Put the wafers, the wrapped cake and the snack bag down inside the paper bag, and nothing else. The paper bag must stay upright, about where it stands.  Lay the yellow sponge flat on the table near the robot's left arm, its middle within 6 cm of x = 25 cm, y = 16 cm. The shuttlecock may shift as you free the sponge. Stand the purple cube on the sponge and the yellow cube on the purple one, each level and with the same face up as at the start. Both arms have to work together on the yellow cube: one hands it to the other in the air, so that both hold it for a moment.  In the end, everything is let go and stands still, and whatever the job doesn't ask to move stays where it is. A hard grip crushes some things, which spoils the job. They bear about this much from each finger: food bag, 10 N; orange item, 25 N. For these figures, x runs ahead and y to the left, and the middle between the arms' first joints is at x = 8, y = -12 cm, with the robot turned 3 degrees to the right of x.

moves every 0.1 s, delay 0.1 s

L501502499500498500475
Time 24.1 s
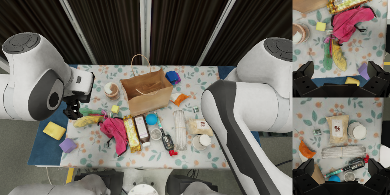C567 R561646297499600498495498400085e555560181 L438647303500600498495498400085e430560187

L503503498500497500475
L506508496500493500479
L510512494500489501488
L515518490499484501500
L519524488499481501500
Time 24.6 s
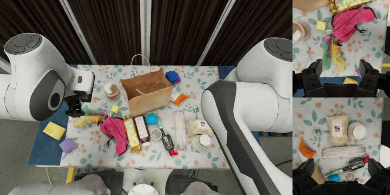C567 R561646297499600498495498400085e555560181 L439648303499600497502497400060e430560187

L522529485500477500500
L523532484500473500500
L523534482500471501500
L522534482500470501500
L521534482500470501500
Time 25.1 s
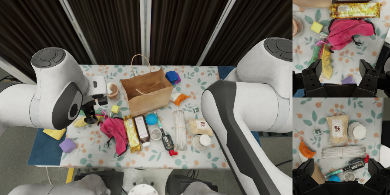C567 R561646297499600498495498400085e555560181 L448658298499600495531496405060e433561187

L521533482501470501500
L520533482501470502500
L520533482501469502500
L519533483500469502500
L519533483500469501500
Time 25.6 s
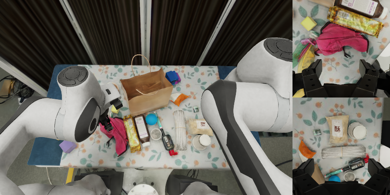C567 R561646297499600498495498400085e555560181 L457668291499600494562496422060e436561186

L519534484500470501500
L520535484500470501500
L521536484499470502500
L522536483499470502500
L524536483499470501500
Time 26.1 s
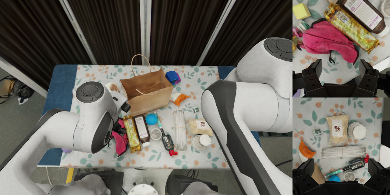C567 R561646297499600498495498400085e555560181 L464678286499600494584497446060e439561187

L524536482499470501500
L525536482498470501500e513493521
L525536481498470501500e514492523
L524535482498471501500
L520533484498472501500
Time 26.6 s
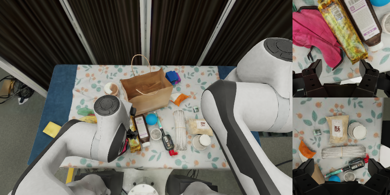C567 R561646297499600498495498400085e555560181 L474689280500600493598498481060e443559193

L514527488499478501500
L511524490499481501500
L510521492499483501500
L509520492499484500500
L506516494499487500500
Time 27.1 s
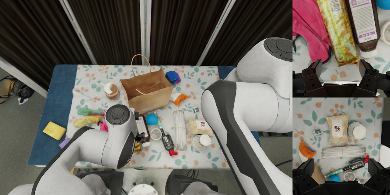C567 R561646297499600498495498400085e555560181 L480696276501600493600500504060e446557199

L505515495499489500500
L504513495499490500500
L505513495499490500500e511499513
L505512495499491500500e511499512
L505511496499491500500
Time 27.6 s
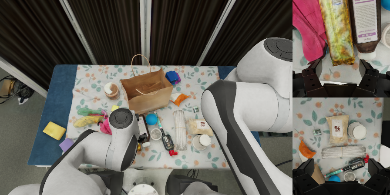C567 R561646297499600498495498400085e555560181 L482700274501600492599500514060e447556202

L506510497499491500500
L505508498499493500500
L505507499499495499500
L504505500499496499500
L504504500499497499500
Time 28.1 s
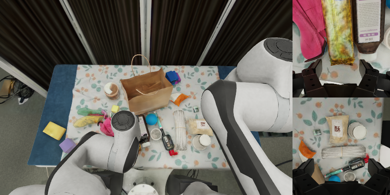C567 R561646297499600498495498400085e555560181 L482701274501600492598501518060e449556204

L503504500499497499500
L503504500499497499500
L503504500
L502503499
L501501499
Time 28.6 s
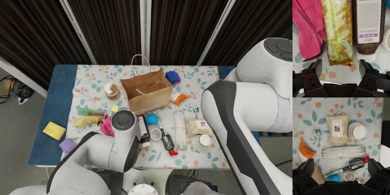C567 R561646297499600498495498400085e555560181 L483702274502600491598500521060e449556205

L501500500
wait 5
L498503500
L497506500
L495513500
L493519498
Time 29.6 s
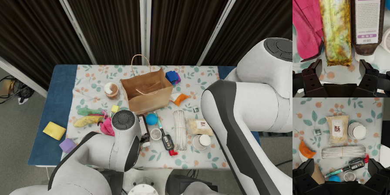C567 R561646297499600498495498400085e555560181 L484703274502600492598499521060e450555209

L492524497
L492525495
L494520495
L495518495
L496516495
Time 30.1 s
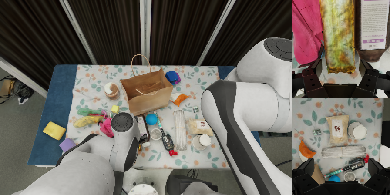C567 R561646297499600498495498400085e555560181 L482709274503600492597499522060e451554220

L496513496
L495513495
L494513495
L494512495
L494512495
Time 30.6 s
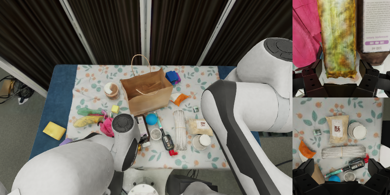C567 R561646297499600498495498400085e555560181 L482712274503600492598499522060e450554229

L494512495
L494510495
L494507494
L495505494
L495504495
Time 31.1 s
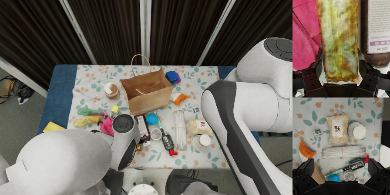C567 R561646297499600498495498400085e555560181 L482715274503600491597499523060e448555235

L494503496
L494503496
L494503496
L495502497
L497501499
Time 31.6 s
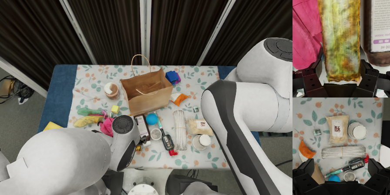C567 R561646297499600498495498400085e555560181 L481715273502600491598500521060e448555236

hold
hold
hold
hold
L500500501500500500460
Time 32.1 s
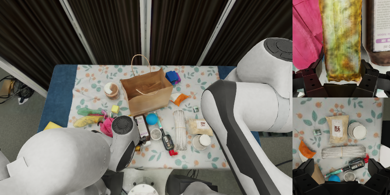C567 R561646297499600498495498400085e555560181 L481715273502600491598500521060e448555236

L500500501500500500460
L500500500500500500460
L500500500500500500460
L500500500500500500460
L500500500500500500460
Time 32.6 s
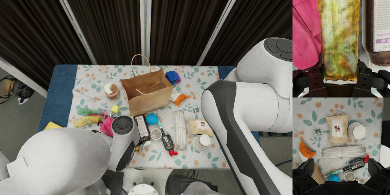C567 R561646297499600498495498400085e555560181 L481715273502600491598500521045e448555236

L500500500500500500460
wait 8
R498499501500501500491 L500497500
R496497501499502501491 L500494499
R492494503498504501494 L500487499
R487491505497507502500 L500480498
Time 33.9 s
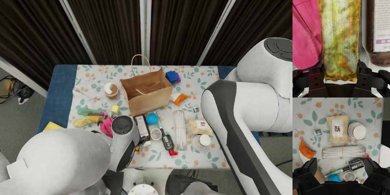C567 R561645298499600498495498400076e555560181 L480715273502600491597500523045e449555232

R480488507495510503500 L503469497501504501490
R475486508493512504500 L508459499502506500490
R471484510492513504500 L513448502504509500490
R469483511491514505500 L517441502506512499490
R474486509491511504500 L516448503506511498490
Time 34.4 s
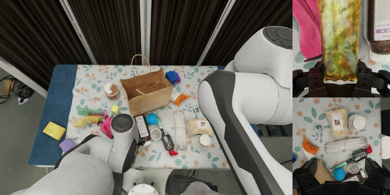C567 R554640301495600497482496402076e555559184 L480706270499599488598503519045e450556212

R475486509491512504500 L518447501506513497490
R474486510491512504500 L520446499505515496490e480531413
R476488509491511504500 L519452497504515496490e482530427
R475487509491512504500 L520448499506517496490
R474486509491512505500 L520445499507520496490
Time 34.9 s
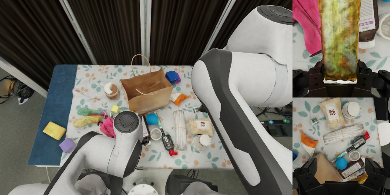C567 R546634304490599492470489405076e554556190 L484691271498600494600503506045e445562187

R476487508492511504500 L519449499506520496490
R475485509491512504500 L517446501508521496490
R474485509491512504500 L515444502508521496490
R475486509491511504500 L513448501508520496490
R475486510491511504500 L511445502509520495490e478534459
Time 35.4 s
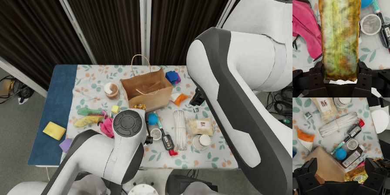C567 R539629307484598488458483411076e554555195 L487676274499600502599501487044e439570173

R474485510491512504500 L509444503510521495490e478535461
R476486509491512504500 L507446503510520495490
R475485510491512504500 L506444505511520494490
R474484510491512505500 L505444506511521494490
R476486509492511504500 L506450504510520494490
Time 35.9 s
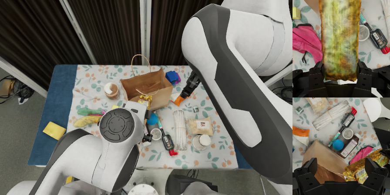C567 R532625310479597486448477418076e554554200 L487662279504599513596500471044e435577164

R473484510491512504500 L504451506511522493490
R470482511490514505500 L503451509512523492490
R467479512489516505500 L501455513513525490490e480518486
R466478514489516506500 L500459518514526488490e479514490
R466477515489516505500 L498469522515526486490
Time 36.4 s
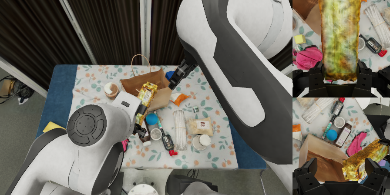C567 R521617314470594484436468430076e553553206 L485646287517595525586498449044e429581160

R466477515489516505500 L496478525515525485490
R466477515489516505500 L495487525514525483490
R466477515489516506500 L498492525514525481490
R466477514489516506500 L500494526513526481490
R466477514489516506500 L501494527513525481490e466474534
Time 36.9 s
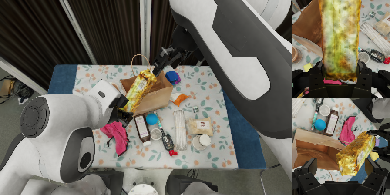C567 R510609319461590483426458447076e553552212 L478642299538586534570497429044e423578164

R468479513489515505500 L502494528513525481490e467471541
R471481512490513504500 L503493528512523482490
R478486509491509503500 L505492522510518486490
R482489507492507503500 L507489520509516488490
R485491505493506503500 L510485519509515489490
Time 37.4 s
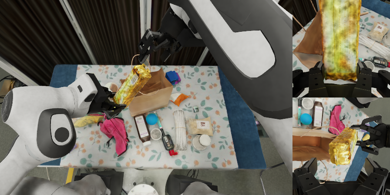C567 R502603323454587484421452462076e553552216 L473645308558574533553496415044e414570175

R487492504493505503500 L510483519509514489490
R489494503494504502500 L511483516507511490490
R490495502495503502500 L511484514506510491490
R491496502495502502500 L511484513506509491490e494490520
R491496502495502502500 L511483513506509491490e495491519
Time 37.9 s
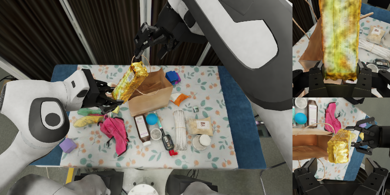C567 R499601324452586484420449467076e553552217 L472644312566569531544498410044e410566183

R491496502495502501500 L512483511506509491490
R492497501496501501500 L512483510505509491490
R493498501496500501500 L513482509505509491490
R494499500496500501500 L514482507504508492490
R494499500496500501500 L515482505504507493490
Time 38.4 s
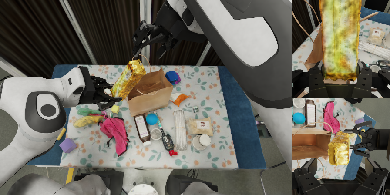C567 R498601325451586484420449468076e553552218 L470645315569565530541499409044e409564187

R495499500496500501500 L516482503504506493490
R495499500496500501500 L516482502503506493490
R497499501 L516482501503506493490
R498499501 L515481501503506493490
L513484502503504495490
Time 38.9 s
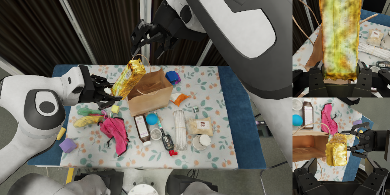C567 R497601325451585481421447470076e553552220 L472643316572563529538500407044e409564189

L509489502502503497490
L504495500
hold
hold
L499502500
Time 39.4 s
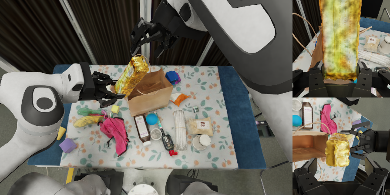C567 R497600325450585481421447470076e553553221 L474640316575560528535500406044e408563190

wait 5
R500503498
R499505498
R495512496
R492518495
R490524495
R489526497
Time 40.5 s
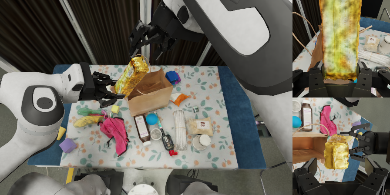C567 R495603324451585479421447470076e553553221 L474640316575560528535500406044e408563190

R490525498503501500500
R492522499503502500500
R494518499503501501500
R496515499503501501500
R497514500504501501500
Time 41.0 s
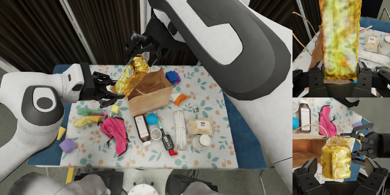C567 R492610323451584478421446471076e552553221 L474640316575560528535500406044e408563190

R498512500504501501500
R497512500504501500500
R497512499504501500500
R498510500504500500500
R499508500504500501500
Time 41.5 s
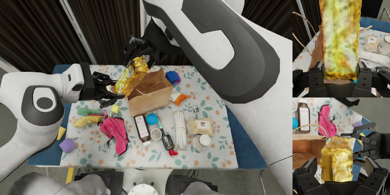C567 R490612322451584478420447472076e552553220 L474640316575560528535500406044e408563190

R500506501504500501500
R501505502504501501500
R501505502504500501460
R501505502504500501460
R501504501503500500460
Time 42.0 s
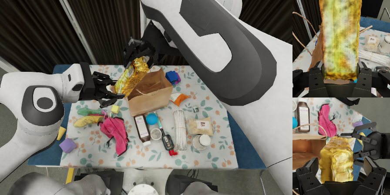C567 R490613322451584479420447472067e552553220 L474640316575560528535500406044e408563190

R501503500502500500460
R500501500501500500460
R500500498500499500460
R499500499500499500460
R499500499500499500460
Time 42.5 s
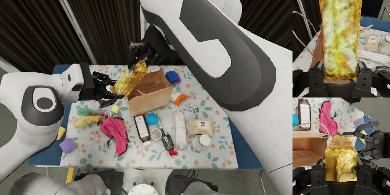C567 R491614323450585482420447471040e552552218 L474640316574561528535501406044e408563190

R499500499500499500460
hold
hold
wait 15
L501499499500500499540
L501499499500500499540
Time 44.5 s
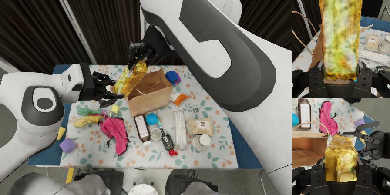C567 R491614323450585482421447470040e552552218 L474640316574561528535500406044e408563190

L501499499500500499540
R502500501 L499499500500500500532
R506499504 L496501501500499500524
R508498506499503500490 L495501501500499500515
R507498505499503500490 L495502501500499500506
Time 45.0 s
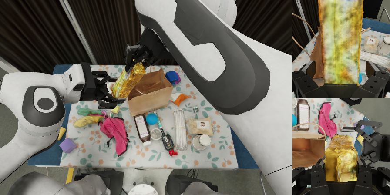C567 R489614321451585481421447468040e552552218 L475640316575560528535500406085e407564190

R506498505 L495502501
R503498503 L495502501
R501499501 L495502501
L497502500
R498499500 L498502500
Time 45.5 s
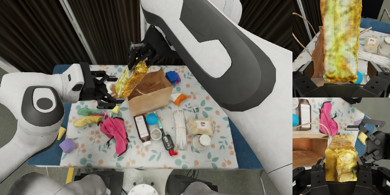C567 R491614322450585481421447470040e552552218 L474640316575560528536500407085e408564189

R498498500
R498498501
R498498501 L497498499
R498499501 L493495497
L485491494501501501500
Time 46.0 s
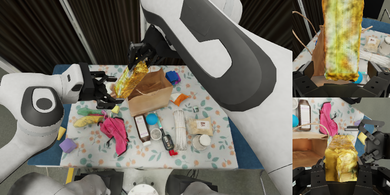C567 R491614322450585481421447470040e552552218 L474640316575560529536499407085e408564188

L479488491
L468490488500504503500
L461493485500505503500
R503500504501500499490 L456499485499507504500
R506499507502500497490 L453504486500508505500e512501492
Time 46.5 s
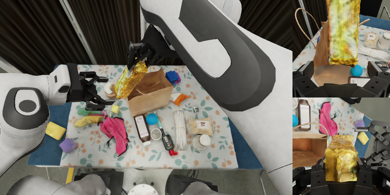C567 R490614322450585481421447470040e552552219 L463638313574561527534500406085e410566183

R507499508502500496490 L459505489500508505500e511497499
R513500513503500493490 L460512492500509506500
R518501517503500491490 L460519494500511507500
R521501519504500489490 L458525495500512508500
R520505520504500489490 L456529496499512509500
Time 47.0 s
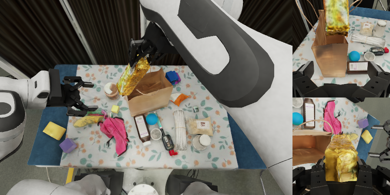C567 R494613326455588483418452469040e552553220 L449642309574564522526503403085e412567181

R518510519504500490490 L454532497499512509500
R517513518504500490490 L453533497498512509500
R513512514503500492490 L464525499498510508500
R509517512503500494490 L463525499498510508500
R505522511504500496490 L461527498498511508500
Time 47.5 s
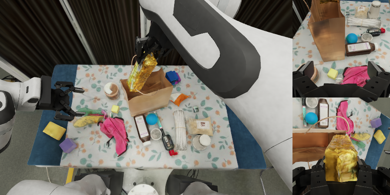C567 R498616330463592484414460469040e552553224 L437651307571568516517505402085e412563187

R504528510504500496490 L456530496498513509500
R504525507504500496490 L463524497498510507500
R504530504504500497490 L462526497498511507500
R504533502504500497490 L461527497498511508500
R504537501504499497490 L456531496498513509500
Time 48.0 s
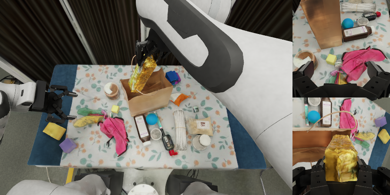C567 R498624332464592485413461469040e552553227 L425660305568573510507507401085e413559197

R504531500504499498490 L464524498497511508500
R504533500504498498490 L463525498497511508500
R503535501505498498490 L462527498497512508500
R502539500505498498490 L457530497497513509500
R502533500505497498490 L464525497497511507500
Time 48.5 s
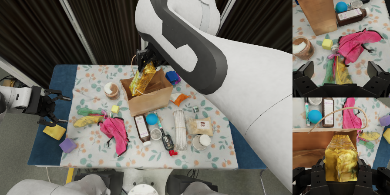C567 R498633332465592485412462471040e551553228 L414668304564576506499508400085e413557205

R502535499504497499490 L462526497497512508500
R502538499505497499490 L460527497497513508500
R501543499505498499490 L455530496497514509500
R500535498504498499490 L463525497496512508500
R499537497504497499490 L461526498496512509500
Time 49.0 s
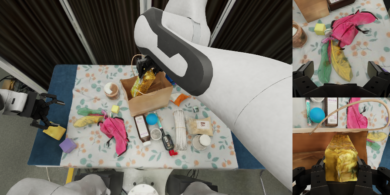C567 R498645332466593485412463471040e551554230 L403677302560580501490509401085e414555218

R498538498504497500490 L460527498496512509500
R498543498505497500490 L456530499497513509500
R499535498504497500490 L464524501497510507500
R498536497504498500490 L462526501497510507500
R497537498504498500490 L460528501497511508500
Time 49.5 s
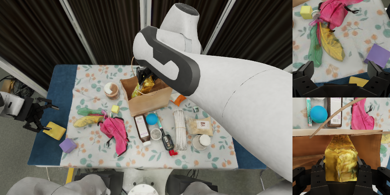C567 R497658331467593484412463470040e551555235 L390686299553584494479507402085e418555236

R496541497505498500490 L456531500497512508500
R497532497504498501490 L463525500497510507500
R497534496504497501490 L462526500497510507500
R497533497504497501490 L464525501497510507500
R497533498504498501490 L465525502498510506500
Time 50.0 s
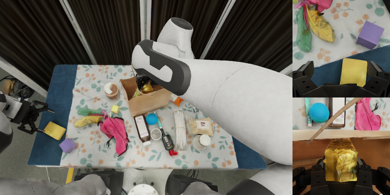C567 R496669331467593485412463470040e551556240 L379694298547587489470504405085e422558251

R497528497504498500490 L471522503498508505500
R497525497504498500490 L474520503498508505500e500517534
R498522497505498500490 L477518504498507505500e499515529
R498520497505497500490 L479516505499507504500
R499518497504497500490 L481514505499506504500
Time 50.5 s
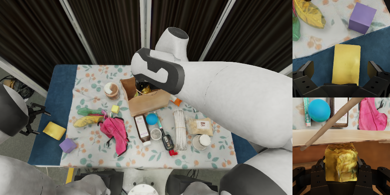C567 R494678331467593485412463471040e550558244 L372699296543589485464502407085e422562260

R499516497504497501490 L483513505499506503500
R500513498504498501490 L486511506499505503500
R500512498505498500490 L487511507500505503500
R501512498505498500490 L487511507500504503500
R500513497505498500490 L486512506500505503500
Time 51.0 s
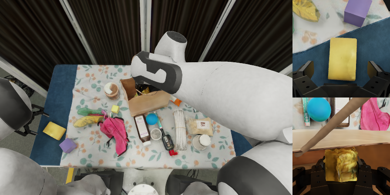C567 R494681331466593485412463471040e550559246 L369701296541590484461501408085e422564263

R501511497504497500490 L487511506499504502500
R501509497504497500490 L489509507499504502500
R501507497504497500490 L491508507499503502500
R501506498504498500490 L493507508500503501500
R501505498505498500490 L494506508500503501500
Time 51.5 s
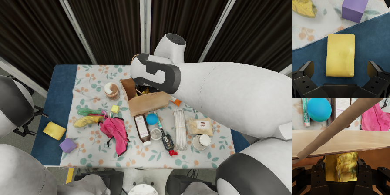C567 R494683330466593484412463470040e550559247 L367702295540590484461501408085e422565265

R501505498505498500532 L494506507500503501500
R501504497504498500532 L494506506499503501500
R502502496502499500532 L496505504
R503500498501499500524 L497503502
R504498499501500500515
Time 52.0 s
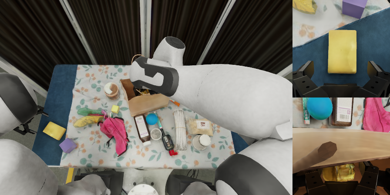C567 R493684330466593487413464467066e549559247 L366704297538591482458500409085e422567267

R504497499501500500506
R502497499 L501497499
R501498498 L502497499
L502497500
L503497500
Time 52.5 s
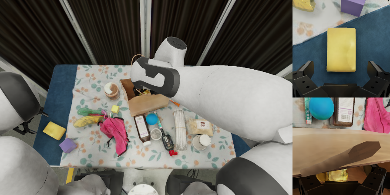C567 R494684330466593488413464467072e550559246 L365705297538591482458499409085e422567269

L503497500
L503497500
L503497500
L503497500
L502497500
L502498500
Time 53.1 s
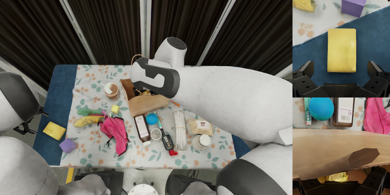C567 R494684330466593488413464467072e549559246 L366704298538591482458500409085e422567268

hold
L501500498
L500501497
L500501497
L500501497
L500501498
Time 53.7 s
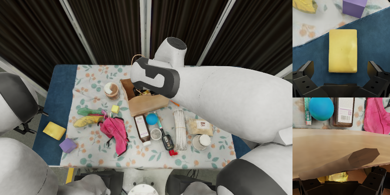C567 R494684330466593488413464467072e549559246 L366704298539590482458501409085e421567268

hold
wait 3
R501501502500500497500
R503501502501500495500
R508502504503500489500
R513502507505500484500
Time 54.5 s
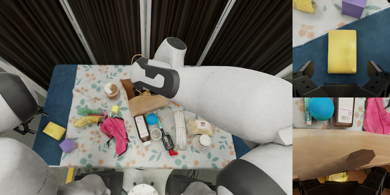C567 R495684330468594488412466466072e549559245 L366704297539590482458500409085e421567268

R516502508507501480500
R517501509509501478500
R518499509509501477500
R519497509510501476500
R517489508508501480500
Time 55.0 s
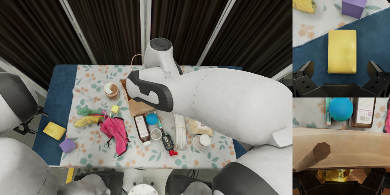C567 R500686332493600496407492464072e548558245 L366704297539590482458500409085e421567268

R514481508506502483500
R508465505502502488500
R506451503498502491500
R501435501495502494500
R498425500494502496500
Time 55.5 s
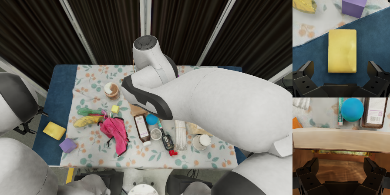C567 R501677333506600498407504463072e547557242 L366704297539591482458500409085e422567268

R493422498492502499500
R490423496491501501500
R492437496492500501500
R495452496493500500500
R498471497494499500500
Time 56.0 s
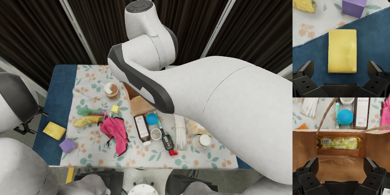C567 R498652333504599491406501466072e548556237 L366704297539591482458500409085e422567268

R501485497496499499500
R502493497497499499500
R503495497497500499500
R503496498497500499500
R503496498497500498500
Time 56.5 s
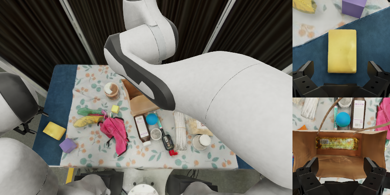C567 R497650333504599489406500465072e548556236 L366704297539591482458500409085e422567268

R502496500
R501497501
R501498502
R501500502
R501501502
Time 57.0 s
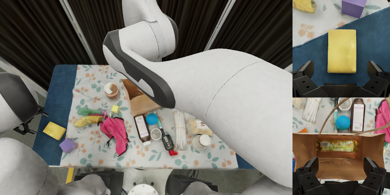C567 R498648332505599486406500465072e548556237 L366704297539591482458500409085e422567268

R502501501
R502501501
R502500501
R502499501
R502499501
R502499500
hold
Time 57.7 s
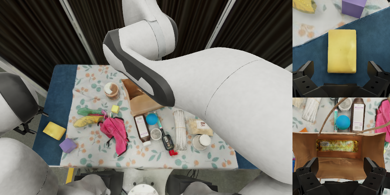C567 R498649333505599486406500465072e548556237 L366704297539591482458500409085e422567268

hold
hold
hold
R504500500501499501513
R508500500502498502513
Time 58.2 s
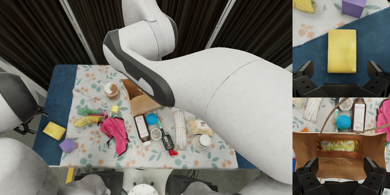C567 R498649333505599487406500465075e548556237 L366704297539591482458500409085e422567268

R516500501504495505510
R524500501505493507500
R534500501508490511500
R541501500510488514500
R546500499511487516500
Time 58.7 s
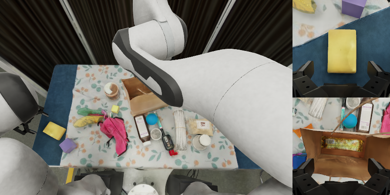C567 R506649336501600491410497456085e550555234 L366704297539591482458500409085e422567268

R549500497512486517500
R541500495511489515500
R541501495511488515500
R540502496512487515500
R534502497511489514500
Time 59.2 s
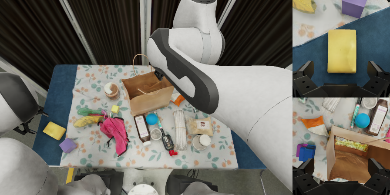C567 R523648337486599499421488441085e554553225 L366704297539591482458500409085e422567268

R536508498512488516500
R537513499513486517500
R536522500515484519500
R535530500515484519500
R528538499515485518500
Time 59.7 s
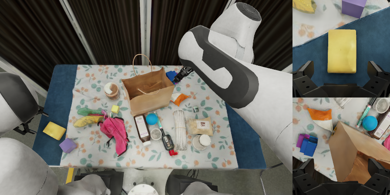C567 R537653337466594506437482424085e557553222 L366704297539591482458500409085e422567268

R521545500515485517500
R513540502512489513500
R510544503511490512500
R508546505511490512500
R508543505511491511500
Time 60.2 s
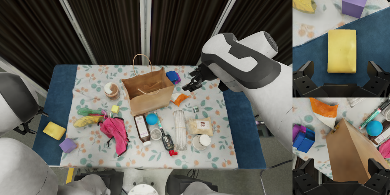C567 R542665336449585509454482413085e560553228 L366704297539591482458500409085e422567268

R510547505510491511500
R512549504510490512500
R511544504509491511500
R512545505509490512500
R512546507510489513500
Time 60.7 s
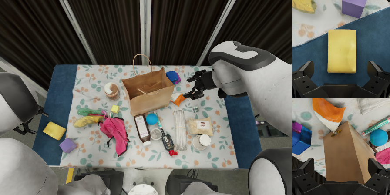C567 R544682336435576509472487405085e561557243 L366704297539591482458500409085e422567268

R511541508509491512500
R512540509509492511500
R511537509508493510500
R510533509508493509500
R509525509506496507500
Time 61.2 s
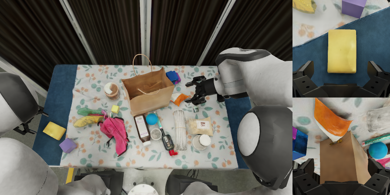C567 R547695335425566505487493401085e564564257 L366704297539591482458500409085e422567268

R508522509505497506500
R506518508505498506500
R505516508505499505500
R505515507504499505500
R506514507504500504500
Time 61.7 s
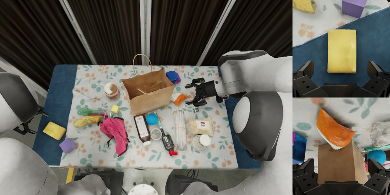C567 R548700336421561503493496400085e566569264 L366704297539591482458500409085e422567268

R506514506503500504500
R506514506503500504500
R505513506503500503500
R505510506503501502500
R504507506503502502500
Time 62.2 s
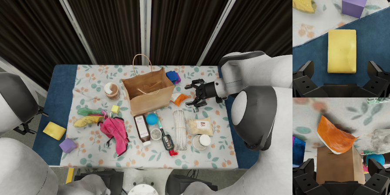C567 R548704336419558501497498400085e568573268 L366704297539591482458500409085e422567268

R504505505502503501500
R504503505502503501500
R504503505502503501500
R504503504501503501500
R503503502
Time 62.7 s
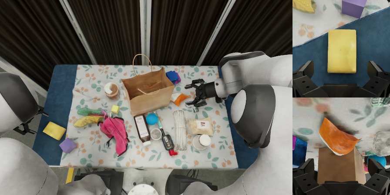C567 R549705337418557503496499400085e568574269 L366704297539591482458500409085e422567268

R502503501
hold
hold
hold
hold
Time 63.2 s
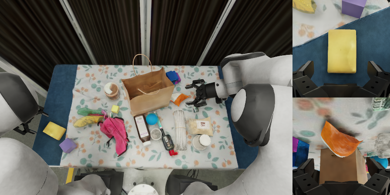C567 R549706338418557504495500400085e568575270 L366704297539591482458500409085e422567268

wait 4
R497502499500499499500
R494505499500498499500
R489512499500497499500
R485519499500497499500
R483524500
R483525501
R487522502
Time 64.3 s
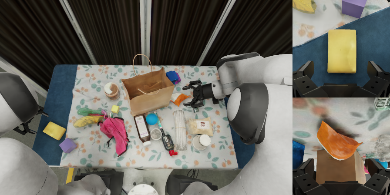C567 R545710337417556501498499400085e567576272 L366704297539591482458500409085e422567268

R489519503
R491516504
R492514505
R493513504
R494512504
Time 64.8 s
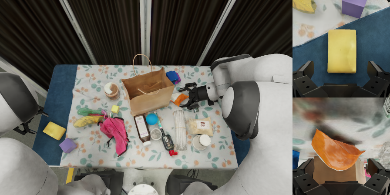C567 R541714337417556501498499400085e566579275 L366704297539591482458500409085e422567268

R494512503
R494512503
R494511503
R496509503
R497507503
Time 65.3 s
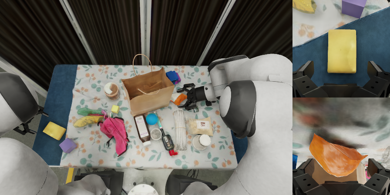C567 R539716337417556501498499400085e566580276 L366704297539591482458500409085e422567268

R499506503
R499505503
R499504503
R499503502
hold
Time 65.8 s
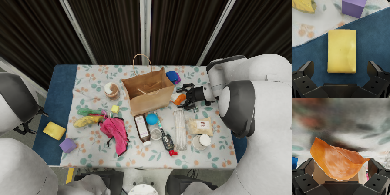C567 R539718338418558502498500400085e566581277 L366704297539591482458500409085e422567268

hold
hold
hold
hold
R501499500500500501481
R501499500500500501481
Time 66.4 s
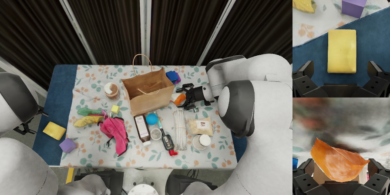C567 R539718338418558502498500400081e566581277 L366704297539591482458500409085e422567268

R501499499500500501485
R501499499500500501494
hold
hold
hold
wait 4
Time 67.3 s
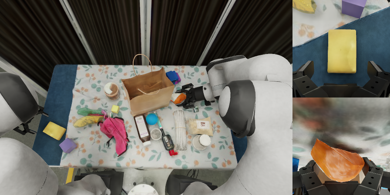C567 R539718338418557502497500400066e566581277 L366704297539591482458500409085e422567268

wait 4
R500496500
R501493500
R503486500
R505479500
R508468500499501499500
R511459499498502497500
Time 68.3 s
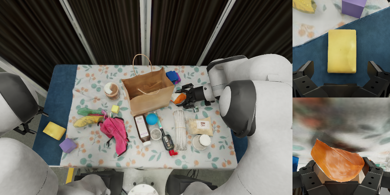C567 R539716338417556502497500400066e566579275 L366704297539591482458500409085e422567268

R512449497496504495500
R512442494493506493500
R510439491491510491500
R509438490489513489500
R508440489487516486500
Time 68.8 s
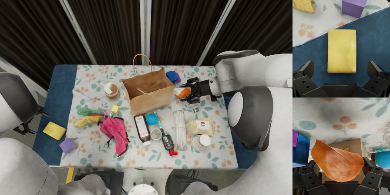C567 R544700340420560505489495401066e565570265 L366704297539591482458500409085e422567268

R506443488486518483500
R505444488485519482500
R504444488485520482500
R504444488485521482500
R504444489486522482500
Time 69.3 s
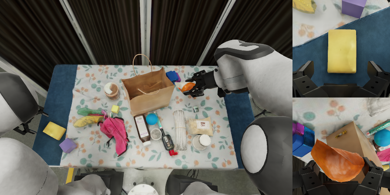C567 R546681340433574508468481407066e562559247 L366704297539591482458500409085e422567268

R503443489486522482500
R501442490487523483500
R497441491487523483500
R494441492488523483500
R488442493488522483500
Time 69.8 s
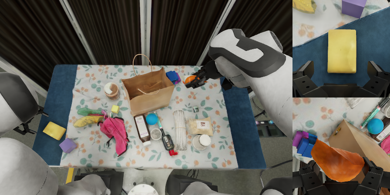C567 R546662338451587507442473423066e560554229 L366704297539591482458500409085e422567268

R484442493488522484500
R475446494489520485500
R469451494489520486500
R462461494490517487500
R458470494491516489500
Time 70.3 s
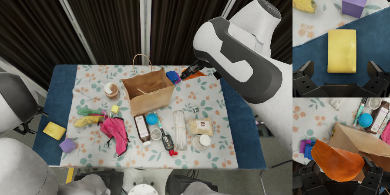C567 R539646336466594503424475440066e558552220 L366704297539591482458500409085e422567268

R464478496494512491500
R463484496495511492500
R462488496496510492500
R458491496496510493500
R455492497496509493500
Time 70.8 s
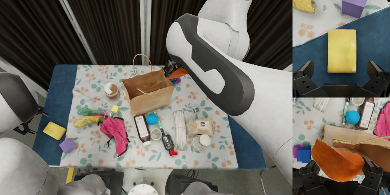C567 R522641333475597498414477453066e555552219 L366704297538591482458500409085e422567268

R457494499496508493500
R462494501497507494500
R473494503498506495500
R478494503498505495500
R482494503499505495500
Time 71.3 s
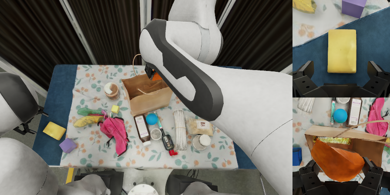C567 R509641332479598495411479459066e553553222 L366704297538591482458500409085e422567268

R483493503499505496500
R484493503500504496500
R486493502500504496500
R489493503500503496500
R489493502500503497500
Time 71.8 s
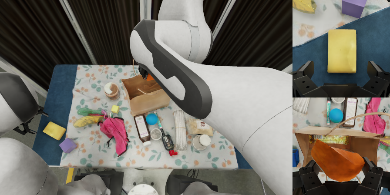C567 R504641332481598493410480462066e552553224 L366704297538591482458500409085e422567268

R489493503500503497500
R488493502500503497500
R490493502501503497500
R492493502501503497500
R495493503501503497500
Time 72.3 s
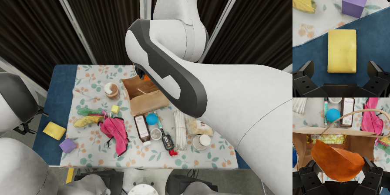C567 R501641331481598492409480463066e552553225 L366704297538591482458500409085e422567268

R496493503501502497500
R496493503501502497500
R497494503501502497500
R496494502501502497500
R498496501
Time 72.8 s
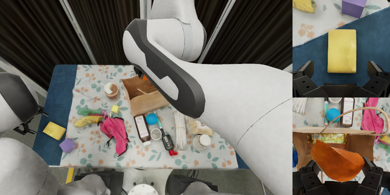C567 R501640332483598493408482464066e551553225 L366704297538591482458500409085e422567268

R499498501
hold
R502501501
R502501500
hold
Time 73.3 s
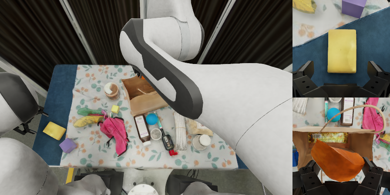C567 R500639332484599494408483465066e551553226 L366704297538591482458500409085e422567268

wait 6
R497501499499500500500
R494502497497500499500
R490508496496500499500
R486515496495500498500
R487527498496500498500
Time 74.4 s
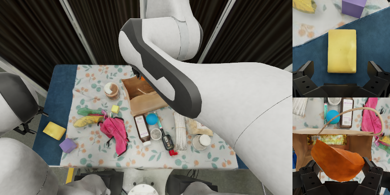C567 R499640331485598491408483465066e551553227 L366704297538591482458500409085e422567268

R488537499496501498500
R492545501
R494551503
R496541504
R497542502
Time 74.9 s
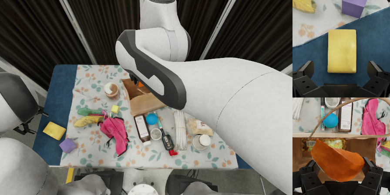C567 R496654330487598485408482466066e549555234 L366704297538591482458500409085e422567268

R497543501
R497538501503501501500
R496543500
R496546500
R496544500
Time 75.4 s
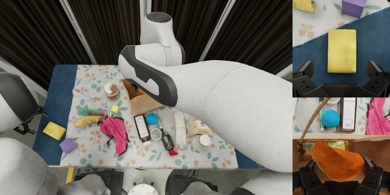C567 R496666330487598485407482467066e548556239 L366704297538591482458500409085e422567268

R496545500
R496542500
R496538501503499501500
R497529501503499501500
R497525501503499501500
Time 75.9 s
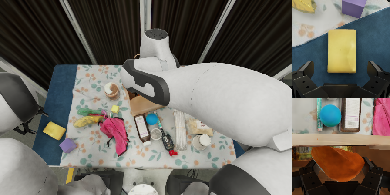C567 R495682329487598485407482467066e547559246 L366704297538591482458500409085e422567268

R498521501503499501500
R498518501503499501500
R498517500503499501500
R498515500503499501500
R498513501503499501500
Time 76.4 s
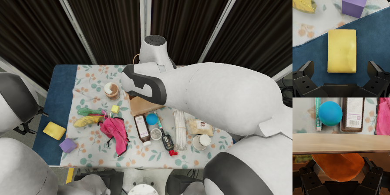C567 R494687329487598484407482467066e546561249 L366704297538591482458500409085e422567268

R498513501503500501500
R499513501503500501500
R499512501503500501500
R499510500503500501500
R499507500503500501500
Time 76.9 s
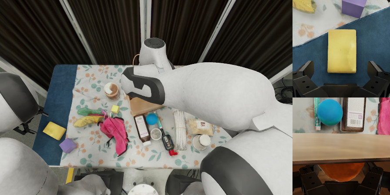C567 R494690329487598484407482467066e545561251 L366704297538591482458500409085e422567268

R499505500504500501500
R499504501504500501500
R500504500503500501500
R500504500503500501500
R501503499502500500513
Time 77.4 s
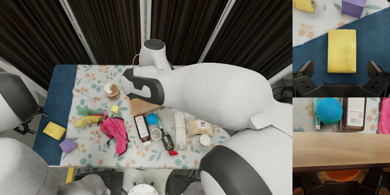C567 R493691330486598486407482467066e545562251 L366704297538591482458500409085e422567268

R501502499502499500513
R501500500501500500510
hold
R502498501
R502498500
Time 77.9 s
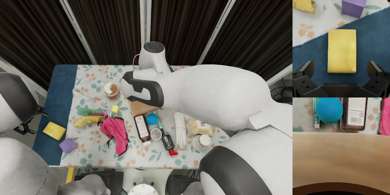C567 R493692329486598487408483466079e545562251 L366704297538591482458500409085e422567268

R502498500
R501498500
R501498499
hold
hold
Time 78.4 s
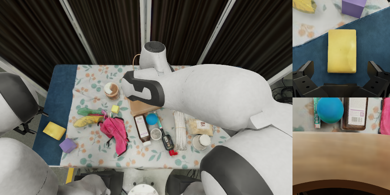C567 R494692330486598488407483466079e545562251 L366704297538591482458500409085e422567268

hold
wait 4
R500495500
R500490500
R500477500
R501465500499500499500
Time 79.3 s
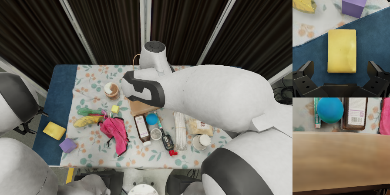C567 R494691330486598488407483466079e546561250 L366704297538591482458500409085e422567268

R503450502499499497500
R505438504499500494500
R507429508499500491500
R509425509499500489500
R509427510499500489500
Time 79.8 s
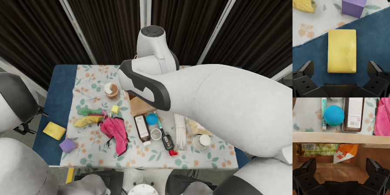C567 R496670330494599488407490464079e547557241 L366704297538591482458500409085e422567268

R508432511499500489500
R505447510499501492500
R502461508498501494500
R499479506498501496500
R497491504498501497500
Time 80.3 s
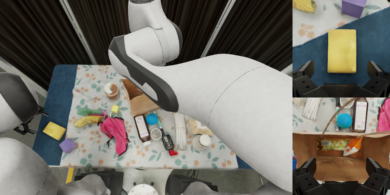C567 R500649333504599489407500464079e548555235 L366704297538591482458500409085e422567268

R496498503
R495500502
R494500502
R494500503
R493500503
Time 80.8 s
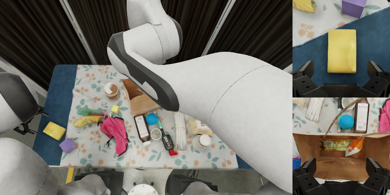C567 R501649332505599489406501465079e548555235 L366704297538591482458500409085e422567268

R494501504
R496501504
R499501503
R501501502
hold
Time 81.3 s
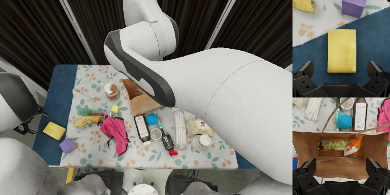C567 R499649334505599487406501465079e548556237 L366704297538591482458500409085e422567268

hold
R500499498
R500499498
R500499498
R501499498
R501499499
R502499499
R504499497499498500506
R507499495499497499506
R512499492498493497500
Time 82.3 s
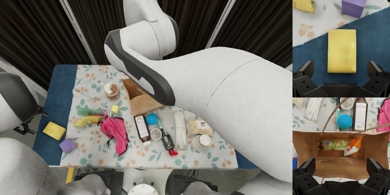C567 R499649333506599486406501465085e548556238 L366704297538591482458500409085e422567268

R517498489497490496500
R524498484495486494500
R529499480494483493500
R535499476493480491500
R539500473492478490500
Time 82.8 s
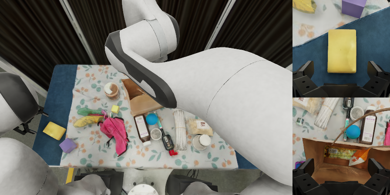C567 R507649329517597482413506451085e548556236 L366704297538591482458500409085e422567268

R542501470491476489500
R544501468491475489500
R544501467491475489500
R543501466491474488500
R542501466491474488500
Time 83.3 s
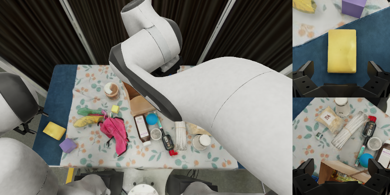C567 R522648320537590478431512428085e549554231 L366704297538591482458500409085e422567268

R542501466491474488500
R540506466491475489500
R539511467491476490500
R536522469491477490500
R534531471491478491500
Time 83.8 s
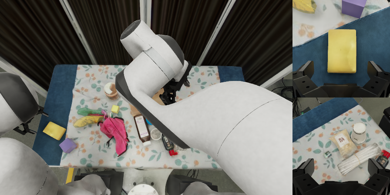C567 R537649310557580482455511411085e550553224 L366704297538591482458500409085e422567268

R527541476493480492500
R521549481494482494500
R516546486495485496500
R512548489496487498500
R509551492496488499500
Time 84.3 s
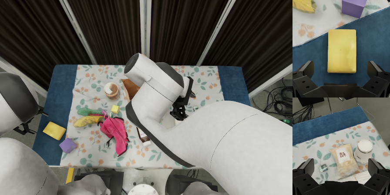C567 R546662304568572487473509404085e550553223 L366704297538591482458500409085e422567268

R507555493496488499500
R504546494496491499500
R504548493497492499500
R504550494497493498500
R505555493497492498500
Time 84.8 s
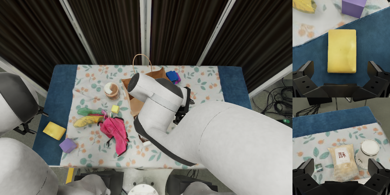C567 R549676302572569492484505401085e549554229 L366704297538591482458500409085e422567268

R503547493498494499500
R502549492497494500500
R502547493498495500500
R502545493498495500500
R502539493498496500500
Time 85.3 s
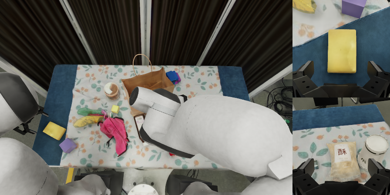C567 R551689301576565496492503400085e546556238 L366704297538591482458500409085e422567268

R501536493498497501500
R501532494498497502500
R501529494498497502500
R501527494498498502500
R501525494
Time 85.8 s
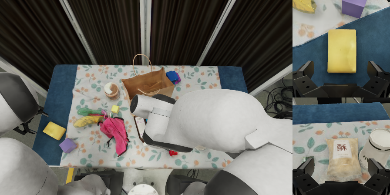C567 R552697300578563498496502400085e545559245 L366704297538591482458500409085e422567268

R500522494
R500521494499499503500
R499521495499499503500
R500521495499499503500
R499520494499499503500
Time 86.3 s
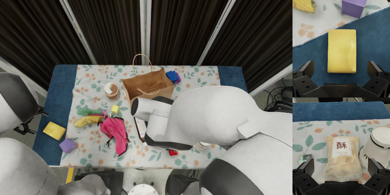C567 R553700300578562499498501400085e544560248 L366704297538591482458500409085e422567268

R499518494499500503500
R498515494499500503500
R498513495499500503500
R498512495499500503500
R498512495499500503500
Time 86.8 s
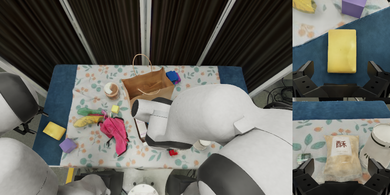C567 R553702300578562499498501400085e544561250 L366704297538591482458500409085e422567268

R499511495
R500508496
R501505497
R501501499
hold
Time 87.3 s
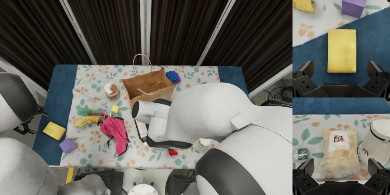C567 R553705298577564499498500400085e543562251 L366704297538591482458500409085e422567268

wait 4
R499498500
R499498500
R499498500
hold
R502501500
R505504500
R510511500
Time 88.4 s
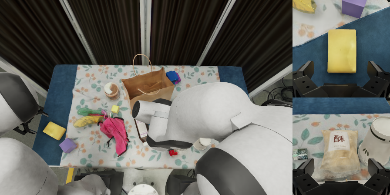C567 R553705299577564499498500400085e544562252 L366704297538591482458500409085e422567268

R515518499
R518523498
R518526498
R515523498
R512521498
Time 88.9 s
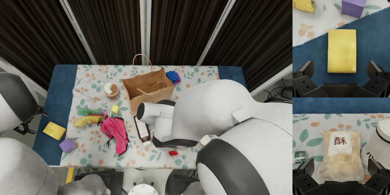C567 R558710299577564500499500400085e545563254 L366704297538591482458500409085e422567268

R510519499
R509517499
R508516500
R508514500
R508514500
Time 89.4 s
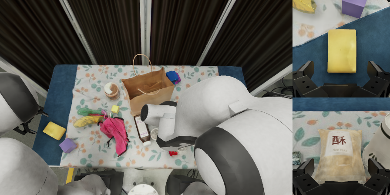C567 R561713298576564500499500400085e545565258 L366704297538591482458500409085e422567268

R508514500
R507513500
R505511500
R504509500
R503508501
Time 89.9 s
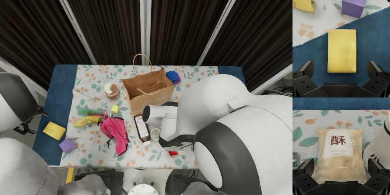C567 R562715298576564499499500400085e545566260 L366704297538591482458500409085e422567268

R503508501
R502507501
R501505502
R499503502
R498501502
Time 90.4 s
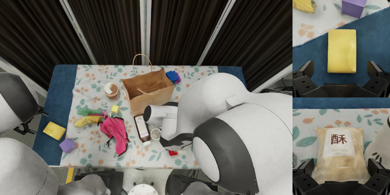C567 R564717298577564498498499400085e545567261 L366704297538591482458500409085e422567268

R498499502
R499498501
R499498501
R499498500
R500498500
R500498500
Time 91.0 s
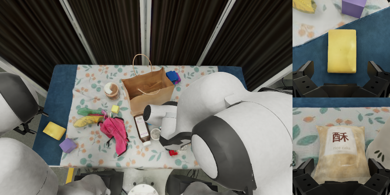C567 R563718299576564498498500400085e545568262 L366704297539591482458500409085e422567268

R501498500
R501498500
R501498499
R501498499500501500489
R501498499500501500489
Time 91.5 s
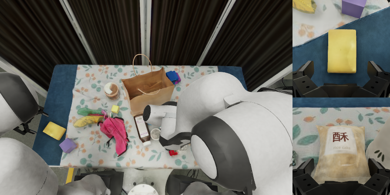C567 R563718299577564498498500400083e545568262 L366704297539591482458500409085e422567268

R500498499500501500493
hold
hold
hold
hold
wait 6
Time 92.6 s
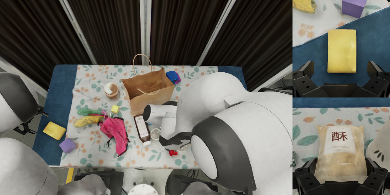C567 R563717298576564498497500400074e545568261 L366704297539591482458500409085e422567268

hold
hold
R501495500
R501492500
R501483500
R501475500
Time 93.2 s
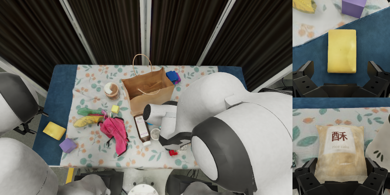C567 R563716299576564497496501400074e545567259 L366704297539591482458500409085e422567268

R499464500
R498455500500499501500
R495448502502501503500
R492444504504503505500
R487443507506506507500
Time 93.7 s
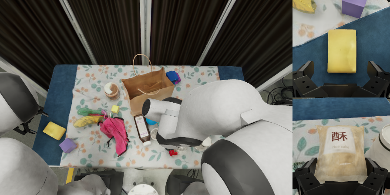C567 R561703300575566496492503400074e547560248 L366704297539591482458500409085e422567268

R484443510508508509500
R479444513511511511500
R476445516512513513500
R474446519513514514500
R472446521513515514500
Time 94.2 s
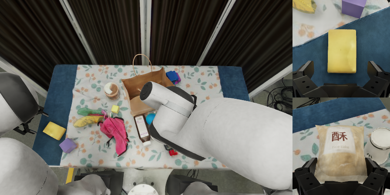C567 R553684305564577495474515405074e550554229 L366704297539591482458500409085e422567268

R471446522514515514500
R471447522514516514500
R471447523514516514500
R471448523514517514500
R472448523514518514500
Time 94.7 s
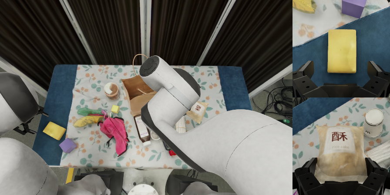C567 R541665312547588499452524416074e553552216 L366704297539591482458500409085e422567268

R472448523514519513500
R473448524515519513500
R473448524515519514500
R473450524514519514500
R474451523513519513500
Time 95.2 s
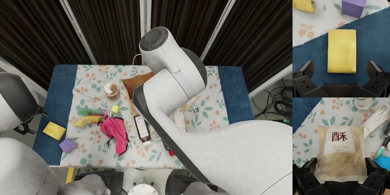C567 R529646320530595507430527434074e554553209 L366704297539591482458500409085e422567268

R478457522512517511500
R481463520510515510500
R487473516507511507500
R490480513506508505500
R495488510504506503500
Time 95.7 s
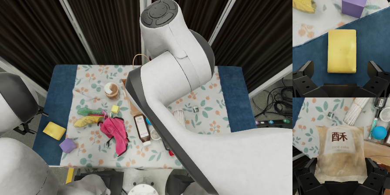C567 R522633325520597515417525450074e555553206 L366704297539591482458500409085e422567268

R498494508502504502500
R499497506
R500498506
R501497506
R501497507
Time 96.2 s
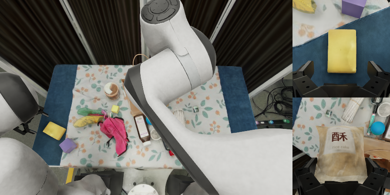C567 R521632325519597515416524452074e555553205 L366704297539591482458500409085e422567268

R501498506
R501499506
R501500505
R500501504
R499502503
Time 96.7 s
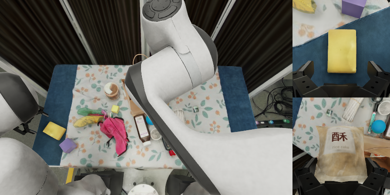C567 R522631326519597516415524453074e555553206 L366704297539591482458500409085e422567268

R499502502
R499502502
hold
hold
hold
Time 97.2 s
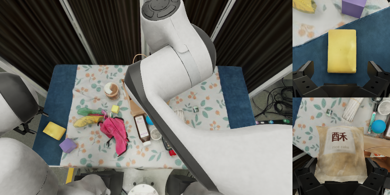C567 R521632326519597516415524453074e555553207 L366704297539591482458500409085e422567268

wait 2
R495499503502501500500
R491499505502502501500
R479500512504504503500
R469500518505506505500
R461504523506508507500
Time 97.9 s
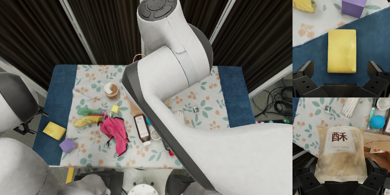C567 R517631329517597519413524457074e554553209 L366704297539591482458500409085e422567268

R457507525507509508500
R466508520505508506500
R472515517503507505500
R477520515503506504500
R485530512502504503500
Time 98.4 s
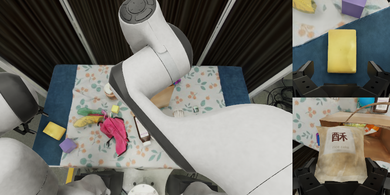C567 R504635336511596525408519467074e551553216 L366704297539591482458500409085e422567268

R491539508502502501500
R498546504
R503551501
R504539498
R505539498
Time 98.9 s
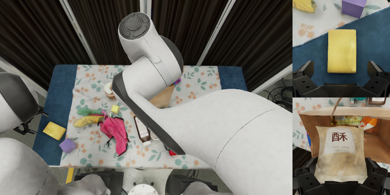C567 R501650339509596525407517469074e550553223 L366704297539591482458500409085e422567268

R505540498
R505535498
R505541497
R505544498
R505541498
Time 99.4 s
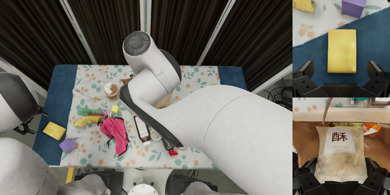C567 R501663339510596525407518469074e549554230 L366704297539591482458500409085e422567268

R505542498
R505539498
R504535498
R504527498
R504523498
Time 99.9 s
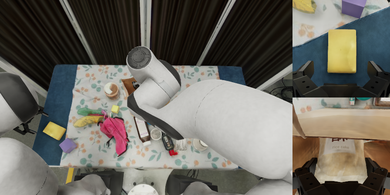C567 R502676339510596525407518469074e548556237 L366704297539591482458500409085e422567268

R504519498
R505517498
R505515498
R506514498
R506511498
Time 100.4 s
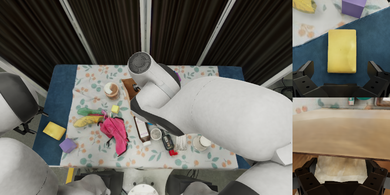C567 R502681339510596525407518469074e547557241 L366704297539591482458500409085e422567268

R506511498
R505512497
R504511496
R502509495
R501506494
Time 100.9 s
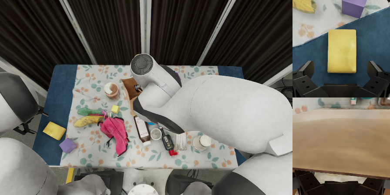C567 R504684340510596525406518469074e547558243 L366704297539591482458500409085e422567268

R501504495
R501503495
R501502495
R501502495
R501501496500501500510
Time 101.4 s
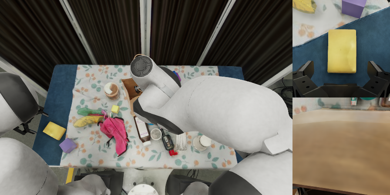C567 R503686339510596526407519468074e546558243 L366704297539591482458500409085e422567268

R501499498500501500510
R502498499501502500507
R501497500
R501497499
R500498499
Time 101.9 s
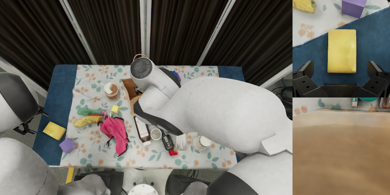C567 R504686339511596526407519467084e546558243 L366704297539591482458500409085e422567268

R501498499
R501499499
hold
hold
hold
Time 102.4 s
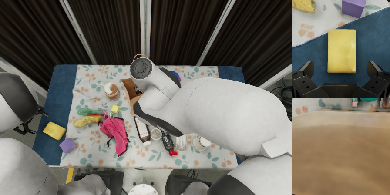C567 R504686339511596526408519467084e546558242 L366704297539591482458500409085e422567268

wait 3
R500495500 L501503499
R500491500 L502507499
R500478499498501501500 L504515497
R499467498497501501500 L506522495500501500500
R498457495492499500500 L507527494
R496450493488495499500 L508529493
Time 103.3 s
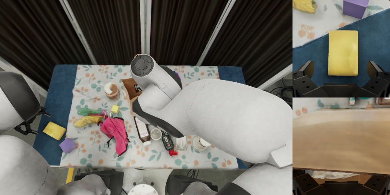C567 R504681339510596526405517474084e547557239 L368707297540590482458500409085e421568270

R493457493487491499500 L506524493
R491457493484488500500 L506522493501501503500
R490460492481486501500 L505520493501501503500
R489463492480486501500 L505518494502501502500
R488465494482485502500 L504515494
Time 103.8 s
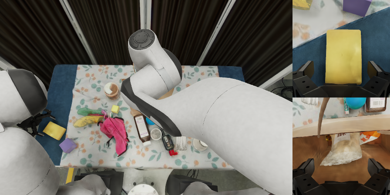C567 R503663336509599510403511478084e549555232 L371715296540590481458500409085e421572274

R488470496484485502500 L503512494
R489476496485485502500 L501509495
R490481497486486503500 L501507496
R491485498488486503500 L501506496
R491490501489486503500 L500505496
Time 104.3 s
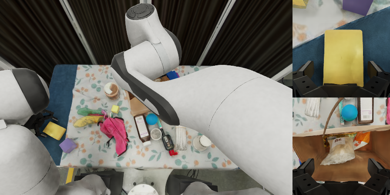C567 R502654334508600499403507477084e549554232 L371718295540590481458500409085e421573276

R492492502490486503500 L500504496
R492493502490486503500 L500503496
R492493502490485504500 L500503497
R493492502490485504500 L500503497
R494495503491486504500 L501502497e497495494
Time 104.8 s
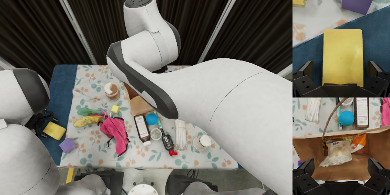C567 R501650332507599493403505476084e548555233 L371719295539590481457500410085e421573276

R494497504493486504500 L501500498e497495494
R495500504494486504500 L501498500
R495501503494486504500 L501496501
R495501503494486504500 L501495501
R495500503494486504500 L501496501
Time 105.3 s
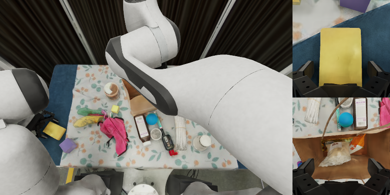C567 R500649332506599491403504476084e548555235 L371720294538591482457500410085e421573276

R496500504495487503500 L501497500
R497500504497487502500 L501498499
R497501502498489502500 L500499498
R497500500499490501500 L500500498
R498499498499492501500 L499501498
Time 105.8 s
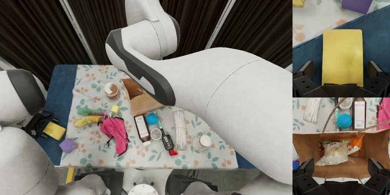C567 R499649334505599487405500469084e547556237 L372719295539591483457501410085e420572275

R500499498500495500500
R501499498
R502499499
R502500499
R502500499
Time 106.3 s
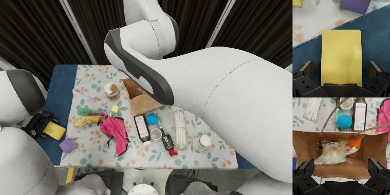C567 R499649334505599486407500464084e547556238 L372719294539591483457501410085e420572274

R502500499
R502500499
R502500499
R502500499 L500501500499500501460
R502500499 L500501500499500501460
R502500499 L500501500499500500460
R502500499 L500500500499500500460
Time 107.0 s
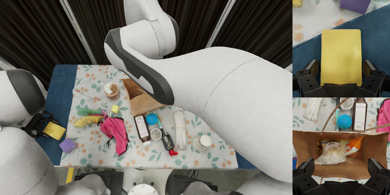C567 R499649334505599486407500464084e547556238 L372719294538591482457501410062e420572274

R502500499 L500500500499500500460
R502500499 L500500500500500500460
R502500499 L500500500500500500460
L500500500500500500460
L500500500500500500460
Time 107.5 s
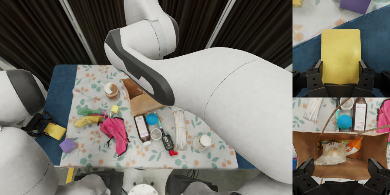C567 R499649333505599486407500464084e547556237 L372719294538591482457500410051e420572274

hold
hold
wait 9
L500496500
L500491500
L501478500
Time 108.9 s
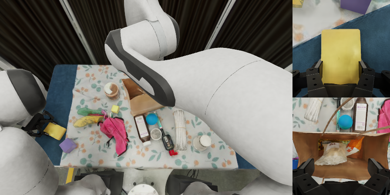C567 R499649333505599487406500465084e547556237 L371719294538591482457500410051e421572274

L503467499
L510456498
L516449498
L521455496503499498490
L524462495503498497490
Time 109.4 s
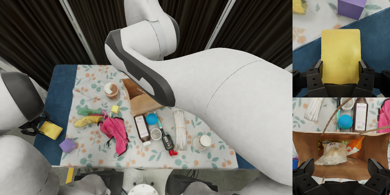C567 R499649333505599487406500465084e547556237 L371709294535591479456496410051e423567269

L521475495503498497490
L517485496503499497490
L512491497502499497490
L508494497
L506495497
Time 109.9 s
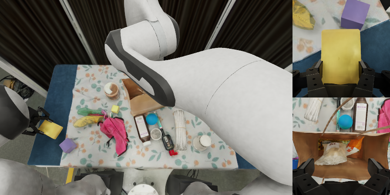C567 R499649333505599487406500465084e547556237 L375703293537591481457499410051e423561258

L505495498
L505495499
L504495499
L502496500
L501498500
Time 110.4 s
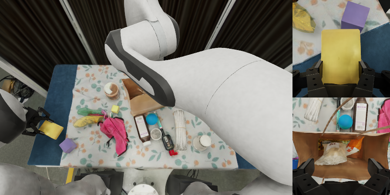C567 R499649333505599487406500465084e547556237 L376701293538591482457500410051e423560257

hold
hold
L499501499
L498501499
L498501499
L498501500
L498501500
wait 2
L503501499
L508501498
L519500497
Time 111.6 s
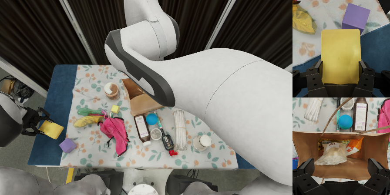C567 R499649333505599487406500465084e547556237 L377701292538591482457500410051e423559254

L529500497
L542498497
L549497498
L545496498504500500490
L547497497505499500490
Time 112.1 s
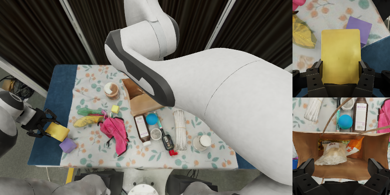C567 R499649333505599487406500465084e547556237 L388702290538590478456496410051e422557248

L549498495505499500490
L551499494505499500490
L554502492505499499490
L555504490505499499490
L552506489505499500490
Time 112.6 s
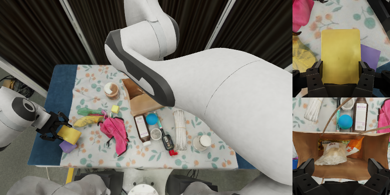C567 R499649333505599487406500465084e547556237 L404702286538590478456497410051e419554234

L550509486504499500490
L549511484504499500490
L538509488504499500490
L527507492503500500490
L518506496503499501490
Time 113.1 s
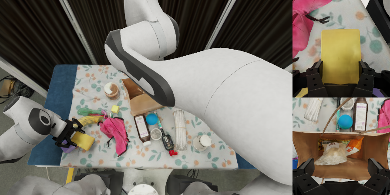C567 R499649333505599487406500465084e547556237 L418706279539590479456498410051e418554227

L516508496503499501490
L518512494503499501490
L519516493
L518518494
L512519495
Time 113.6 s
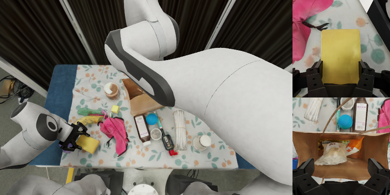C567 R499649333505599487406500465084e547556237 L424709276539590481458499409051e418554228

L504519496
L498518497
L495518499
L493517500501502502490
L492514501501502503490
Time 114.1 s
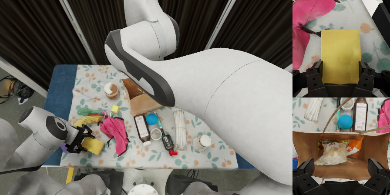C567 R499649333505599487406500465084e547556237 L427714275541589482459500409051e422554236

L490513503501502503490
L490512504501502503490
L491509505502502502490
L492507504501502502490
L494505504501502502490
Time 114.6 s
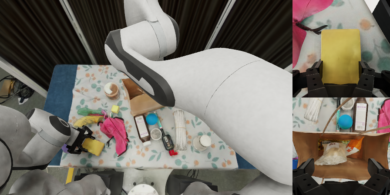C567 R499649333505599487406500465084e547556237 L426716274540590482459500409051e426555242

L496504504
L497503505
L498503505
L497503504501502501534
L498503502500501501534
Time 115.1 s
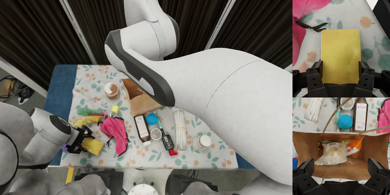C567 R499649333505599487406500465084e547556237 L425717275539590482458500409051e428555244

L498502500500501501534
L499501500500500501526
L500500500500500500517
L501500500501499500508
hold
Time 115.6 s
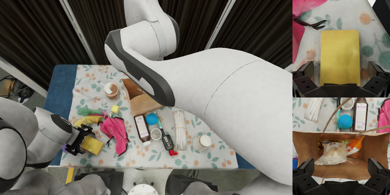C567 R499649333505599487406500465084e547556237 L425718275538591481457500410085e429556246

hold
hold
hold
hold
hold
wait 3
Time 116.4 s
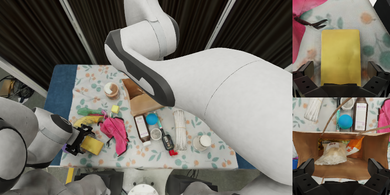C567 R499649333505599487406500465084e547556237 L425718275538591482457500410085e429556246

hold
hold
L501498501
L501498501
L501498501
hold
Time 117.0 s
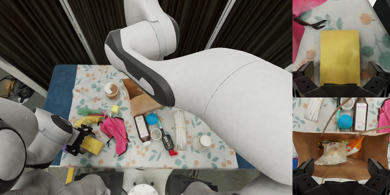C567 R499649333505599487406500465084e547556237 L425718275538591482457500410085e429556246

hold
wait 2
L498500499
L498500499
L497498500
L497496500
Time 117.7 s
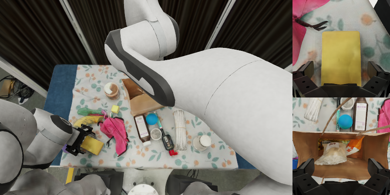C567 R499649333505599487406500465084e547556237 L425717275538591483457501410085e428555244

L496490502
L497485503
L497477505
L498470506501497498500
L496464506501498497500
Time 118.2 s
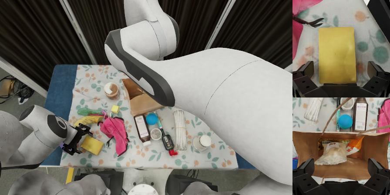C567 R499649333505599487406500465084e547556237 L421713276535592480455498411085e422554234

L494459507501499496500
L486461506501502497500
L478465505500504498500
L468473504499508499500
L461481502498511500500
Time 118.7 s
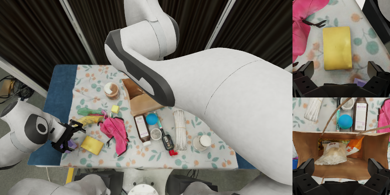C567 R499649333505599487406500465084e547556237 L415701278537591482452503412085e415555216

L470489500497510500500
L469497498496512500500
L469503495495512500500
L467506493495512500500
L473507493494510500500
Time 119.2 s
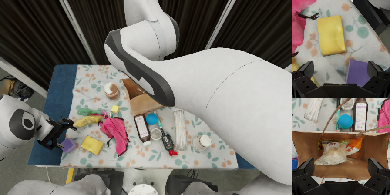C567 R499649333505599487406500465084e547556237 L405698279535592481443504418085e415555215

L476507494494509500500
L480507496494509500500
L482506497495508500500
L484506498495507500500
L485505499495506499500
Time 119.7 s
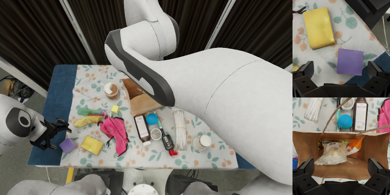C567 R499649333505599487406500465084e547556237 L398700278532592477437503422085e416554221

L486505499495506499500
L487505500496506499500
L489505500496505499500
L492504501496504499500
L495503502496503499500
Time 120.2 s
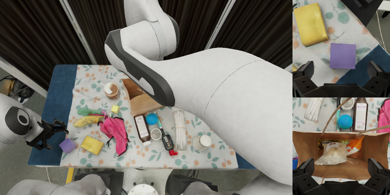C567 R499649333505599487406500465084e547556237 L394701277530592475433501426085e416554225

L497502502496502498500
L498502502497501498500
L499501502497501498500
L499501502497501498500
L499501502497501499500
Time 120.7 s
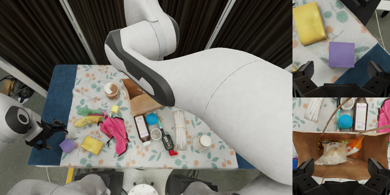C567 R499649333505599487406500465084e547556237 L394701277531592474433502426085e417554227

L498501501497501500500
L498501500
L499501499
hold
hold
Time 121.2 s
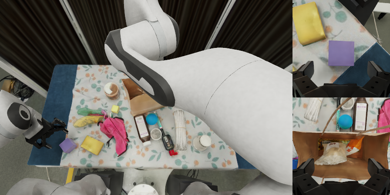C567 R499649333505599487406500465084e547556237 L393702278530591470432499427085e418554232

L502499499
L502499500
L502499500
L503502499
L504506498501501499500
L506514495
L508522492501502500500
L508528490
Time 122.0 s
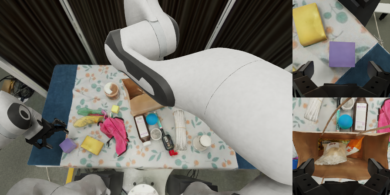C567 R499649333505599487406500465084e547556237 L395703277533590472432502427085e419554234

L507530489499502502500
L504526490499502503500
L502523491499502503500
L501520493499502503500
L502518494499502503500
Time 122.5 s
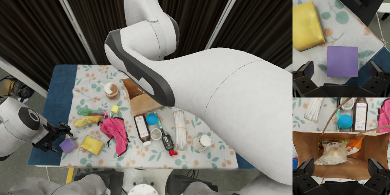C567 R499649333505599487406500465084e547556237 L397710275533590472431502427085e422556243

L502517494499502503500
L502516495499502503500
L502515494500501503500
L502515494500501503500
L502514494500501503500
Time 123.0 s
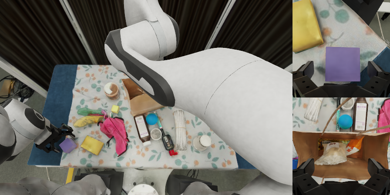C567 R499649333505599487406500465084e547556237 L398714274532590471431502428085e424557249

L501511495
L500509495
L499507496
L499506497
L499505497
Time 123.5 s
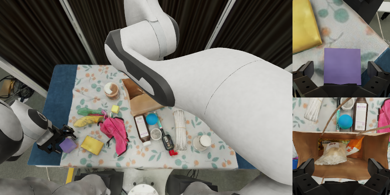C567 R499649333505599487406500465084e547556237 L398715273532590471431501428085e425558251

L499505497
L500505497
L500504497
L500502498
hold
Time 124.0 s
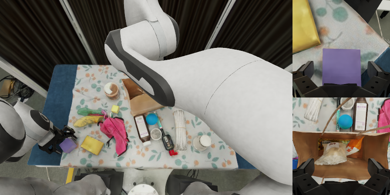C567 R499649333505599487406500465084e547556237 L399717273530591471430500429085e425558252

hold
hold
hold
hold
L500499501500500500460
L500499501500500500460
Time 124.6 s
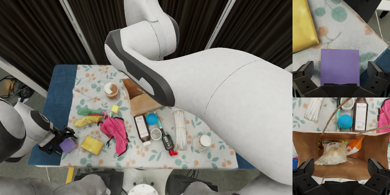C567 R499649333505599487406500465084e547556237 L398717272530591471430500428083e425558252

L500499501500500500460
L500499501500500500460
L500499501500500500460
L500499501500500500460
L500499501500500500460
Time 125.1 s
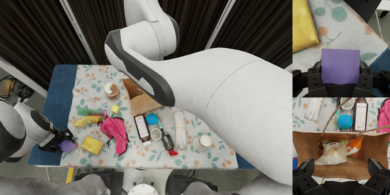C567 R499649333505599487406500465084e547556237 L398717272530591471430500428047e425558252

L500499501500500500460
L500499501500500500460
hold
hold
hold
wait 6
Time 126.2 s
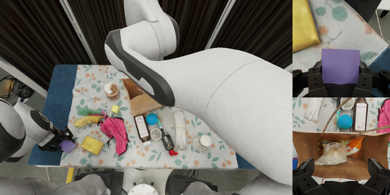C567 R499649333505599487406500465084e547556237 L398717273530591471430500428046e425558251

L501495499
L501490499
L503478499
L507467500
L517460501501497498490
L526456503503497497490
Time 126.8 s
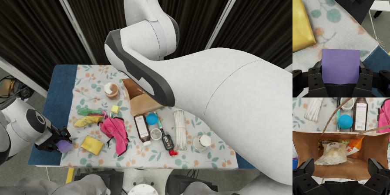C567 R499649333505599487406500465084e547556237 L396710272526591467428495431046e421556241

L530463503504496496490
L529470501504496496490
L523481499503497497490
L516490497501498498490
L510497495
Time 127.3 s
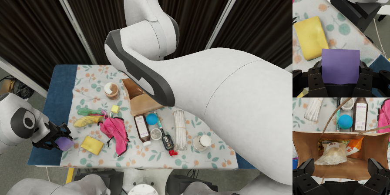C567 R499649333505599487406500465084e547556237 L403699274530591471429501429046e415554219

L507500494
L505501493
L504501494
L503501495
L502500497
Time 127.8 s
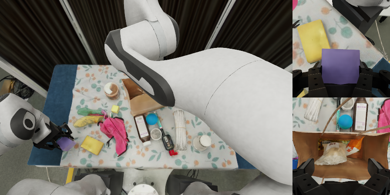C567 R499649333505599487406500465084e547556237 L404699274530591471430500429046e414555216

L501500498
hold
hold
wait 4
L505500500
L510501500
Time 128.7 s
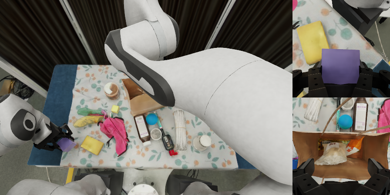C567 R499649333505599487406500465084e547556237 L405699273530590470430500429046e415555215

L521502501
L529503502
L538504503
L544505505
L539505506
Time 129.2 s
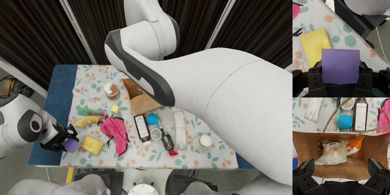C567 R499649333505599487406500465084e547556237 L412700272529590468429498429046e415555214

L531505507502498499490
L528506507502498499490
L528507507502498499490
L523506507502498499490
L521510506
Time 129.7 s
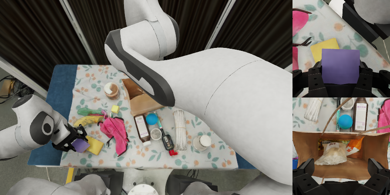C567 R499649333505599487406500465084e547556237 L422701272529591469429498430046e415555214

L518513506
L516514506
L511516504
L505517504
L501518503
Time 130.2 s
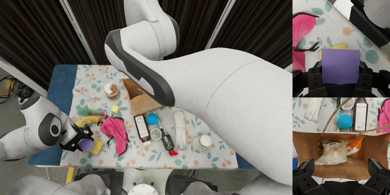C567 R499649333505599487406500465084e547556237 L428703273530591471430500429046e415554216

L499518503
L497516503
L496515503
L496515503
L495513504
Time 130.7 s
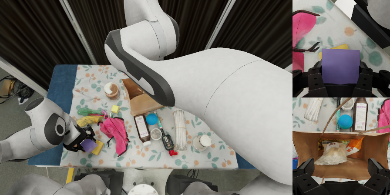C567 R499649333505599487406500465084e547556237 L429707273530590470431499428046e416554222

L495511504
L494509504
L494507505
L495507505
L495506505
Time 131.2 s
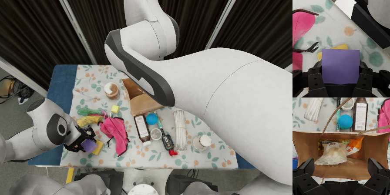C567 R499649333505599487406500465084e547556237 L429708272531590470431500428046e417554225

L495506504501501500539
L495504503500501500539
L496502503500501500539
L498501502500501500530
L500500501500501500521
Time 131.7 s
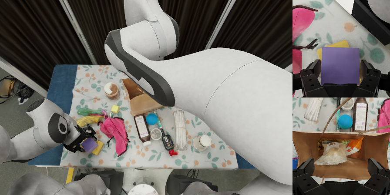C567 R499649333505599487406500465084e547556237 L427710273530591470430500428072e419554229

L501499500500500500512
L502499500
L502499500
L502499500
L502499500
L502499499
L502499500
L502499499
L502499500
L502499499
L502499499
L502499499
L502499499
L502499499
L502499499
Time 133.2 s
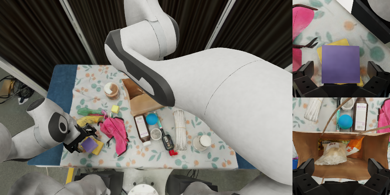C567 R499649333505599487406500465084e547556237 L427710274530591470430500429085e419554229

hold
hold
hold
hold
hold
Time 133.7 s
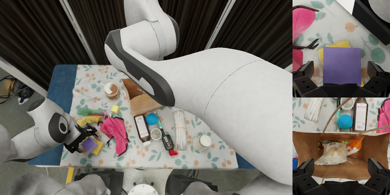C567 R499649333505599487406500465084e547556237 L428709274530591471430500428085e419554229

hold
hold
R499499498499501501500 L498498500
R499499496498502502500 L497495501
R498499491497505503500 L496489502
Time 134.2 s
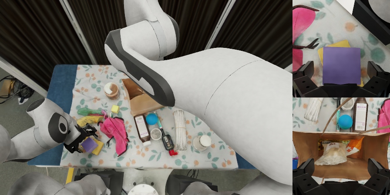C567 R499649333506599487406500465084e547556237 L428709274530591471431500428085e418554227

R497499486495508505500 L495484504
R496498480493512507500 L495477509501502500500
R497497475491515509500 L496473514502503500500
R498496469489518511500 L499469520503506501500
R499495463488520512500 L501467524504509501500
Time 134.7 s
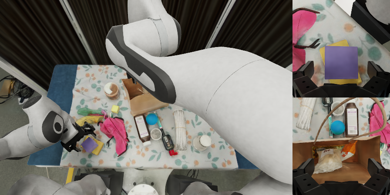C567 R497649328497597478403492478084e548556236 L427703276530591471429501430085e416554220

R500495459488521512500 L506467528506513502500
R500494456488522512500 L509469531507516503500
R500495456488523512500 L515473534508520503500
R499495456487523512500 L519476537508523504500
R499497458487523513500 L523481539508526504473
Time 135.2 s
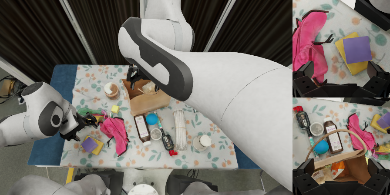C567 R495648316478591465403478505084e551554232 L431693287523594476418505443085e415555213

R499499460488523513500 L524486540509528504473
R498501463488524512500 L524494541509529504477
R497503465488524512500 L522502543509529505487
R496505469488524512500 L521513544509529505500
R495507473488524512500 L520522545509529506500
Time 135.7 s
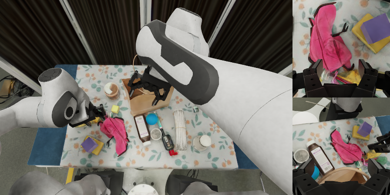C567 R492648305456579458411469535084e554553226 L441688300514598484405509471058e417554217

R498507481492519509500 L513522535506522506500
R498508484493519508500 L513526535506521506500
R496509486493520508500 L515529537506521505500
R497507488495518507500 L513526532505518504500
R497509487494520507500 L515528533505519504500
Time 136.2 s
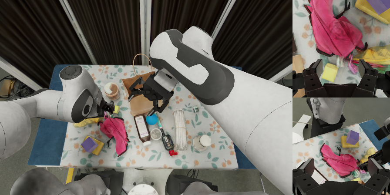C567 R489650299440568458424467556084e555553223 L448694310506599492400506495058e425553230

R497510486492522508500 L516530534506519505500
R496511484491525510500 L515529534506519504500
R496513483490526510500e502499473 L514528532505518505500
R497514482489526510500e502499472 L510524527504514504500
R498514482489526509500 L508520523503512504500
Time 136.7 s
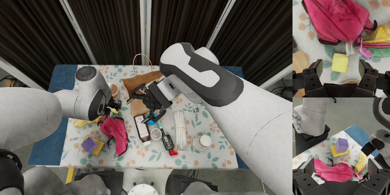C567 R485653295425555464441468574084e556552220 L453700318503600498401503512058e434554240

R498515482489526508500 L505515518502508503500
R499514483490525507500 L503511514501506502500
R501512486493520504500 L502508511501505502500
R503511488494518503500 L501506510501504501500
R503510490495516502500 L502506509501504501500
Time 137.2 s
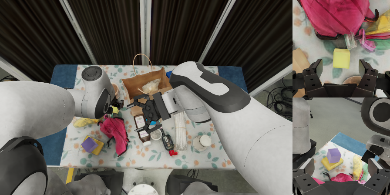C567 R482656290411540477465476591084e556552217 L454703321501600500402501517058e440556245

R503510490495516502500 L502506508500504501500
R504509492496513500500 L501506507500503502500
R504510491496512500500 L500505506
R504510491496513500500 L499504504
R504510492497511500500 L498502502
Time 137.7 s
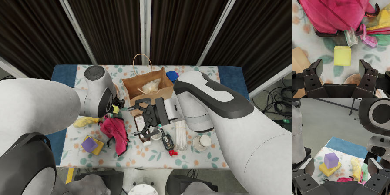C567 R481657288407533484477481595084e557552214 L455705323500600500402500521058e442556247

R504510492498510499500 L498500500
R505510492498509499500 L498498499
R505509494499508498500 L499497499
R506508495500507497500 L500497498
R506508495501506497500 L501497498
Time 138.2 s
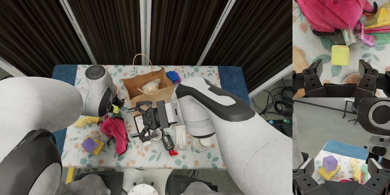C567 R480658287406531488483484597084e557552213 L454705323499600500402499521058e443557248

R506507496501505497500 L502497498
R506508495501505497500 L502497498
R505506495501504497500 L502497498
R504504496501502498500 L501498498
R502501498 L501498498
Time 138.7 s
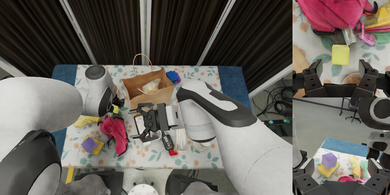C567 R481660286406533492486484598084e557552211 L454705324500600500402499521058e443557248

L500499497
L500500497
R499500502 L499501496
R499501502 L499501496
R499501502 L499501497
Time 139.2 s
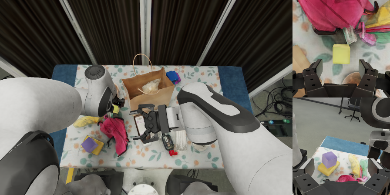C567 R482659286406533493487483598084e558552209 L454704323500600500402500521058e442557247

R499501502
R499501502
R499501502
R499501502
R499501502 L500503500
R499501502 L499507500500501500500
L499514500
L499520500500502500500
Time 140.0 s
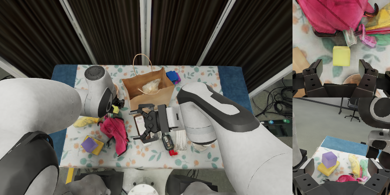C567 R482660286406533493487483598084e558552209 L454705322500600500402500521058e443557248

L499522502
L498524504
L497523505
L497522506
L497520507
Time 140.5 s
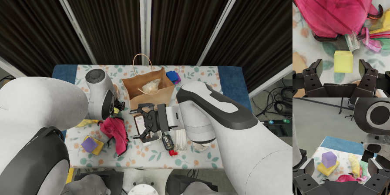C567 R481660287406534493487484598084e557552210 L455710321501600499402501522058e445558250

L498518508
L498517508
L498517509
L498516509e506510519
L498514510e504509518
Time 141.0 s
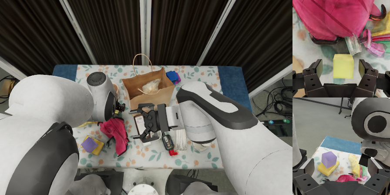C567 R481660287406534493487484598084e557552210 L454713320501600499403501522058e447559253

L498511510
L498509510
L498508510
L499508510
L499508508
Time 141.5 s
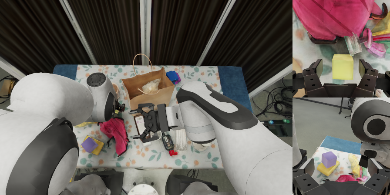C567 R481660287406533493487484598084e557552210 L454714321501600500403501522058e447560255

L499507506
L499505503
L500502502
hold
L500498500
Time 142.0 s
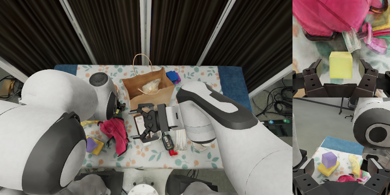C567 R481660286406533492486484598084e557552210 L454716323500600500403500523058e449562258

L500497499
L500497498
L500497498
L501497498
L501497498
L501497498
L501498498
L500498498500500499460
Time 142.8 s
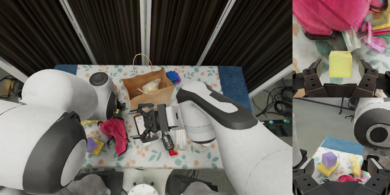C567 R481660286406533492486483598084e557552210 L454716323500600500403500522058e449562258

L500498498500500499460
L500499497500500499460
L500499497500500500460
L500500497500501500465
L500500498500501500470
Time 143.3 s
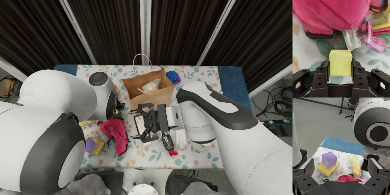C567 R481660286406533492486483598084e557552210 L454716323500600500403500522030e448562257

L500500499500501500470
L500500500500501500470
hold
hold
hold
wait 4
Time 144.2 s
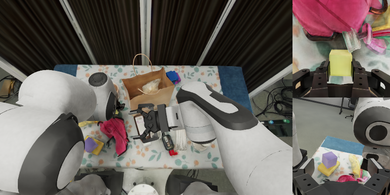C567 R481660286406533492486483598084e557552210 L454716323500600500403500523030e448561257

hold
L500497500
L500494500
L500487500
L499481500
R498500500500501500485 L496471496
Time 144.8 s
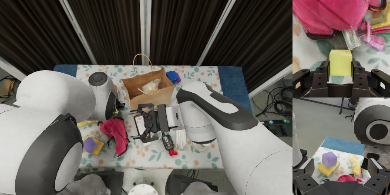C567 R481660286406533492486483598084e557552210 L454714324500600501403500525030e446560254

R496500500499502500485 L494464492499496500490
R492500501499503501489 L492456487499495499490
R487500501498504501500 L490452483499495499490
R486500502498504502500 L491458482499495499490
R481502501497504502500 L489458479499495499490
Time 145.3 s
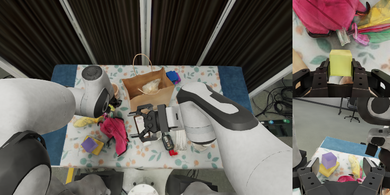C567 R480659286406532494488484598069e557552210 L451700322499600501403499525030e437555243

R477503501497505502500 L486459477499495499490
R476504502497505501500 L483461477499494499490
R473507502496506501500 L479460475499494499490
R472509504496506500500 L477460473499494499490
R471511505495507500500 L476460471499494499490
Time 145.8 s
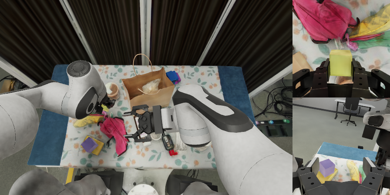C567 R474658286404528497493486599069e556552210 L445687316499600500403499523030e424553225

R470512505495507500500 L476461467500494499490
R468512506495507500500 L477462465500494499490
R467512507495507500500 L478465464501494500490e478519426
R463512509495507501500 L478467462501494500490e481524425
R459512510495507501500 L478468460501494500490
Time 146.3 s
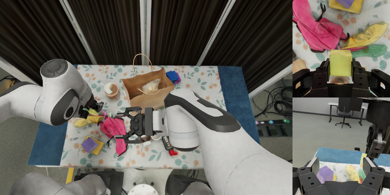C567 R466658286403524502500491600069e555552212 L437674306501600500402501519030e414557203

R464513510496506500500 L482476467501495500490
R460515510496506500500 L484480469501495500490
R459515511496507500500 L486485471500496501490
R464515510497506499500 L489490476500497501490
R465516509497505499500 L491493481
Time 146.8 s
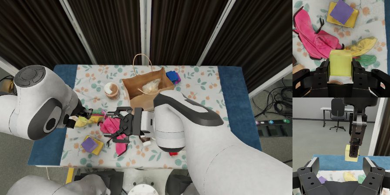C567 R455659287403521508507495600069e551553218 L431666297501600500401501516030e410565185

R468515508497504499500 L492495485
R469515508497505499500 L493496487
R474515507497504498500 L494497489
R475514506497503498500 L495498492
R478514505498503498500 L495499494
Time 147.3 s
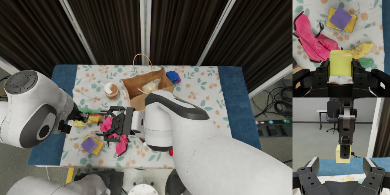C567 R449660289402519510510498599069e548553222 L430665294501600501401501515030e410569179

R478513505498503498500 L496500495e496504497
R478513504498503498500 L496501495e495503498
R481513503498503497500 L496501495
R481513503498503497500 L498501497
R481513503498503497500 L499500498
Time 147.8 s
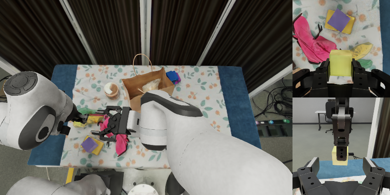C567 R445660290403519512512499599069e547554225 L429665292500600501401500516030e409570178

R483512503498503498500
R485512502498502498500
R487512502499502497500
R488512502499502497500 L502500501
R488512501499502497500 L502500501
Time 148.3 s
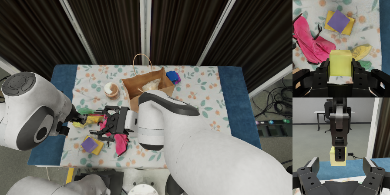C567 R444660290403519512513499599069e546554226 L428665292500600500401500514030e409570177

R488512501499502497500 L502500501
R489510500
R492507500
R497504502
R500501502
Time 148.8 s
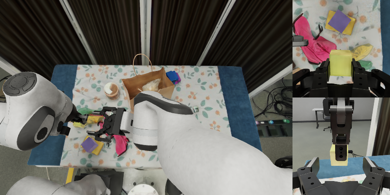C567 R440663290403521514514500599069e544554228 L429665292500600500401500514030e408570177

R502499502
R502498501
R503498501
R503498500
R503498500
R503498500
R503498500
R503498500
R502498500
R502498500
R502498499
R502498499
R502499499
R502500498
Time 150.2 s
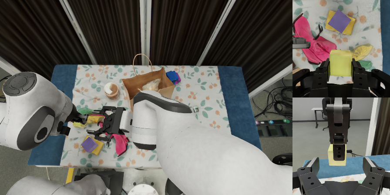C567 R441663291403521514514500599069e544554228 L429665292500600500401500514030e408570178

R501500498
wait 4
R495501500
R492502500
R482504500
R475506500
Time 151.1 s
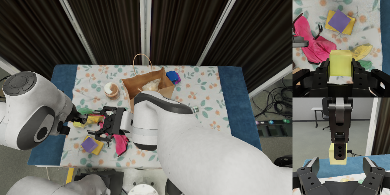C567 R441663290403521514515500599069e544554228 L429665292500600500401500514030e408570178

R473507501
R472510503
R473513504
R474514504
R476514504
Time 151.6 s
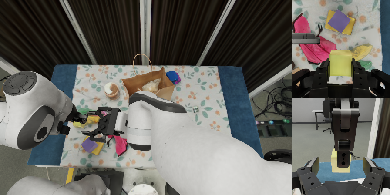C567 R435663290403520514514500599069e542555230 L429665292500600500401500514030e408570178

R477513503
R481512503
R481511503
R481511503
R481511503
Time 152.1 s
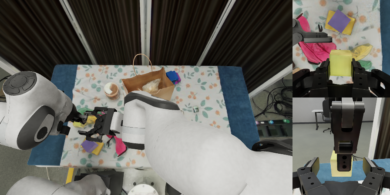C567 R431664290403520514514500599069e540556233 L429665292500600500401500514030e408570178

R483511502
R485511502
R488510502
R489509502
R489509502499500499460
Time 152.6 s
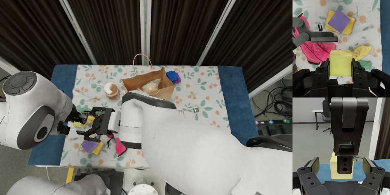C567 R430664290403520514514500599069e539557235 L429665292500600500401500514030e408570178

R489509502499500499460
R490508502500500499460
R493507502500500499460
R496504502500500499460
R499501501500500500462
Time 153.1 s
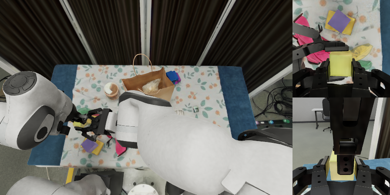C567 R427667291403521514515500599030e537558237 L429665292500600500401500514030e408570178

R500500499500499500469
R501500499500499500469
R501500499500499500469
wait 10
R501500498
R500500498
R500500498
R500500498
hold
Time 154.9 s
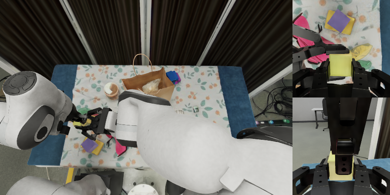C567 R427667291403521514514500599030e537558237 L429665292500600500401500514030e408570178

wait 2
L501500499500500500530
L501500499500500500530
L501500499500500500530
L501500499500499500522
R501497502 L501500499500498500513
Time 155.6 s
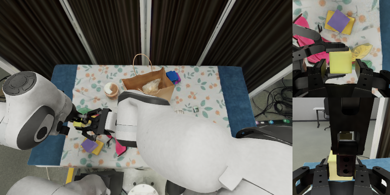C567 R427668290403522512513500599030e537558237 L429664292500600500401500515056e408570178

R501496502
R500496502
R500496502
R500497502
R500497502
R500497502
R500497501
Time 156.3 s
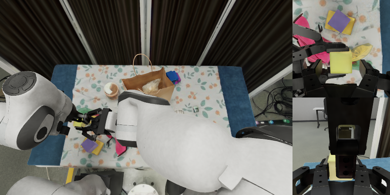C567 R427667291403521513513500599030e537558238 L429664292500600500401500515060e408570178

R500497501
R501498501
R501498500
L499498500
L499494500
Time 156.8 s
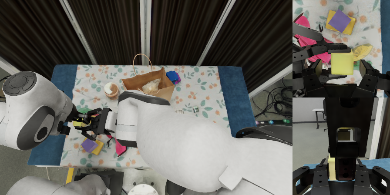C567 R427667291403520513514501599030e537558237 L429664292500600500401500513060e408571177

R501503499 L498485501
R502508498 L497476502
R502517492 L493463506499500500525
R501525488 L489454511499501500525
R500524488 L490460512500501500521
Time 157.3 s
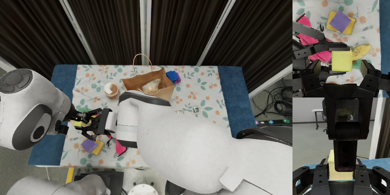C567 R427667290403520514515501599030e536558238 L428658292500600500401500512073e408572176

R498533481 L490462514500502500512
R497539478 L489466513498503500500
R496536480 L490473510498503500500
R496540477 L490478510497503500500
R495541475 L491483510497503501500
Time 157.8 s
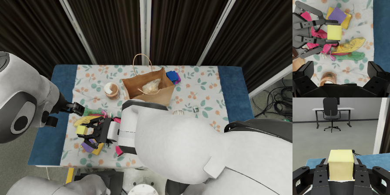C567 R428677283403521514514501599030e533561241 L426647296501600503401501511085e407572176

R495537477 L492487509496504501500
R495537478 L493491507496504501500e496490516
R496535482 L494495506496504501500e496491514
R496532486 L495497505496503500500
R497530490 L494498504497503500500
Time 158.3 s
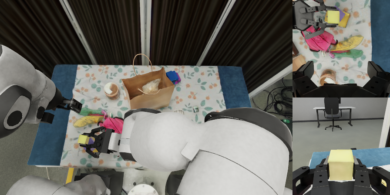C567 R427686275403520513514501599030e529564246 L425644297500600503401500512085e407571177

R497528493 L493498504497503500500
R496525496e490518524 L493498504497502500500
R496522498e492516522 L494498504497502500500
R495520500 L495499504
R495519503 L496500503
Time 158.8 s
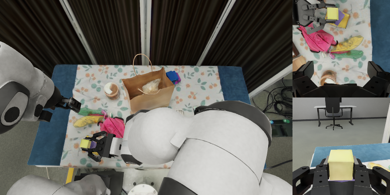C567 R427692272403521513513501599030e526568251 L424643298501600500401501513085e407570179

R495519504 L498500501
R495517505
R495516505
R496516505
R496514505
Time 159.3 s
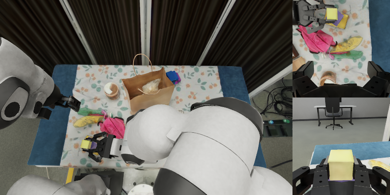C567 R427695272403521513514501599030e525569253 L424643299501600499401501514085e407569181

R496513504
R496512504
R496511504
R497510504
R497510504
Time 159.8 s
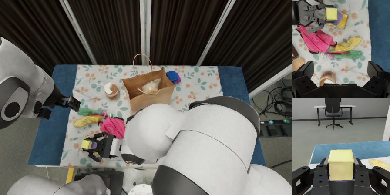C567 R427695272403521513514501599030e524571255 L424643299501600499401501514085e407569180

R497510504
R497508503
R498505501 L501502499
L501502499
R500498498 L501503499
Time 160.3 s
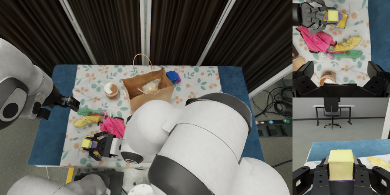C567 R426699273403521514515500599030e523573257 L424643299501600500401501514085e406569180

R500497498 L501502499
R501496498 L500502500
R501497498
R502497499
R502497499
R502497499
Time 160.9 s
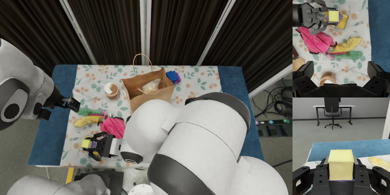C567 R426699273403521514514500599030e523573257 L424643298501600499401501514085e406569180

R502497500
R501497499
R501498499
R502499499
R502500498
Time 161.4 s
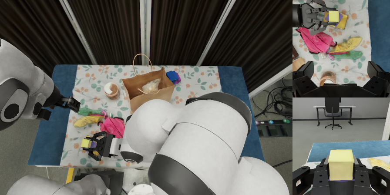C567 R426698273403520514514500599030e524573257 L424643298501600500401501514085e406569180

R502500498
hold
hold
hold
hold
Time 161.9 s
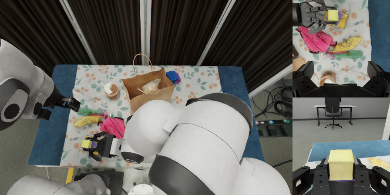C567 R426698273403521513514500599030e524572257 L424643298501600500401501514085e406569180

hold
R499501500499501500536
R499501500499501500536
R499501500500501500536
R500501501500501499527
R500501501500501499518
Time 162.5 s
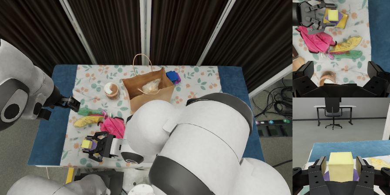C567 R426698273403521513514500599056e524572257 L424643298501600500401501514085e406569180

R500501501500501499509
hold
hold
hold
hold
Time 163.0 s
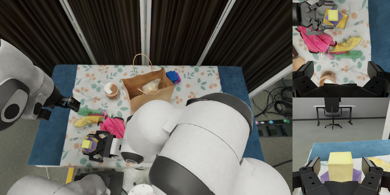C567 R426698273403521514514501599066e524572257 L424643298500600500401500514085e406569180

hold
hold
hold
R503497499
R507495498
R517489497
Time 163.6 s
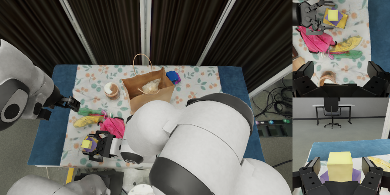C567 R427698273403521514515500599066e525571255 L424643298500600500401500514085e406569180

R526484497
R537473500500500501519
R546465504500500501519
R553455509500499502516
R556448511500498502507
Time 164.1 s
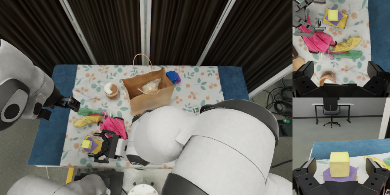C567 R437691273404523515516500599085e531565248 L424643298500600500401500514085e406569180

R549452509
R541459506
R527473500
R516485497
R509494497
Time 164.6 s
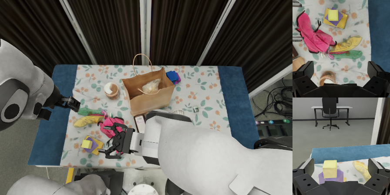C567 R449678276404521516516499599085e541556233 L424643298500600500401500514085e406569180

R505499498
R503501500
R502501502
hold
hold
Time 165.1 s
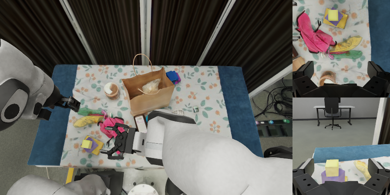C567 R451678276403522514514500599085e542555231 L424643298500600500401500514085e406569180

hold
R498500500
R498500500
R498500500
hold
hold
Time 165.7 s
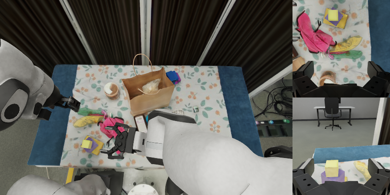C567 R451677276403521513514500599085e542555231 L424643298500600500401500514085e406569180

hold
hold
hold
hold
hold
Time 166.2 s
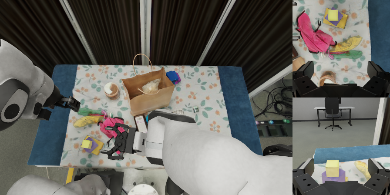C567 R451678275403521513514501599085e542555232 L424643298500600500401500514085e406569180

hold
hold
hold
hold
hold
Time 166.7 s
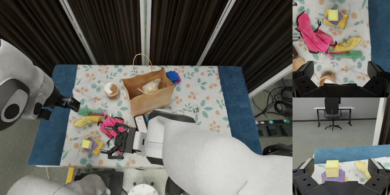C567 R450677276403521513514501599085e542555232 L424643298500600500401500514085e406569180

hold
hold
hold
hold
hold
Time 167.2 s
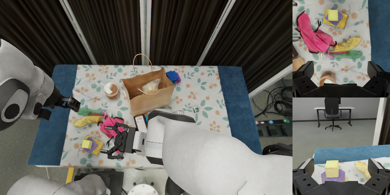C567 R450678276403521513514501599085e542555232 L424644298500600500401500514085e407569180

done
